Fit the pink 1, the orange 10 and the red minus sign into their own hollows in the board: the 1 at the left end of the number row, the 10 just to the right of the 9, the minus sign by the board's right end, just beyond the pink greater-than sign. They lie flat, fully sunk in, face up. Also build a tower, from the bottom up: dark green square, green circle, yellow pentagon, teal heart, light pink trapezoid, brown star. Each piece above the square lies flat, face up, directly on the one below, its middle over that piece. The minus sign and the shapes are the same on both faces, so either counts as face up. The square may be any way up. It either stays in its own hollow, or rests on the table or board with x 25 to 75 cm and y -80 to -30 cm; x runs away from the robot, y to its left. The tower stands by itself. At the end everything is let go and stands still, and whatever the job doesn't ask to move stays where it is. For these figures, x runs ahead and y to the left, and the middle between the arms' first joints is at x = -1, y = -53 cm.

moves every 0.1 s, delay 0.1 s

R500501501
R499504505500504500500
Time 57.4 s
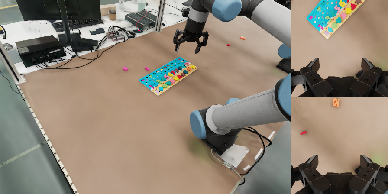C548 R764620599502600498600498499085 L560614426501600502600499500085

R498508511500508500500
R496514517500513500500
R496519522500516500500
R495524526500520500500
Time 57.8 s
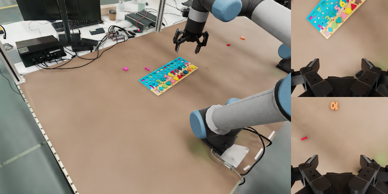C548 R763623603502600498599498488085 L560614426501600502600499500085

R495528530500524500500
R495532532500527500500
R496535534500529500500
R496539534500530500500
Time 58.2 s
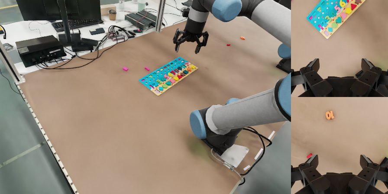C548 R761634616501600499589499455085 L560614426501600502600499500085

R497542534500532500500
R497545532500533500500
R499547531500534500500
R499548529500533500500
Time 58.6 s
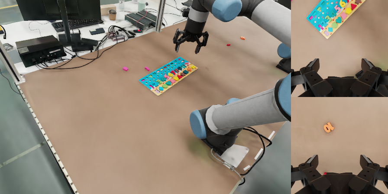C548 R760647627501600500568499427085 L560614426501600502600499500085

R501549527500533500500
R501548524499533500500
R502548521499532500500
R503546518499530500500
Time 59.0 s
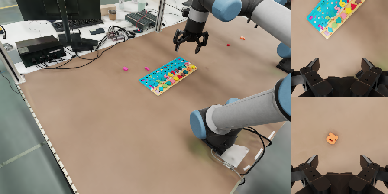C548 R760665639500600500528500404085 L560614426501600502600499500085

R503543514500528500500
R504539511500526500500
R503536508500523500500
R504531506499519500500
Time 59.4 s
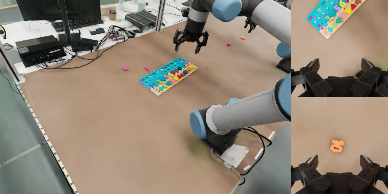C548 R761679644500600501495501400085 L560614426501600502600499500085

R503526504499516500500
R503519502499512500500
R502513500500508500500
R502507499499503500500
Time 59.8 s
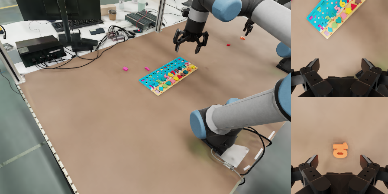C548 R762686646500600501479501402085 L560614426501600502600499500085

R501504498
R501502498
R501502498
R501502498
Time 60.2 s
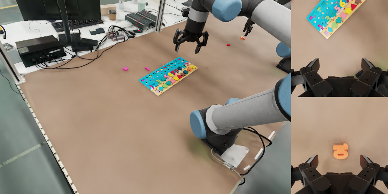C548 R762687646500600500478500402085 L560614426501600502600499500085

R500501498
hold
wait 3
R501503499500500500464
R502505499500500500464
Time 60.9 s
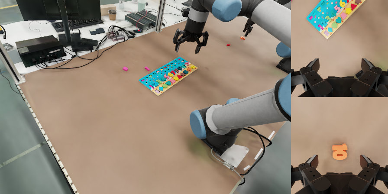C548 R762687646500600500478500402082 L560614426501600502600499500085

R502506498500500500467
R502504499500500500482
R501505499
R501505500
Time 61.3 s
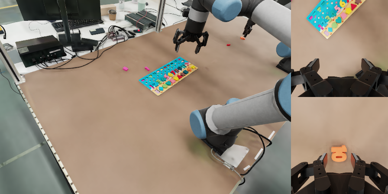C548 R763689645500600500478500402049 L560614426501600502600499500085

R500505500
R500504500
R500504500
R500504500
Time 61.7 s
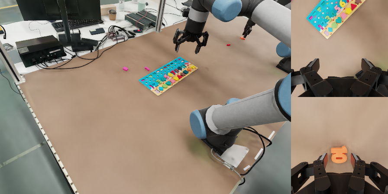C548 R763690645500600500478500402049 L560614426501600502600499500085

R500504500
R500504500
R500504500
R500504500
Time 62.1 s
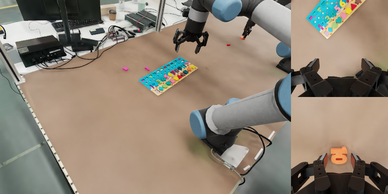C548 R763691645500600500478500402049 L560614426501600502600499500085

R500504500
R500503500
R500503500
R500503500
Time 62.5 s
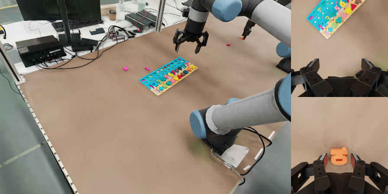C548 R763692645500600500478500402049 L560614426501600502600499500085

R500504500
R500503500
R500502500
hold
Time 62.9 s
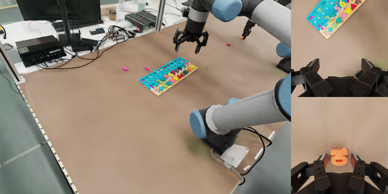C548 R763693645500600500478500402049 L560614426501600502600499500085

hold
hold
R500500500500499500460
R500498500500499500460
R500498500500500500460
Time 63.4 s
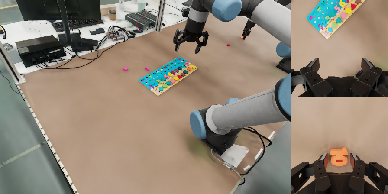C548 R763693645500600500479500402032 L560614426501600502600499500085

R500497500500500500468
R500497501501500500468
R500496501501500500468
R500494501
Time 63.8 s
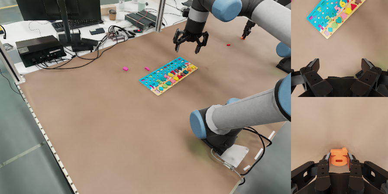C548 R763693645500600500479500402032 L560614426501600502600499500085

R500492501
R500488502
R499485502
R499475502
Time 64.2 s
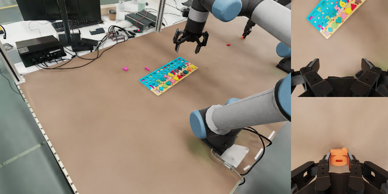C548 R763690645500600500479500402032 L560614426501600502600499500085

R500467502
R500474502
R500487502
R500498502
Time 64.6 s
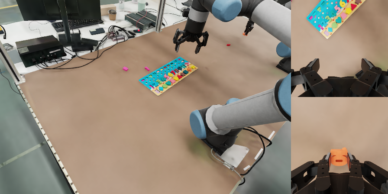C548 R763682645500600500479500402032 L560614426501600502600499500085

R500498501
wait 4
R499499501
R495499502500497500490
R489498505500493500490
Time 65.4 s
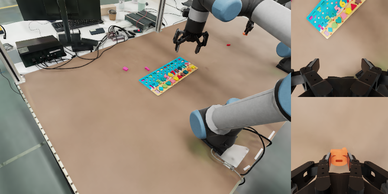C548 R762681645500600500479500402032 L560614426501600502600499500085

R483498506500489500490
R477498509500485500490
R471498509499482500490
R465498511499478500490
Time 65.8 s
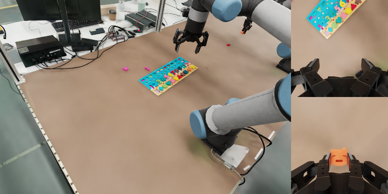C548 R755680649500600501496501400032 L560614426501600502600499500085

R458497510499475500490
R452497510500472500490
R446497508500469500490
R441497506500467500490
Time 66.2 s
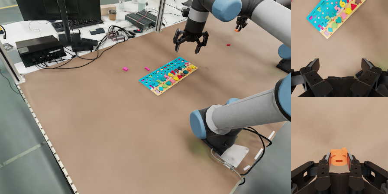C548 R739678653500600501529501404032 L560614426501600502600499500085

R436498503499465500490
R430498499499463500490
R425499495499461500490
R421499489500459500490
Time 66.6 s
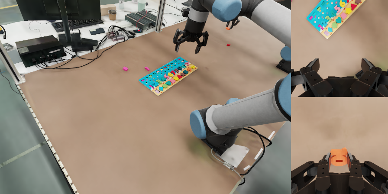C548 R714677653500600500568500427032 L560614426501600502600499500085

R418500483500457500490
R416501476500456500490
R414502470500455499490
R413503463500455499490
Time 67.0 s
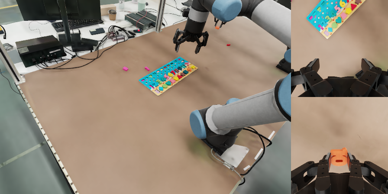C548 R684676647500600500596501473032 L560614426501600502600499500085

R413504456499454499490
R414505449499454500490
R416505442499453500490
R419507434500453500490
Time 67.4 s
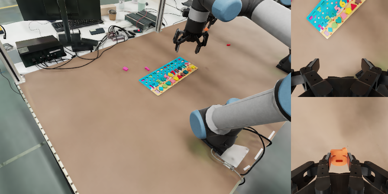C548 R652676630500600500595500531032 L560614426501600502600499500085

R423507428500453499490
R428509423500454499490
R433509419499455499490
R440510415499456500490
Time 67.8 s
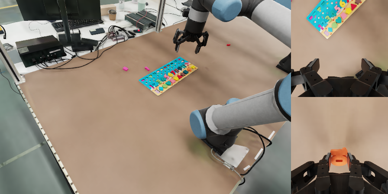C548 R625678603500600500562500578032 L560614426501600502600499500085

R446510412500457500490
R452511411500458500490
R458511411500459499490
R464511412500461499490
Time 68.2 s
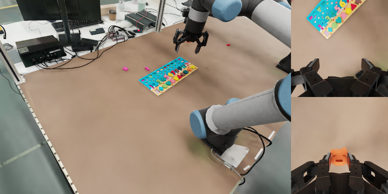C548 R606680572500600500514500599032 L560614426501600502600499500085

R471511414500463500490
R477511416500465500490
R483511420499467499490
R486511425500470499490
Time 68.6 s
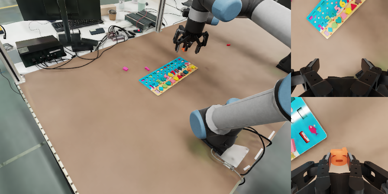C548 R596683542500600500469500595032 L560614426501600502600499500085

R490511432500473499490
R494511438500476500490
R497509446500479499490
R499509454500482499490
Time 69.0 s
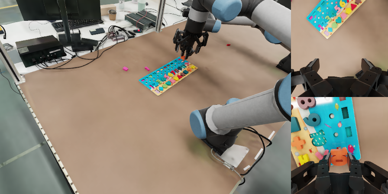C548 R593685519500600500442500581032 L560614426501600502600499500085

R499507464500486499490
R500507473499489500490
R501506484500494500490
R501505492500497500490
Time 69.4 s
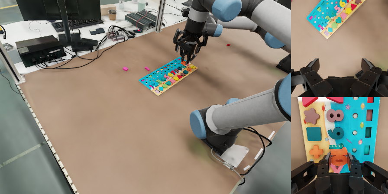C548 R593687509500600500430500572032 L560614426501600502600499500085

R501503497
R500502498
R500502499
hold
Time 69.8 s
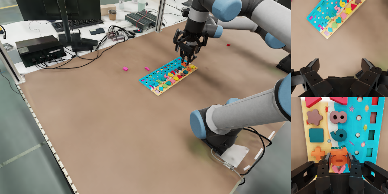C548 R593686508500600500430500572032 L560614426501600502600499500085

R501503499
R501503499
R501502499
hold
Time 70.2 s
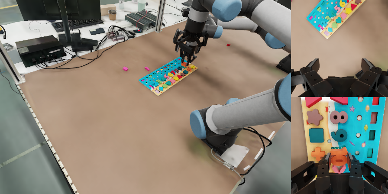C548 R593687508500600500430500571032 L560614426501600502600499500085

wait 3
R500501500
R500502500
R500502500
R500503500
R500503500500501500490
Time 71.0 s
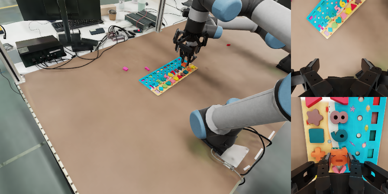C548 R593688508500600500430500571032 L560614426501600502600499500085

R500503500
R500503500
R500504500
R500505500
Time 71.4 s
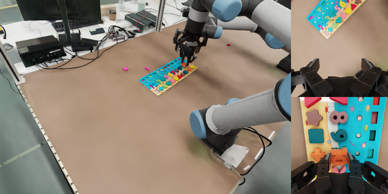C548 R593688508500600500431500572032 L560614426501600502600499500085

R500504500
R501504500
R501505500
R501505500
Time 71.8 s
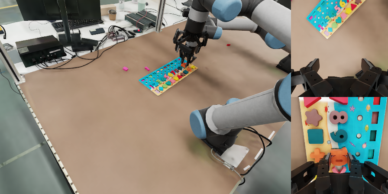C548 R593690508500600500431500572032 L560614426501600502600499500085

hold
R500503500
R500503500
R500503500
R500503500
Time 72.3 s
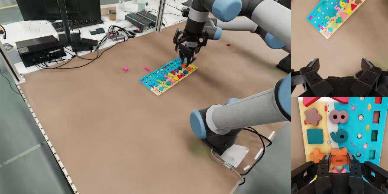C548 R593690508500600500431500572032 L560614426501600502600499500085

R500503500
R500503500
R500503500
R500504500
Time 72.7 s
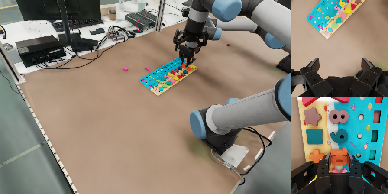C548 R593691508500600500431500572032 L560614426501600502600499500085

R500503500
R500502500
hold
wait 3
R500500500500500500514
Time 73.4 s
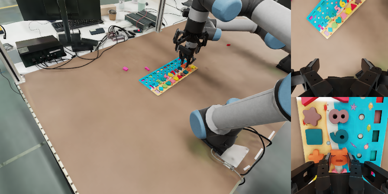C548 R593692508500600500431500572032 L560614426501600502600499500085

R500500500500500500510
R500500500500500500510
hold
R500497500
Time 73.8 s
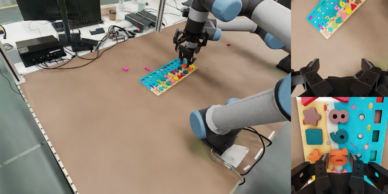C548 R593692508500600500431500572042 L560614426501600502600499500085

R500495500
R500489500
R500485500
R499480500
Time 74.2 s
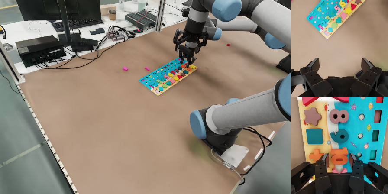C548 R593690508501600500431500572042 L560614426501600502600499500085

R499477500
R499482500
R499490500
R499494500
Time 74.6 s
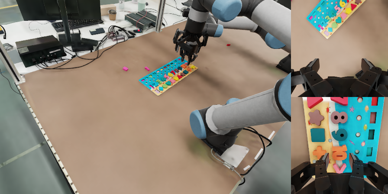C548 R593685508501600500431500572042 L560614426501600502600499500085

R499494500
R500496500
R499495500
R499496500
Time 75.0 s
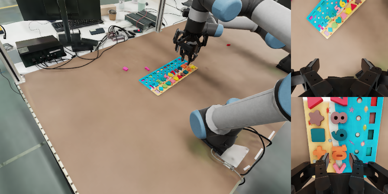C548 R593685508500600500431500572042 L560614426501600502600499500085

R500497500
hold
hold
hold
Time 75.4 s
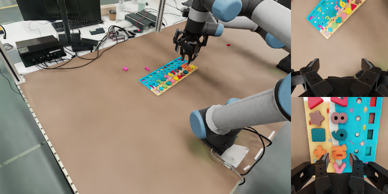C548 R593684508500600500431500572042 L560614426501600502600499500085

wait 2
R500500503
R500500512
R502499525500502500500
R504497540500503500500
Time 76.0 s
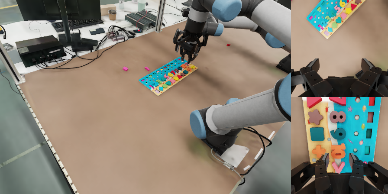C548 R593684511500600500431500572042 L560614426501600502600499500085

R507495552500504500500
R511494564500505500500
R518494573500506500500
R525494581500506500500
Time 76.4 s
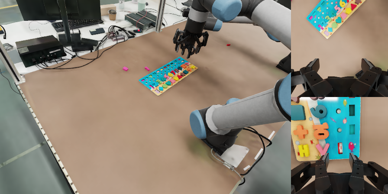C548 R596683529500600500435500576042 L560614426501600502600499500085

R533495585500506500500
R542495587500507500500
R551496587500507500500
R560497585500508500500
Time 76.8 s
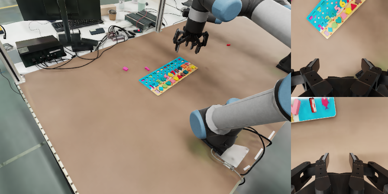C548 R612681562501600500442500582042 L560614426501600502600499500085

R569498581500508500500
R577499575500508500500
R583501567500508500500
R587502559500508500500
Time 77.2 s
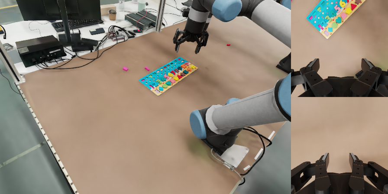C548 R639681589501600500451501587042 L560614426501600502600499500085

R590504549500508500500
R591504539500507501500
R590506530500507501500
R586506521500507500500
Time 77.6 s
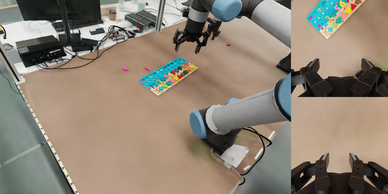C548 R672683604500600500459500591042 L560614426501600502600499500085

R580507513500507500500
R573507507500506500500
R565507502500505500500
R554507499500504500500
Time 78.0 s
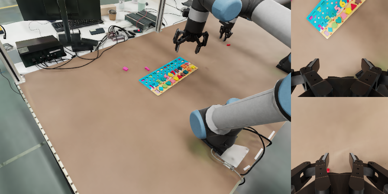C548 R696685607500600499466501594042 L560614426501600502600499500085

R544506497500503500500
R532504498500503500500
R520502498
R510501500
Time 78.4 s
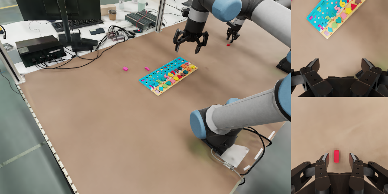C548 R711687605500600499470501595042 L560614426501600502600499500085

R504501500
R502501501
hold
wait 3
R501502499501500500482
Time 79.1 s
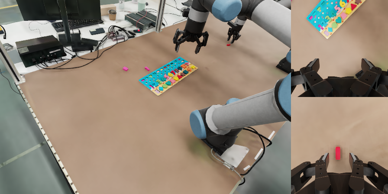C548 R712687605500600499470501596042 L560614426501600502600499500085

R502504498500499500482
R502506498500499500485
R502505498
R501506499
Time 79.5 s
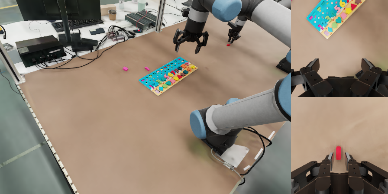C548 R713688605500600500470500595025 L560614426501600502600499500085

R501506499
R500506499
R500505499
R500505499
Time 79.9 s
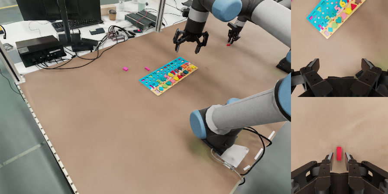C548 R713689605500600500470500595025 L560614426501600502600499500085

R500505499
R500505499
R500505499
R500505499
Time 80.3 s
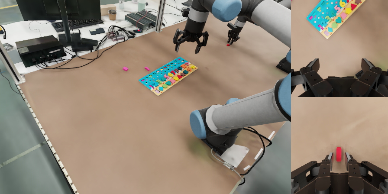C548 R713691605500600500470500595025 L560614426501600502600499500085

R500505499
R500505499
R500505499
R500505499
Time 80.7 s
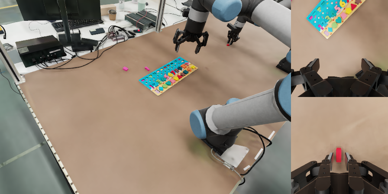C548 R713692605500600500470500595025 L560614426501600502600499500085

R500505499
R501505499
R501504499
R500503499
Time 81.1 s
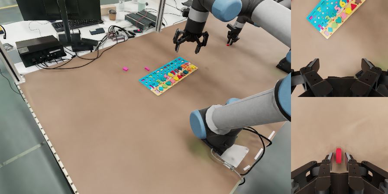C548 R713693605500600500470500595025 L560614426501600502600499500085

R500502499
R500502499
hold
hold
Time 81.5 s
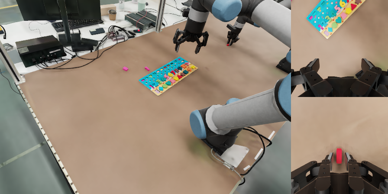C548 R713693605500600499470501595025 L560614426501600502600499500085

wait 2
R500500500500500500475
R500500500500500500475
R500500500500500500478
R500499500500500500491
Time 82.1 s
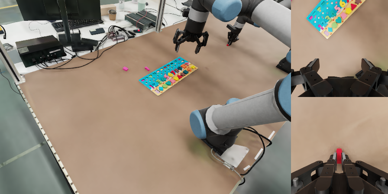C548 R713693605500600499470501595009 L560614426501600502600499500085

R500499500500500500491
R500499500500500500491
R499497500
R499494500
R499489500
R500485501
R500477501
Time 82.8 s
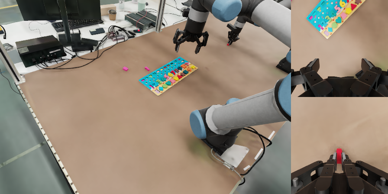C548 R713690605500600499470501595009 L560614426501600502600499500085

R500472501
R499475501
R499483501
R499492501
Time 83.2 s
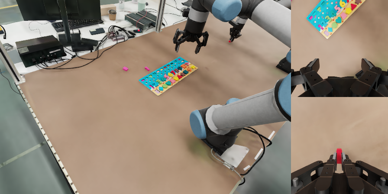C548 R713683605500600499470501595009 L560614426501600502600499500085

R500495501
R499497501
R499498501
R500498501
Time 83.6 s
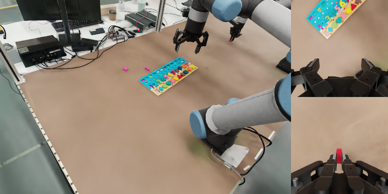C548 R713682605500600499470501595009 L560614426501600502600499500085

hold
hold
hold
hold
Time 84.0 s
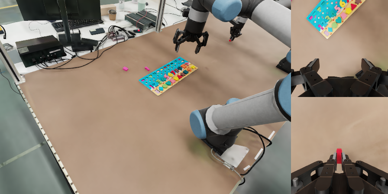C548 R713682605500600499470501595009 L560614426501600502600499500085

R497500501
R489499502
R477497504500498500491
R464495504500496500491
R452495504500495500491
R440495502500495500491
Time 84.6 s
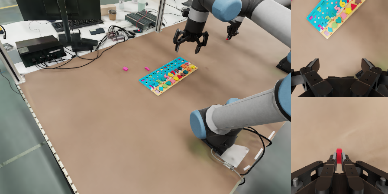C548 R702680607500600500466500594009 L560614426501600502600499500085

R430495498500494500491
R422496492500493500491
R416497485500492500491
R410499477500492499491
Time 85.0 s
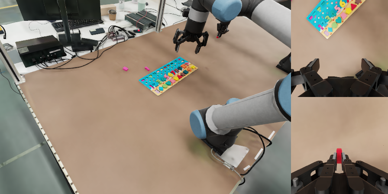C548 R678678606500600500459500591009 L560614426501600502600499500085

R408500468500492499491
R408503459500492499491
R410505449500491500491
R413507440500491500491
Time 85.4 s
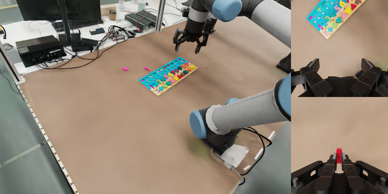C548 R641677592500600500449500586009 L560614426501600502600499500085

R420509432500491500491
R427511427500492500491
R436513423500492500491
R445514421500492500491
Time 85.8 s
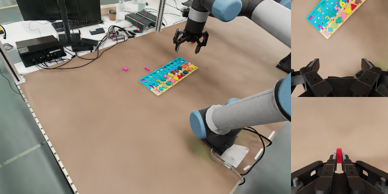C548 R613680567500600500440500580009 L560614426501600502600499500085

R455514422500493499491
R464514426500493499491
R471514431500494499491
R479513439500495500491
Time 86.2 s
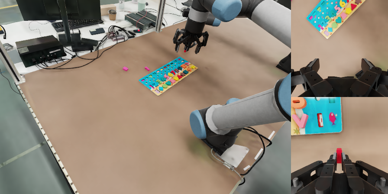C548 R598684540500600500433500574009 L560614426501600502600499500085

R485511450500496500491
R491509462
R495507476
R498505489
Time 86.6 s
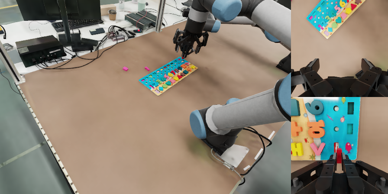C548 R594686526500600500430500572009 L560614426501600502600499500085

R500504497
R500504499
R501504499
R500502499
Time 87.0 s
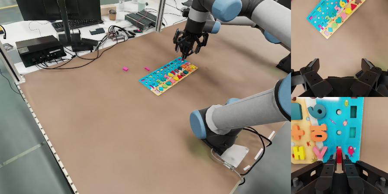C548 R594687525500600500430500572009 L560614426501600502600499500085

R500502499
hold
hold
hold
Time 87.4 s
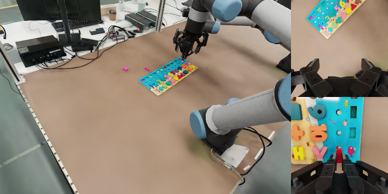C548 R594687525500600500430500572009 L560614426501600502600499500085

R501502499
R501503500
R501503500
R500501501
R500502501
hold
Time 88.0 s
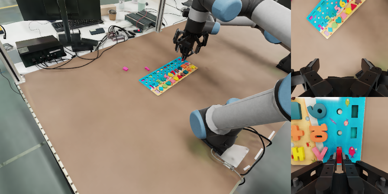C548 R594689525500600500430500572009 L560614426501600502600499500085

R500502501
R500503501
R500502501
R500502501
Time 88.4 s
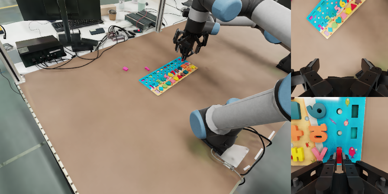C548 R594689525500600500430500572009 L560614426501600502600499500085

R500502501
R500503501
R500504501
R500503501
R500504501
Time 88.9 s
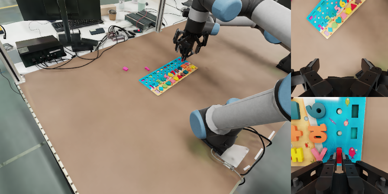C548 R594690525500600500430500572009 L560614426501600502600499500085

R501504501
R500503501
R500503501
R500501501
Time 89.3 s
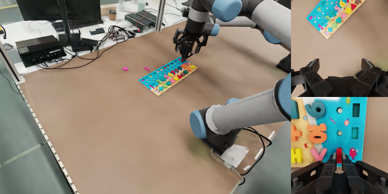C548 R594691525500600500430500572009 L560614426501600502600499500085

hold
R500501501
R499499501
hold
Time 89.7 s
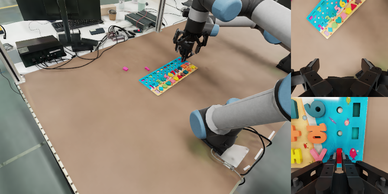C548 R594692525500600500430500572009 L560614426501600502600499500085

hold
hold
hold
R500500500500499500514
R500499500500499500514
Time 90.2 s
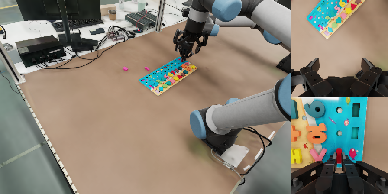C548 R594692525500600500430500572009 L560614426501600502600499500085

R500499500500500500514
hold
R500497500
R500494500
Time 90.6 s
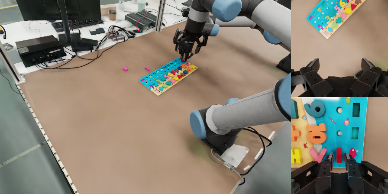C548 R594692525501600500430500572023 L560614426501600502600499500085

R500488500
R499483500
R518473507
R536466515
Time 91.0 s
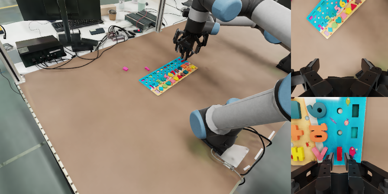C548 R595688525501600500430501571023 L560614426501600502600499500085

R552462520
R549460521
R551463520
R550463521
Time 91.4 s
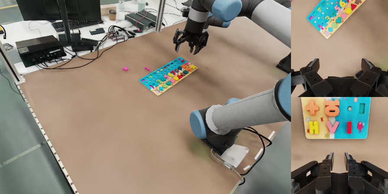C548 R614674533501600500430500572023 L560614426501600502600499500085

R551464520
R551463521
R551463520
R551464520
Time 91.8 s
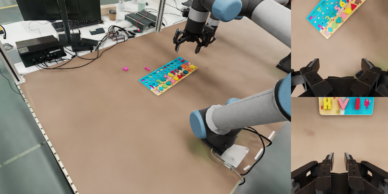C548 R633661540501600500430500572023 L560614426501600502600499500085

R551465520
R552465520
R533477513
R514489506
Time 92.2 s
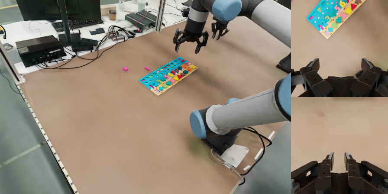C548 R650649546500600500430500572023 L560614426501600502600499500085

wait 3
L498501504500501500500
L494505515500504500500
L487511531500509500500
L479518548500514501500
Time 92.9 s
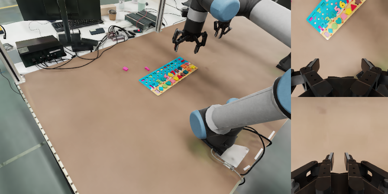C548 R650649546500600500430500572023 L559616430501600501600499496085

L472527561500519501500
L467537570500522501500
L463549575500524500500
L461560576500526501500
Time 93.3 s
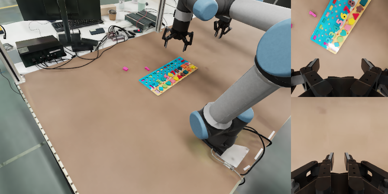C548 R650649546500600500430500572023 L550627450501600501596499474085

L460571573500526501500
L461578567500526501500
L463583560500525500500
L467583550500524500500
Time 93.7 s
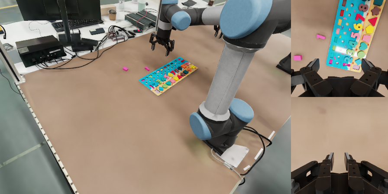C548 R650649546500600500430500572023 L535657478500600500581500441085

L472578540500521500500
L477569530500518501500
L483554521500513501500
L489534513501508501500
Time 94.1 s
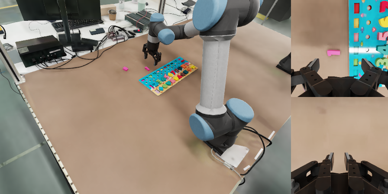C548 R650649546500600500430500572023 L527684490500600499564500423085

L494514507501503500500
L497502503
L498499501
L499499501
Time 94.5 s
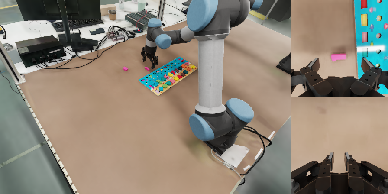C548 R650649546500600500430500572023 L526687492500600500562500422085

L499499501
L499499502
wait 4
L499502500500500500464
L498505499500499500464
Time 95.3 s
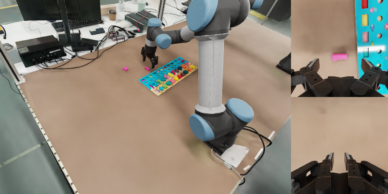C548 R650649546500600500430500572023 L526687492500600500562500422084

L497506499500498500465
L498505500500498500480
L499505500500499500494
L500504500
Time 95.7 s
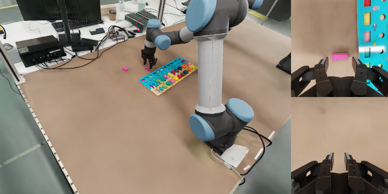C548 R650649546500600500430500572023 L525689492500600500563500423049

L500504500
L500505500
L500506499
L501505499
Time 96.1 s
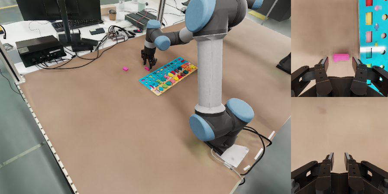C548 R650649546500600500430500572023 L525690492500600500564500423049

L501504499
L501504498
L501505498
L501505498
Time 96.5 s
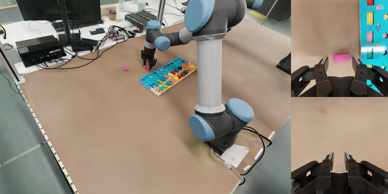C548 R650649546500600500430500572023 L524691492500600501564501423049

L501506498
L501506497
L501506497
L502505497
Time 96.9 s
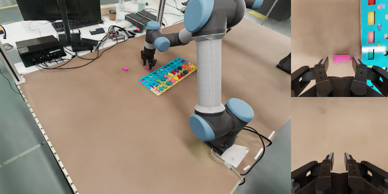C548 R650649546500600500430500572023 L524692493500600501564501423049

L502506497
L502505497
L502504497
L502503497
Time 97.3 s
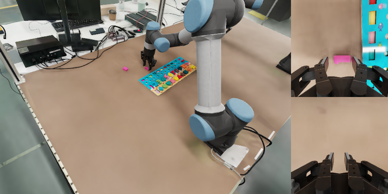C548 R650649546500600500430500572023 L524692493500600501564501423049

L502503497
L501502498
L501502498
hold
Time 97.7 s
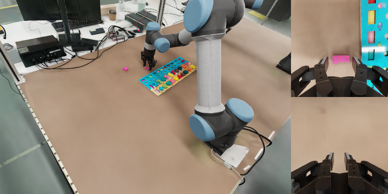C548 R650649546500600500430500572023 L525693492500600500564500423049

hold
hold
hold
L500499500500500500460
L500498500500500500460
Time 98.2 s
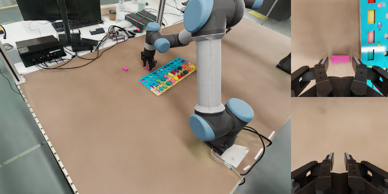C548 R650649546500600500430500572023 L525693492500600500564500423049

L500497500500500500460
L500496500500500500466
L500496501500500500468
L500496501500500500468
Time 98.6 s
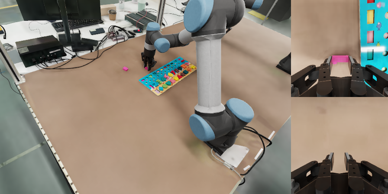C548 R650649546500600500430500572023 L525693491500600500564500423032

L500493502500500500468
L499490502
L499485503
L498482504
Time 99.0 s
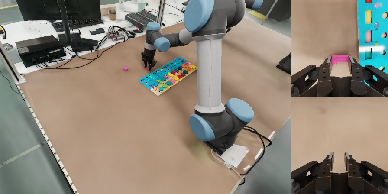C548 R650649546500600500430500572023 L525692491501600499564499423032

L498479504
L498479504
L498484505
L497489505
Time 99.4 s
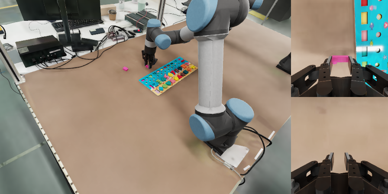C548 R650649546500600500430500572023 L525687490501600499564499423032

L497493505
L498494505
L498494505
L497494505
L498495503
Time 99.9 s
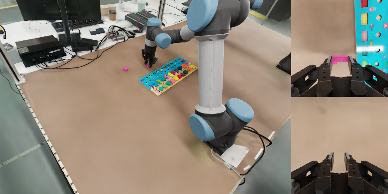C548 R650649546500600500430500572023 L525686491500600499564499423032

L499497502
hold
hold
hold
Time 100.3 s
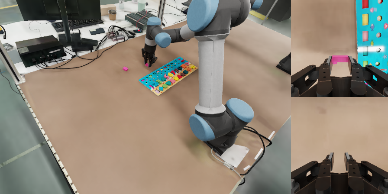C548 R650649546500600500430500572023 L525685492500600500564500423032

hold
L500500491
L503501466500498500490
L507502433500496500490
L513505407500494500490
L517507399500494500490
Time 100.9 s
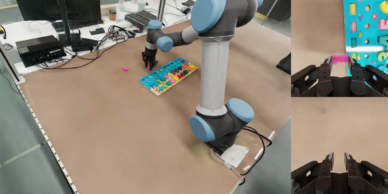C548 R650649546500600500430500572023 L526685473500600500567500425032

L520509408500495500490
L516507435499497500490
L509505467
L503503489
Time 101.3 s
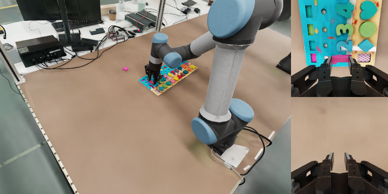C548 R650649546500600500430500572023 L531687449500600500570501429032

L502503495
L502503495
L501502496
L500502498
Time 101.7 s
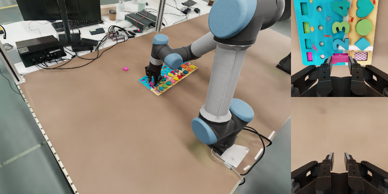C548 R650649546500600500430500572023 L532687448500600500570500429032

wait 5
L501502499
L501503499500499500490
L501503499
L501503500
L501502500
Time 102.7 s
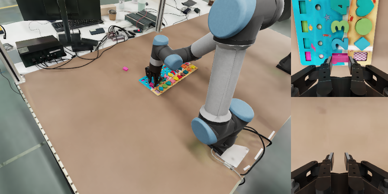C548 R650649546500600500430500572023 L532688447500600500571500429032

L501503500
L501503500
L501504500
L500503500
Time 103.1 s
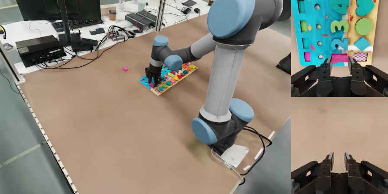C548 R650649546500600500430500572023 L532689447500600500571500429032

L500503500
L500503500
L501504501
L501504501
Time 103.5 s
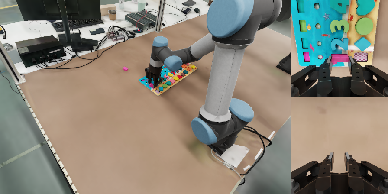C548 R650649546500600500430500572023 L532690447500600500571500429032

L501504500
L500503500
L500503500
L500503500
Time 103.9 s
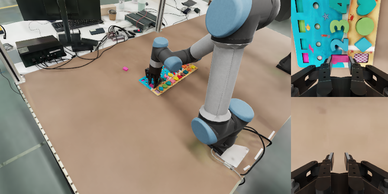C548 R650649546500600500430500572023 L532691447500600500571500429032

L500503501
L500502500
L500500500
L500500500
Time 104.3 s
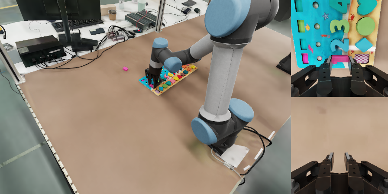C548 R650649546500600500430500572023 L532692447500600500571500429032

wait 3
L500498501
L500496500
L500496501
L499496501
L499497502
L499497502
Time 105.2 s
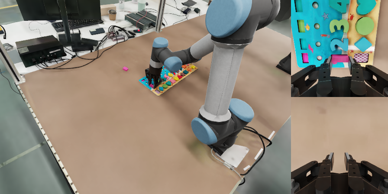C548 R650649546500600500430500572023 L532691447500600499571500429032

L499498503
L499498503
L499498503
L499498502
L499498502
L500499502
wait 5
L500500500
hold
L500501500
L500502499
L500503499
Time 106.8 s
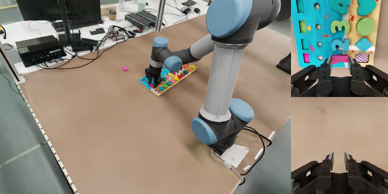C548 R650649546500600500430500572023 L532691447500600500571500429032

L501503499
L501504498
L501504498
L501504497
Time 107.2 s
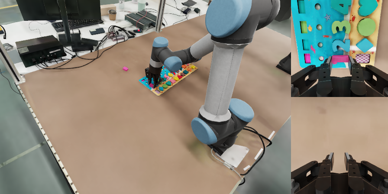C548 R650649546500600500430500572023 L532691448499600500571501429032

L501504497
L501504497
L501504497
L501503497
L501503498
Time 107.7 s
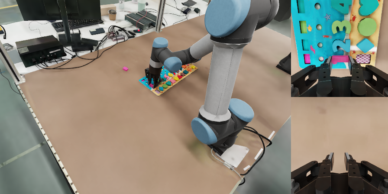C548 R650649546500600500430500572023 L532692448499600500571501429032

L501503498
L501503497
L500500500
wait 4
L500499499
L500497499
L500496500
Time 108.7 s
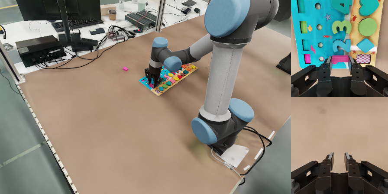C548 R650649546500600500430500572023 L532691448500600500571500429032

L500496501
L500497501
L499497502
L499498502
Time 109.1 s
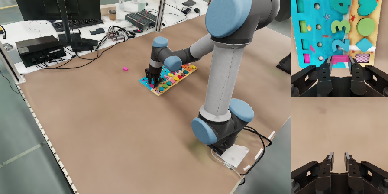C548 R650649546500600500430500572023 L532691448500600499571500429032

L499498501
L499498501
L500499501
L500499501
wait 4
L500500500
L500501499
L501501498
L501502497
L501503497
L501503497
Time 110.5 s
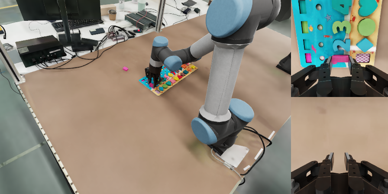C548 R650649546500600500430500572023 L532690448499600500571501429032

L502503496
L502503496
L502504496
L501504497
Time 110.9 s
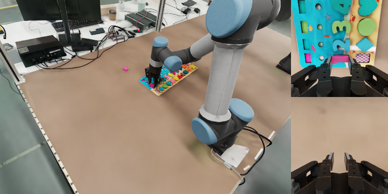C548 R650649546500600500430500572023 L532691448499600500571500429032

L501504498
L501504499
L501504499
L501504498
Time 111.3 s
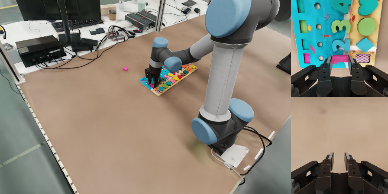C548 R650649546500600500430500572023 L532691448499600500571500429032

L501503498
L501503498
L501503499
L501502499
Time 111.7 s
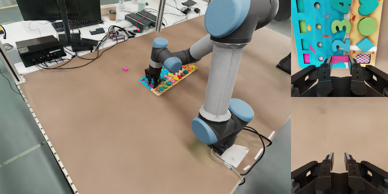C548 R650649546500600500430500572023 L532692447500600500571500429032

hold
hold
hold
L500500500501499500514
L500500500501499500507
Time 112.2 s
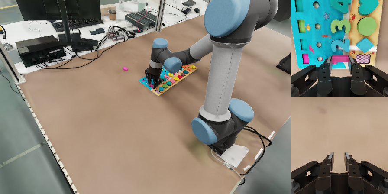C548 R650649546500600500430500572023 L532692447500600500571500429032

L500500500500500500507
hold
L500497500
L499493502
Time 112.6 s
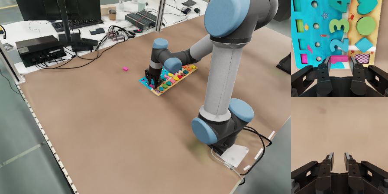C548 R650649546500600500430500572023 L532692447500600500571500429039

L499487502
L499483502
L499486503
L498492503
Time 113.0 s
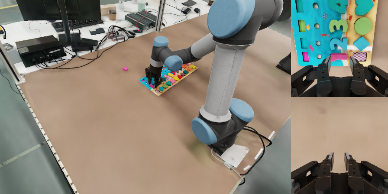C548 R650649546500600500430500572023 L532688446500600499571499429039

L498497504
L498497504
L498497504
L498497504
L498498503
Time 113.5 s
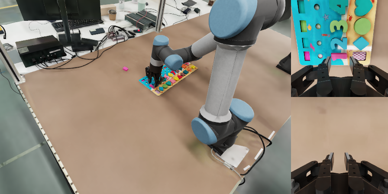C548 R650649546500600500430500572023 L532688447500600500571500429039

L499499502
hold
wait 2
L523501506
L564504513
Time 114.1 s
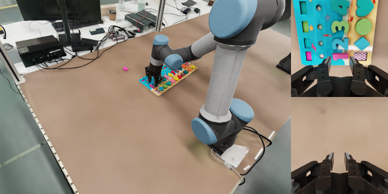C548 R650649546500600500430500572023 L533688448500600500571500429039

L581505513
L554504505
L517502498
L501502496
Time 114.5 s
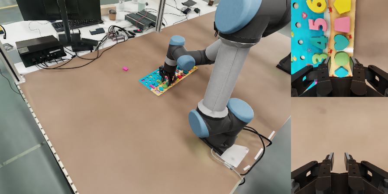C548 R650649546500600500430500572023 L553688452499600500571501429039

L501502496
L501502496
L501502496
L501502497
L501501498
hold
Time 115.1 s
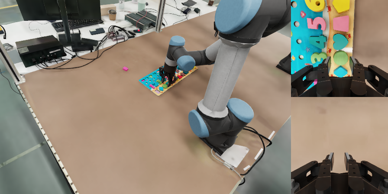C548 R650649546500600500430500572023 L553689451500600500571500429039

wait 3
L500502500
L500503500
L500504500
L500504500
L500504500
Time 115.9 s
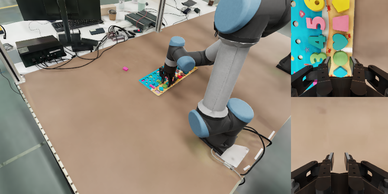C548 R650649546500600500430500572023 L553690451500600500571500429039

L501504499
L501504499
L501504499
L500504500
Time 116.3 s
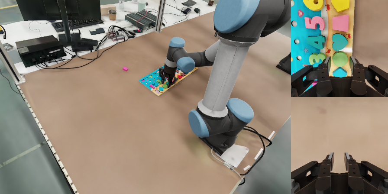C548 R650649546500600500430500572023 L554691451500600500571500429039

L500504500
L500504500
L500504500
L500504500
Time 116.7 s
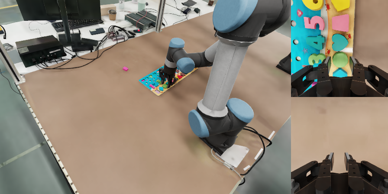C548 R650649546500600500430500572023 L554691451500600500571500429039

L500503500
hold
hold
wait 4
L500498500500500500461
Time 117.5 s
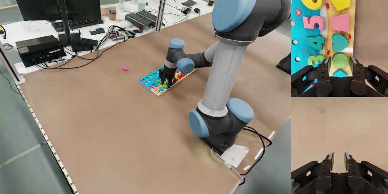C548 R650649546500600500430500572023 L554692451500600500571500429039

L500497501500500500461
L500496501500500500463
L500497501500500500471
L499494502501500500471
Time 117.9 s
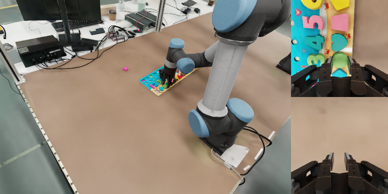C548 R650649546500600500430500572023 L554692450500600499571500429029

L499492502501500500471
L499486502
L500482502
L499485504
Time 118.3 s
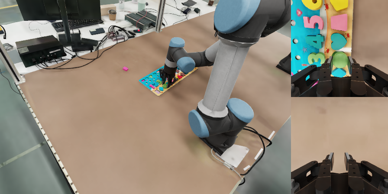C548 R650649546500600500430500572023 L554689450500600499571500429029

L499491505
L498496505
L498496505
L498496505
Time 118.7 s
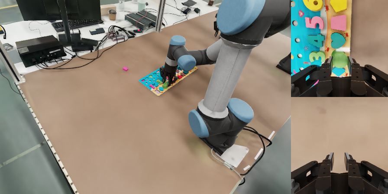C548 R650649546500600500430500572023 L554687450500600499571500429029

L499497504
L500498502
hold
hold
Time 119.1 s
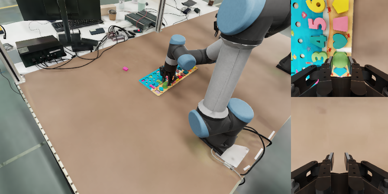C548 R650649546500600500430500572023 L554687451500600500571500429029

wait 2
L508500515
L531499549
L566500587
L596501605
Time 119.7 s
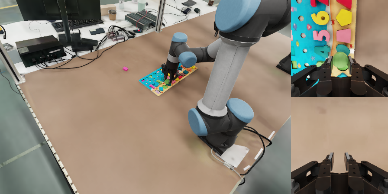C548 R650649546500600500430500572023 L563686465500600501571501429029

L606503595
L583503563
L542503528
L510502506
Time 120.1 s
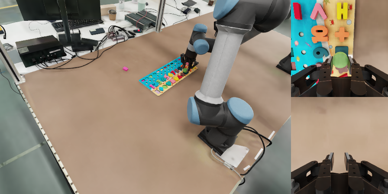C548 R650649546500600500430500572023 L594687491500600501571500429029

L499502499
L500502499
L499502499
L499502499
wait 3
L500502500
L500502500
L500503499
L500503499
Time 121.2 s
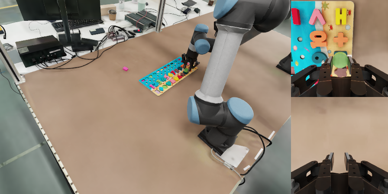C548 R650649546500600500430500572023 L594687491500600500571500429029

L500503499
L500504499
L500504498
L500504498
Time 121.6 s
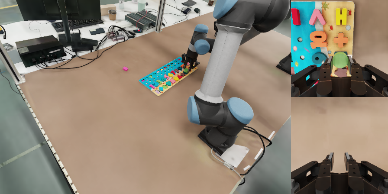C548 R650649546500600500430500572023 L594688492500600501571501429029

L500503498
L500503498
L500502498
L500502498
L500502498
L500501498
hold
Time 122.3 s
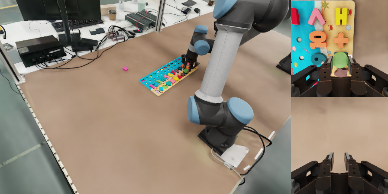C548 R650649546500600500430500572023 L594689491500600500571500429029

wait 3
L500500500500500500514
L500500500500500500509
L500500500500500500509
hold
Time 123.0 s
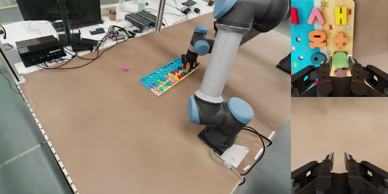C548 R650649546500600500430500572023 L594689491500600500571500429037

L500497500
L500494500
L500490500
L500487501
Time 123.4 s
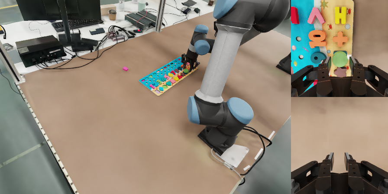C548 R650649546500600500430500572023 L594688491500600500571500429038

L500490502
L501493504
L501496504
L500496504
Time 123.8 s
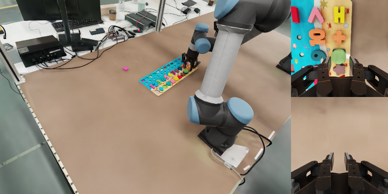C548 R650649546500600500430500572023 L594686490500600500571500429038

L500496505
L500497504
L500498503
L500499502
L500499502
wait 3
L477504481
L439511441
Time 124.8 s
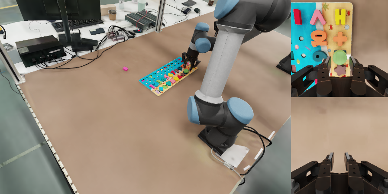C548 R650649546500600500430500572023 L593685490500600500571501429038

L426515422
L453510444
L487504480
L501502496
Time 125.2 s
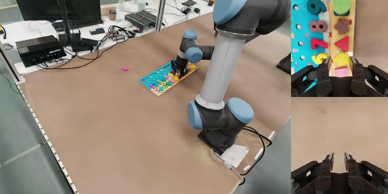C548 R650649546500600500430500572023 L574688472500600501571501429038

L500502496
L500502496
L500502497
L501501498
L500501498
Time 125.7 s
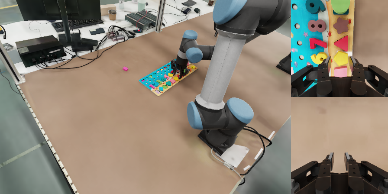C548 R650649546500600500430500572023 L574689471500600500571501429038

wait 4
L500502500
L500503500
L500504500
L500503499
L500503499
L500503499
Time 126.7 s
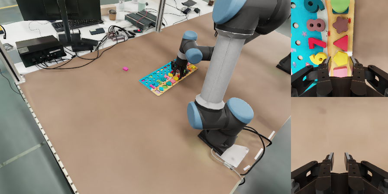C548 R650649546500600500430500572023 L574690471500600501571501429038

L500504500
L500504500
L500504500
L500504499
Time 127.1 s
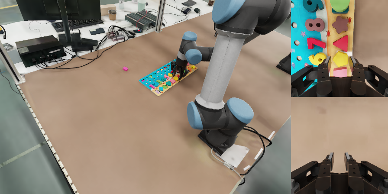C548 R650649546500600500430500572023 L574691471500600501571501429038

L500504499
L500504499
L500503500
L500502500
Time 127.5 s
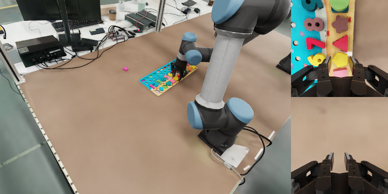C548 R650649546500600500430500572023 L574692471500600501571501429038

hold
hold
hold
L500499501500501500462
L500498501500501500462
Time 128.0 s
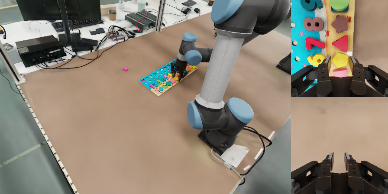C548 R650649546500600500430500572023 L574692471500600500571500429037

L500497501500500500463
L499496501500500500471
L499494502500500500471
L499492503500500500471
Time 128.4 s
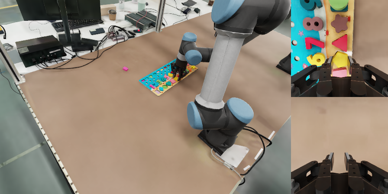C548 R650649546500600500430500572023 L574692470500600499570500429029

L500487504
L500483504
L500483505
L500486505
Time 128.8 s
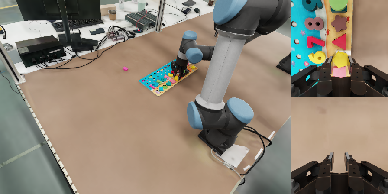C548 R650649546500600500430500572023 L574688469500600499570499429029

L500491506
L500493505
L500495506
L500496505
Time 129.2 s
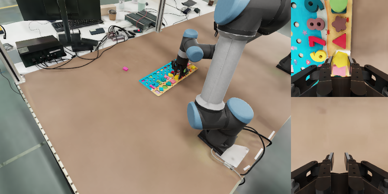C548 R650649546500600500430500572023 L574687470500600499570499429029

L500496505
L500496505
L500497504
L500499502
hold
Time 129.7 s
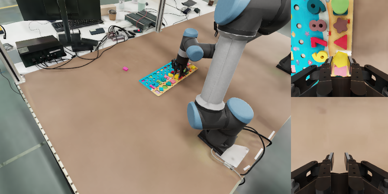C548 R650649546500600500430500572023 L574686471500600500570500429029

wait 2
L518497523
L556493563
L574491578
L552495550
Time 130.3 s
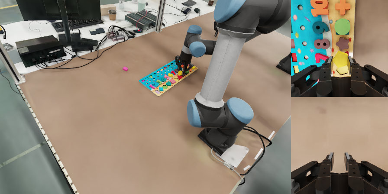C548 R650649546500600500430500572023 L590684488500600500570500429029

L517499514
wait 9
L499502499
L499503498
L499503498
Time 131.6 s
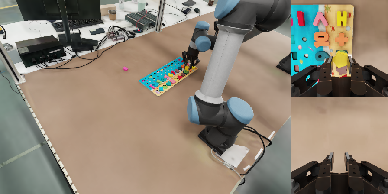C548 R650649546500600500430500572023 L594683491500600500570500429029

L500503498
L500503498
L500503497
L500503498
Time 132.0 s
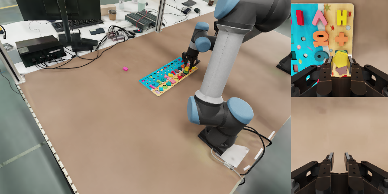C548 R650649546500600500430500572023 L594684491500600500571500429029

L500503499
L500503499
L500502499
hold
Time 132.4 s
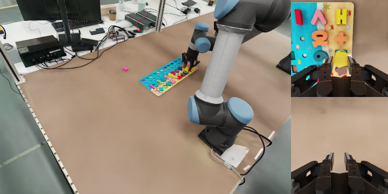C548 R650649546500600500430500572023 L594685491500600500571500429029

hold
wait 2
L500501500500501500514
L500500500500501500510
L500500500500501500510
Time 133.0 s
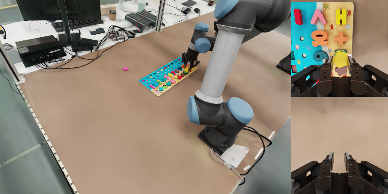C548 R650649546500600500430500572023 L594685491500600500570500429034

L500499500500500500505
L500497500
L500494500
L500490500
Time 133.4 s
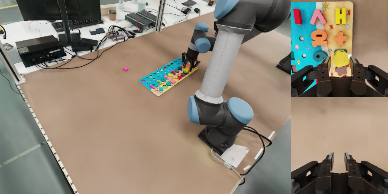C548 R650649546500600500430500572023 L594685490500600500570500429039

L500486501
L500489502
L501492504
L501496504
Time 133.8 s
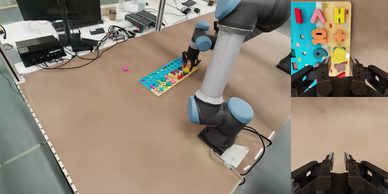C548 R650649546500600500430500572023 L594683489500600499570499429039

L500496504
L500496504
L500496504
L501497503
L500498502
L500498502
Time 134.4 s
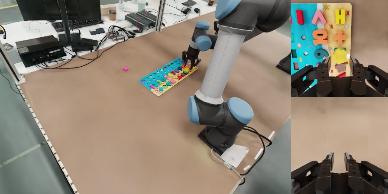C548 R650649546500600500430500572023 L594682490500600500570500429039

hold
hold
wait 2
L488502492
L459508469
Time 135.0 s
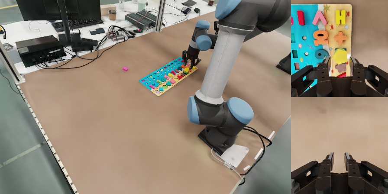C548 R650649546500600500430500572023 L593682490500600500570500429039

L428515438
L414520414
L425519410
L451514431
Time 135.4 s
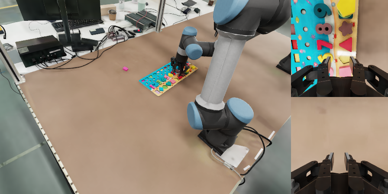C548 R650649546500600500430500572023 L566687466500600501570501429039

L479508463
L496504487
L501503495
L501504495
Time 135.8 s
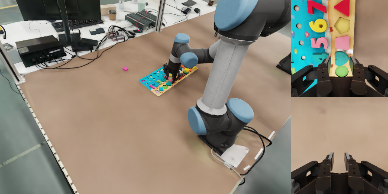C548 R650649546500600500430500572023 L560688458500600501570501429039

L500503497
L500502498
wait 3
L500502499500499500500
L500503499
L500504500
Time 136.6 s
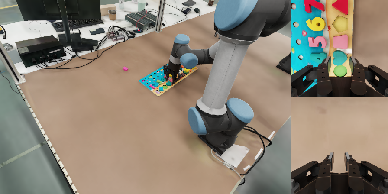C548 R650649546500600500430500572023 L560689457500600500570500429039

L500503500
L500503500500499500500
L500503500
L500503500
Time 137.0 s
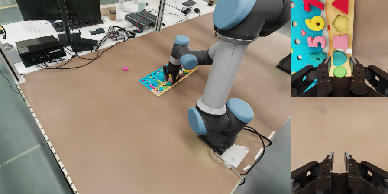C548 R650649546500600500430500572023 L560690457500600500571500429039

L500503500500499500500
L500503500
L500503501
L500503500
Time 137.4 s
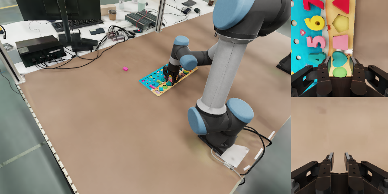C548 R650649546500600500430500572023 L560691457500600500571500430039

L500503500500499500500
L500503501
L500502501
hold
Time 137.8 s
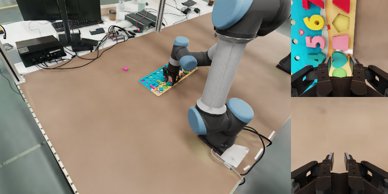C548 R650649546500600500430500572023 L560692457500600500572500430039

hold
hold
hold
L500498501500499500461
L500497501500499500461
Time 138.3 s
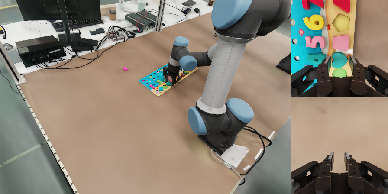C548 R650649546500600500430500572023 L560692457500600500572500431038

L500496501500500500462
L500496502500500500471
L500494503501500500471
L499492503501500500471
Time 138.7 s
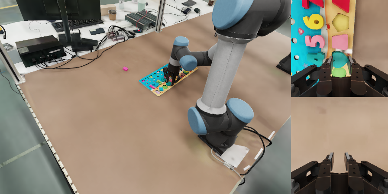C548 R650649546500600500430500572023 L561692456500600499573499431029

L499487504
L499484503
L499481504
L499481504
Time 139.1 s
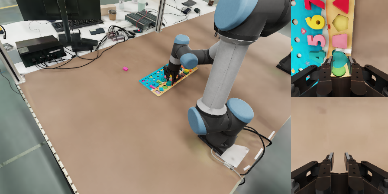C548 R650649546500600500430500572023 L561688456500600499572499431029

L499486505
L499492505
L499496505
L499496505
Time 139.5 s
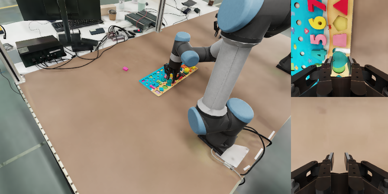C548 R650649546500600500430500572023 L561685456500600499572499431029

L499496504
L499496504
L500498503
L500499502
hold
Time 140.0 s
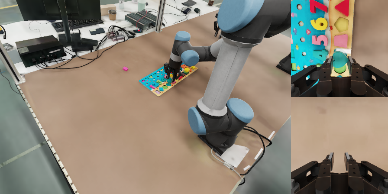C548 R650649546500600500430500572023 L560684457500600500572500431029

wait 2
L507498512
L528495539
L557492570500502500490
L581491585
L587492578
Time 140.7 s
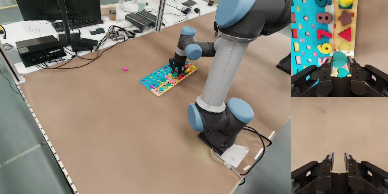C548 R650649546500600500430500572023 L577682477500600500571500430029

L568495553499501500490
L534499524
L509501505
L500502499
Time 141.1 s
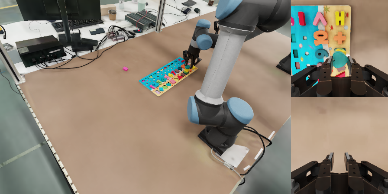C548 R650649546500600500430500572023 L594680490500600500570500429029

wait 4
L500502499
L500503499
L500504499
L500504498500499500490
L500504497
L500504497
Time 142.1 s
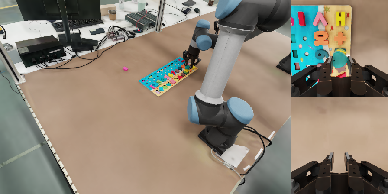C548 R650649546500600500430500572023 L594681490500600500571500429029

L500505497
L500505497
L500504497
L500503497
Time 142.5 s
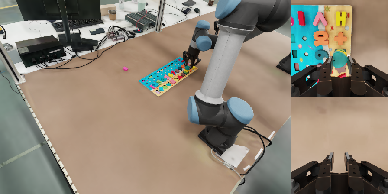C548 R650649546500600500430500572023 L594682491500600500571500430029

L500503497
L500502498
L500501498
hold
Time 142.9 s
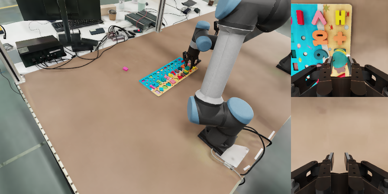C548 R650649546500600500430500572023 L594682490500600500571500430029

hold
hold
hold
L500500500500500500514
L500500500500500500508
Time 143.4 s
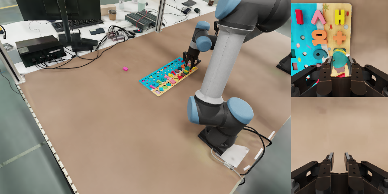C548 R650649546500600500430500572023 L594682490500600500571500430029

L500499500500500500508
hold
L500497500
L500495500
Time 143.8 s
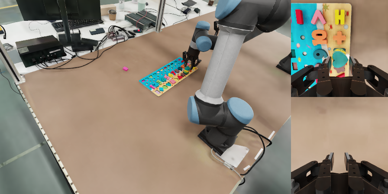C548 R650649546500600500430500572023 L594682490500600500571500430037

L500490500
L501487501
L501489502
L501493504
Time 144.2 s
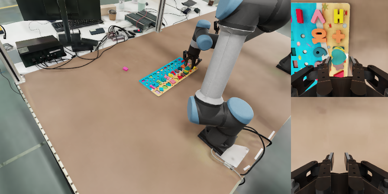C548 R650649546500600500430500572023 L595680488500600499571499430037

L500496505
L500496505
L500496504
L500496504
L500497503
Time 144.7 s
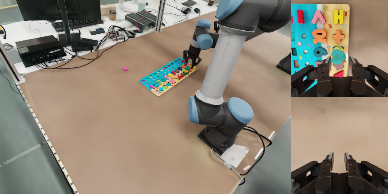C548 R650649546500600500430500572023 L595679489500600499571500430037

L500499502
hold
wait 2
L480507486
L441521451
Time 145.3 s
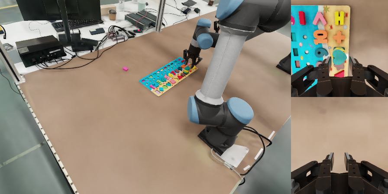C548 R650649546500600500430500572023 L594679489500600500571500430037

L411534414
L422532411
L461518448
L490506482
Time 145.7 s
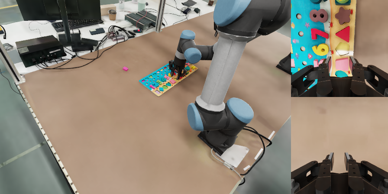C548 R650649546500600500430500572023 L567688464500600500571500430037

L500502496
L500502496
L501502496
L500501497
L500501498
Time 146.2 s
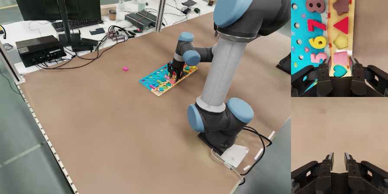C548 R650649546500600500430500572023 L568689463500600500571500430037

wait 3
L500502499
L500503500500501500500
L500504500
L500504500
L500504499
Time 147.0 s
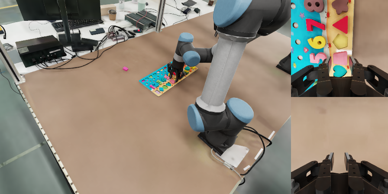C548 R650649546500600500430500572023 L567690463500600500570500429037

L500504500
L500503500500501500500
L500504500
L500503500
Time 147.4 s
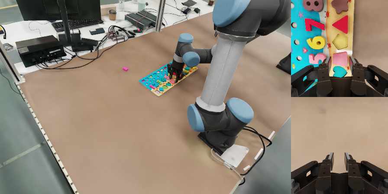C548 R650649546500600500430500572023 L567690463500600500570500429037

L500504500
L500504500
L500504500500501500500
L500504499
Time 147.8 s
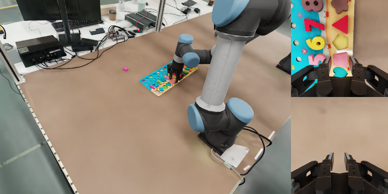C548 R650649546500600500430500572023 L567691463500600500570500428037

L500503499
L500502499
hold
hold
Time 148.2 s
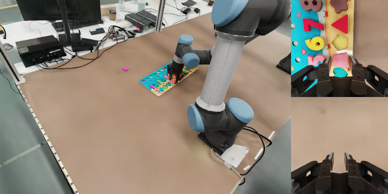C548 R650649546500600500430500572023 L567692463500600500569500428037

L500499500499500500463
L500497501500500500463
L500497501500500500464
L500496503501500500472
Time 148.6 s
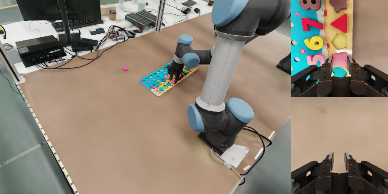C548 R650649546500600500430500572023 L567692463500600500569500428028

L500495502500500500472
L500492502500500500472
L500488503
L499484504
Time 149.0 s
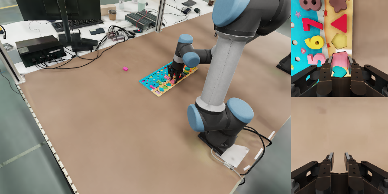C548 R650649546500600500430500572023 L568690462500600499569499428028

L499475505
L499469505
L500473506
L500482506
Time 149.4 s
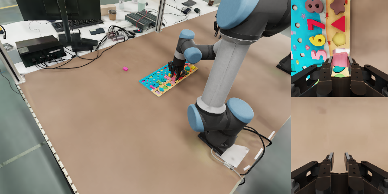C548 R650649546500600500430500572023 L567683462500600499569499428028

L499490506
L499493506
L499495506
L500495506
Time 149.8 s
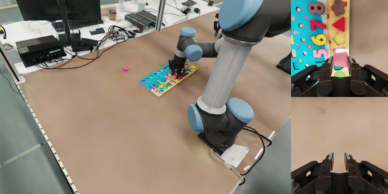C548 R650649546500600500430500572023 L567681462500600499569499428028

L500495505
L500495505
L499497504
L500498503
hold
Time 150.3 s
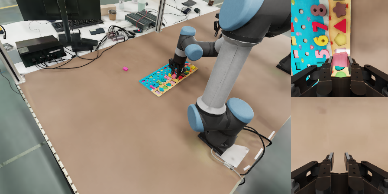C548 R650649546500600500430500572023 L567680463500600500569500428028

hold
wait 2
L513498519
L547494558
L583490590500498500490
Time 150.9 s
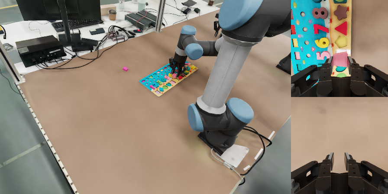C548 R650649546500600500430500572023 L573679471500600500569500428028

L585492581
L550496541
L515501510
hold
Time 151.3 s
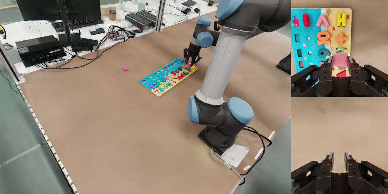C548 R650649546500600500430500572023 L594677491500600500571500429028

L500502499
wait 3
L500502498
L500503498
L500503498
L500504497
L500504496
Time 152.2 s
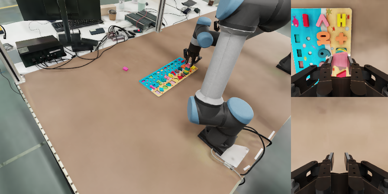C548 R650649546500600500430500572023 L594677491500600500571500429028

L500505496
L500505496
L500505496
L500506496
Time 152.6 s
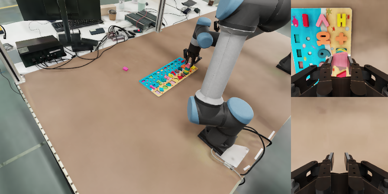C548 R650649546500600500430500572023 L594678491500600500571500429028

L500506496
L500505496
L500503496
L500503496
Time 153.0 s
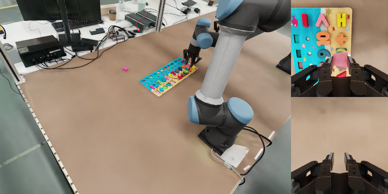C548 R650649546500600500430500572023 L594678491500600500571500429028

L500503496
L500502497
L500501498
hold
hold
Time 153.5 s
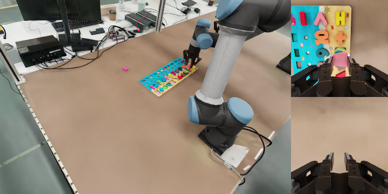C548 R650649546500600500430500572023 L594679490500600500571500429028

hold
L500500500500501500514
L500500500500501500509
L500500500500501500509
hold
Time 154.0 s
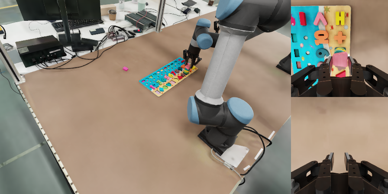C548 R650649546500600500430500572023 L594679490500600500570500429038

L500497500
L500495500
L494490493
L487485487
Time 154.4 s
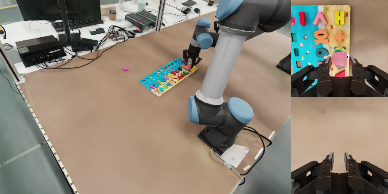C548 R650649546500600500430500572023 L594678489500600499570499429037

L482481482501499500500
L481481481
L488488487
L494495494
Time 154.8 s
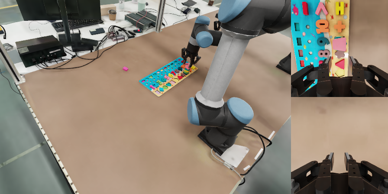C548 R650649546500600500430500572023 L588672483500600500571500429037

hold
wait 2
L499506499
L499512500
L499516500
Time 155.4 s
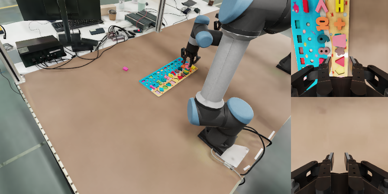C548 R650649546500600500430500572023 L588673483500600500571500429037

L499517500
L499513499
L499513500
L499513500
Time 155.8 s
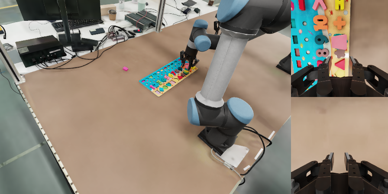C548 R650649546500600500430500572023 L588678483500600500571500429037

L499515500
L499514499
L499512500
L499511500
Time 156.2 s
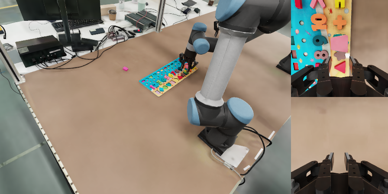C548 R650649546500600500430500572023 L588683483500600500571500429037

L499509500
L499509499
L499508499
L500508500
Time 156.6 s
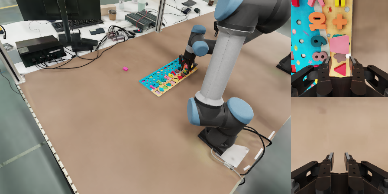C548 R650649546500600500430500572023 L588686483500600500571500429037

L500507500
L499507500
L499506499
L499505500
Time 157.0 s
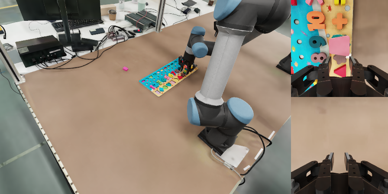C548 R650649546500600500430500572023 L588688483500600500571500429037

L500505500
L500505500
L500504500
L500504500
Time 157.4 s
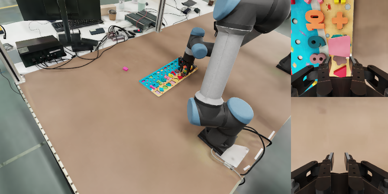C548 R650649546500600500430500572023 L588689483500600500571500429037

L500504500
L500504500
L500503500
L500503500
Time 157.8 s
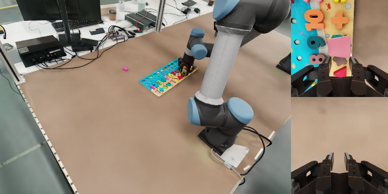C548 R650649546500600500430500572023 L588690483500600500571500429037

L500504500
L500504500
L500504500
L500504500
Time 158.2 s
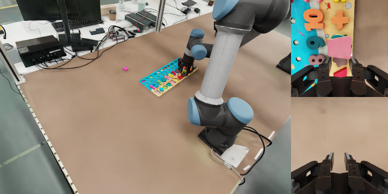C548 R650649546500600500430500572023 L588691483500600500571500429037

L500504499
L500502499
hold
hold
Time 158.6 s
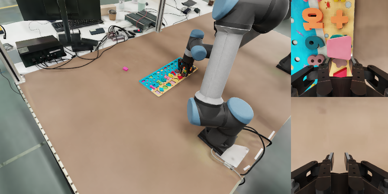C548 R650649546500600500430500572023 L588692482500600500571500429037

hold
L500499501500499500463
L499498501500499500463
L499497501500500500464
L500496502500500500472
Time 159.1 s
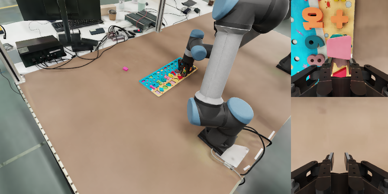C548 R650649546500600500430500572023 L588692482500600500571500430028

L500494502500500500472
L500492503500500500472
L500487504
L500483505
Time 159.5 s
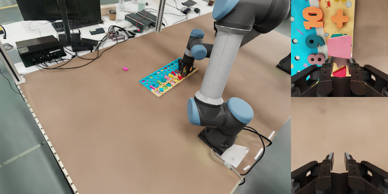C548 R650649546500600500430500572023 L588691481500600498571499430028

L498475504
L497469503
L497462503
L499459504
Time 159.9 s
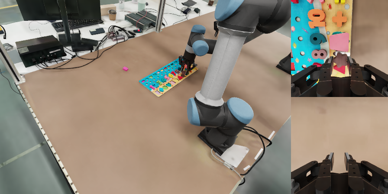C548 R650649546500600500430500572023 L587682481500600498571499429028

L499471505
L500484505
L500495505
L500495505
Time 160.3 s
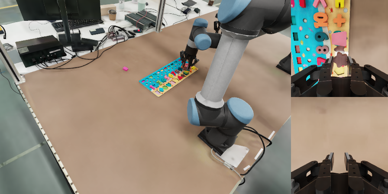C548 R650649546500600500430500572023 L587676481500600498571499429028

L499496505
L500496505
L500497504
L500498502
L500498501
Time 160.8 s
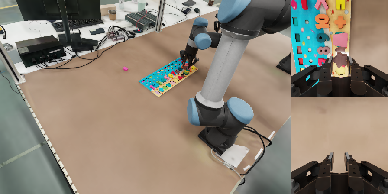C548 R650649546500600500430500572023 L587675482500600499571500429028

L500499500
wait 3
L507499509
L521498524
L527497530
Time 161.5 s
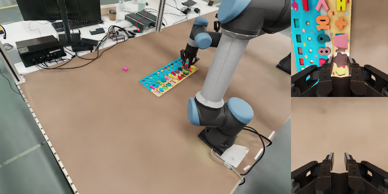C548 R650649546500600500430500572023 L589674485500600500571500429028

L519499519
L506500506
hold
hold
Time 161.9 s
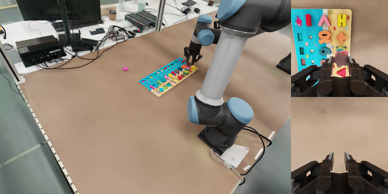C548 R650649546500600500430500572023 L594674490500600500571500429028

L501502499
L501502499
L500502499
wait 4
L500502499
L501502498
L501503498
L501503497
L500503497
L500504497
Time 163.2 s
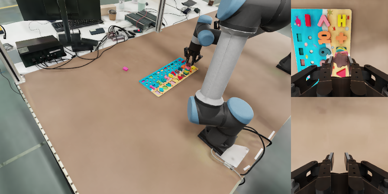C548 R650649546500600500430500572023 L594674490500600500571500429028

L500504498
L500504498
L500504497
L500503497
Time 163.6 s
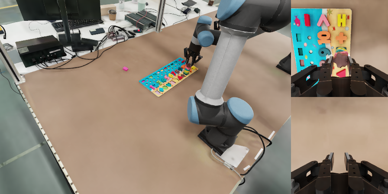C548 R650649546500600500430500572023 L594675490500600500571500429028

L500503497
L500502498
L500502498
L500502498
L500501498
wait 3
L500500499500500500529
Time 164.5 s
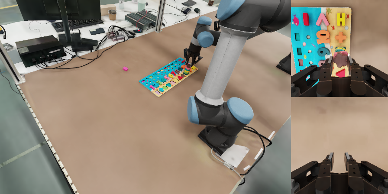C548 R650649546500600500430500572023 L594676489500600500571500429028

L500500500500500500529
L500499500500500500529
L500499500501500500522
L500496501501500500511
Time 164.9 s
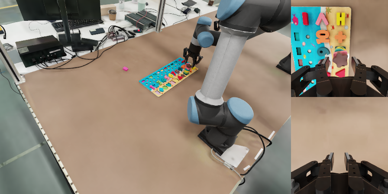C548 R650649546500600500430500572023 L594676489500600500571500429057

L501494501
L500488501
L500483502
L498474492
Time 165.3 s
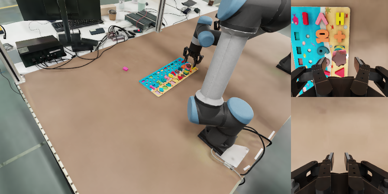C548 R650649546500600500430500572023 L594673488500600499571500429057

L497468482
L495464475
L495465473
L494466472
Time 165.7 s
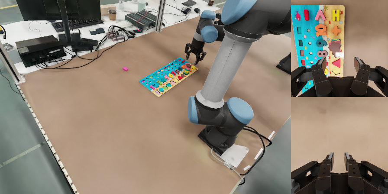C548 R650649546500600500430500572023 L593663482500600500571500429057

L494467471
L496479482
L498491491
hold
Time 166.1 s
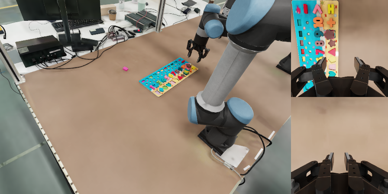C548 R650649546500600500430500572023 L592654474500600500571500429057

hold
hold
hold
hold
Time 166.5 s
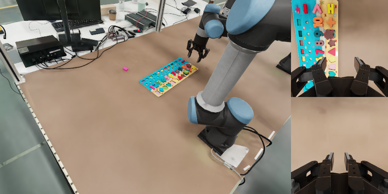C548 R650649546500600500430500572023 L592654473500600500571500429057

hold
hold
hold
hold
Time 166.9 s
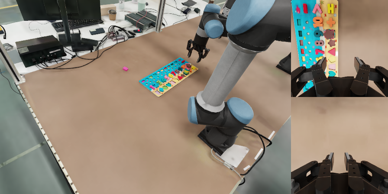C548 R650649546500600500430500572023 L592654473500600500571500429057

hold
hold
hold
hold
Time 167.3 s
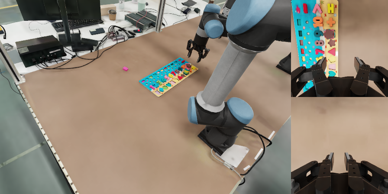C548 R650649546500600500430500572023 L592654473500600500571500429057

done
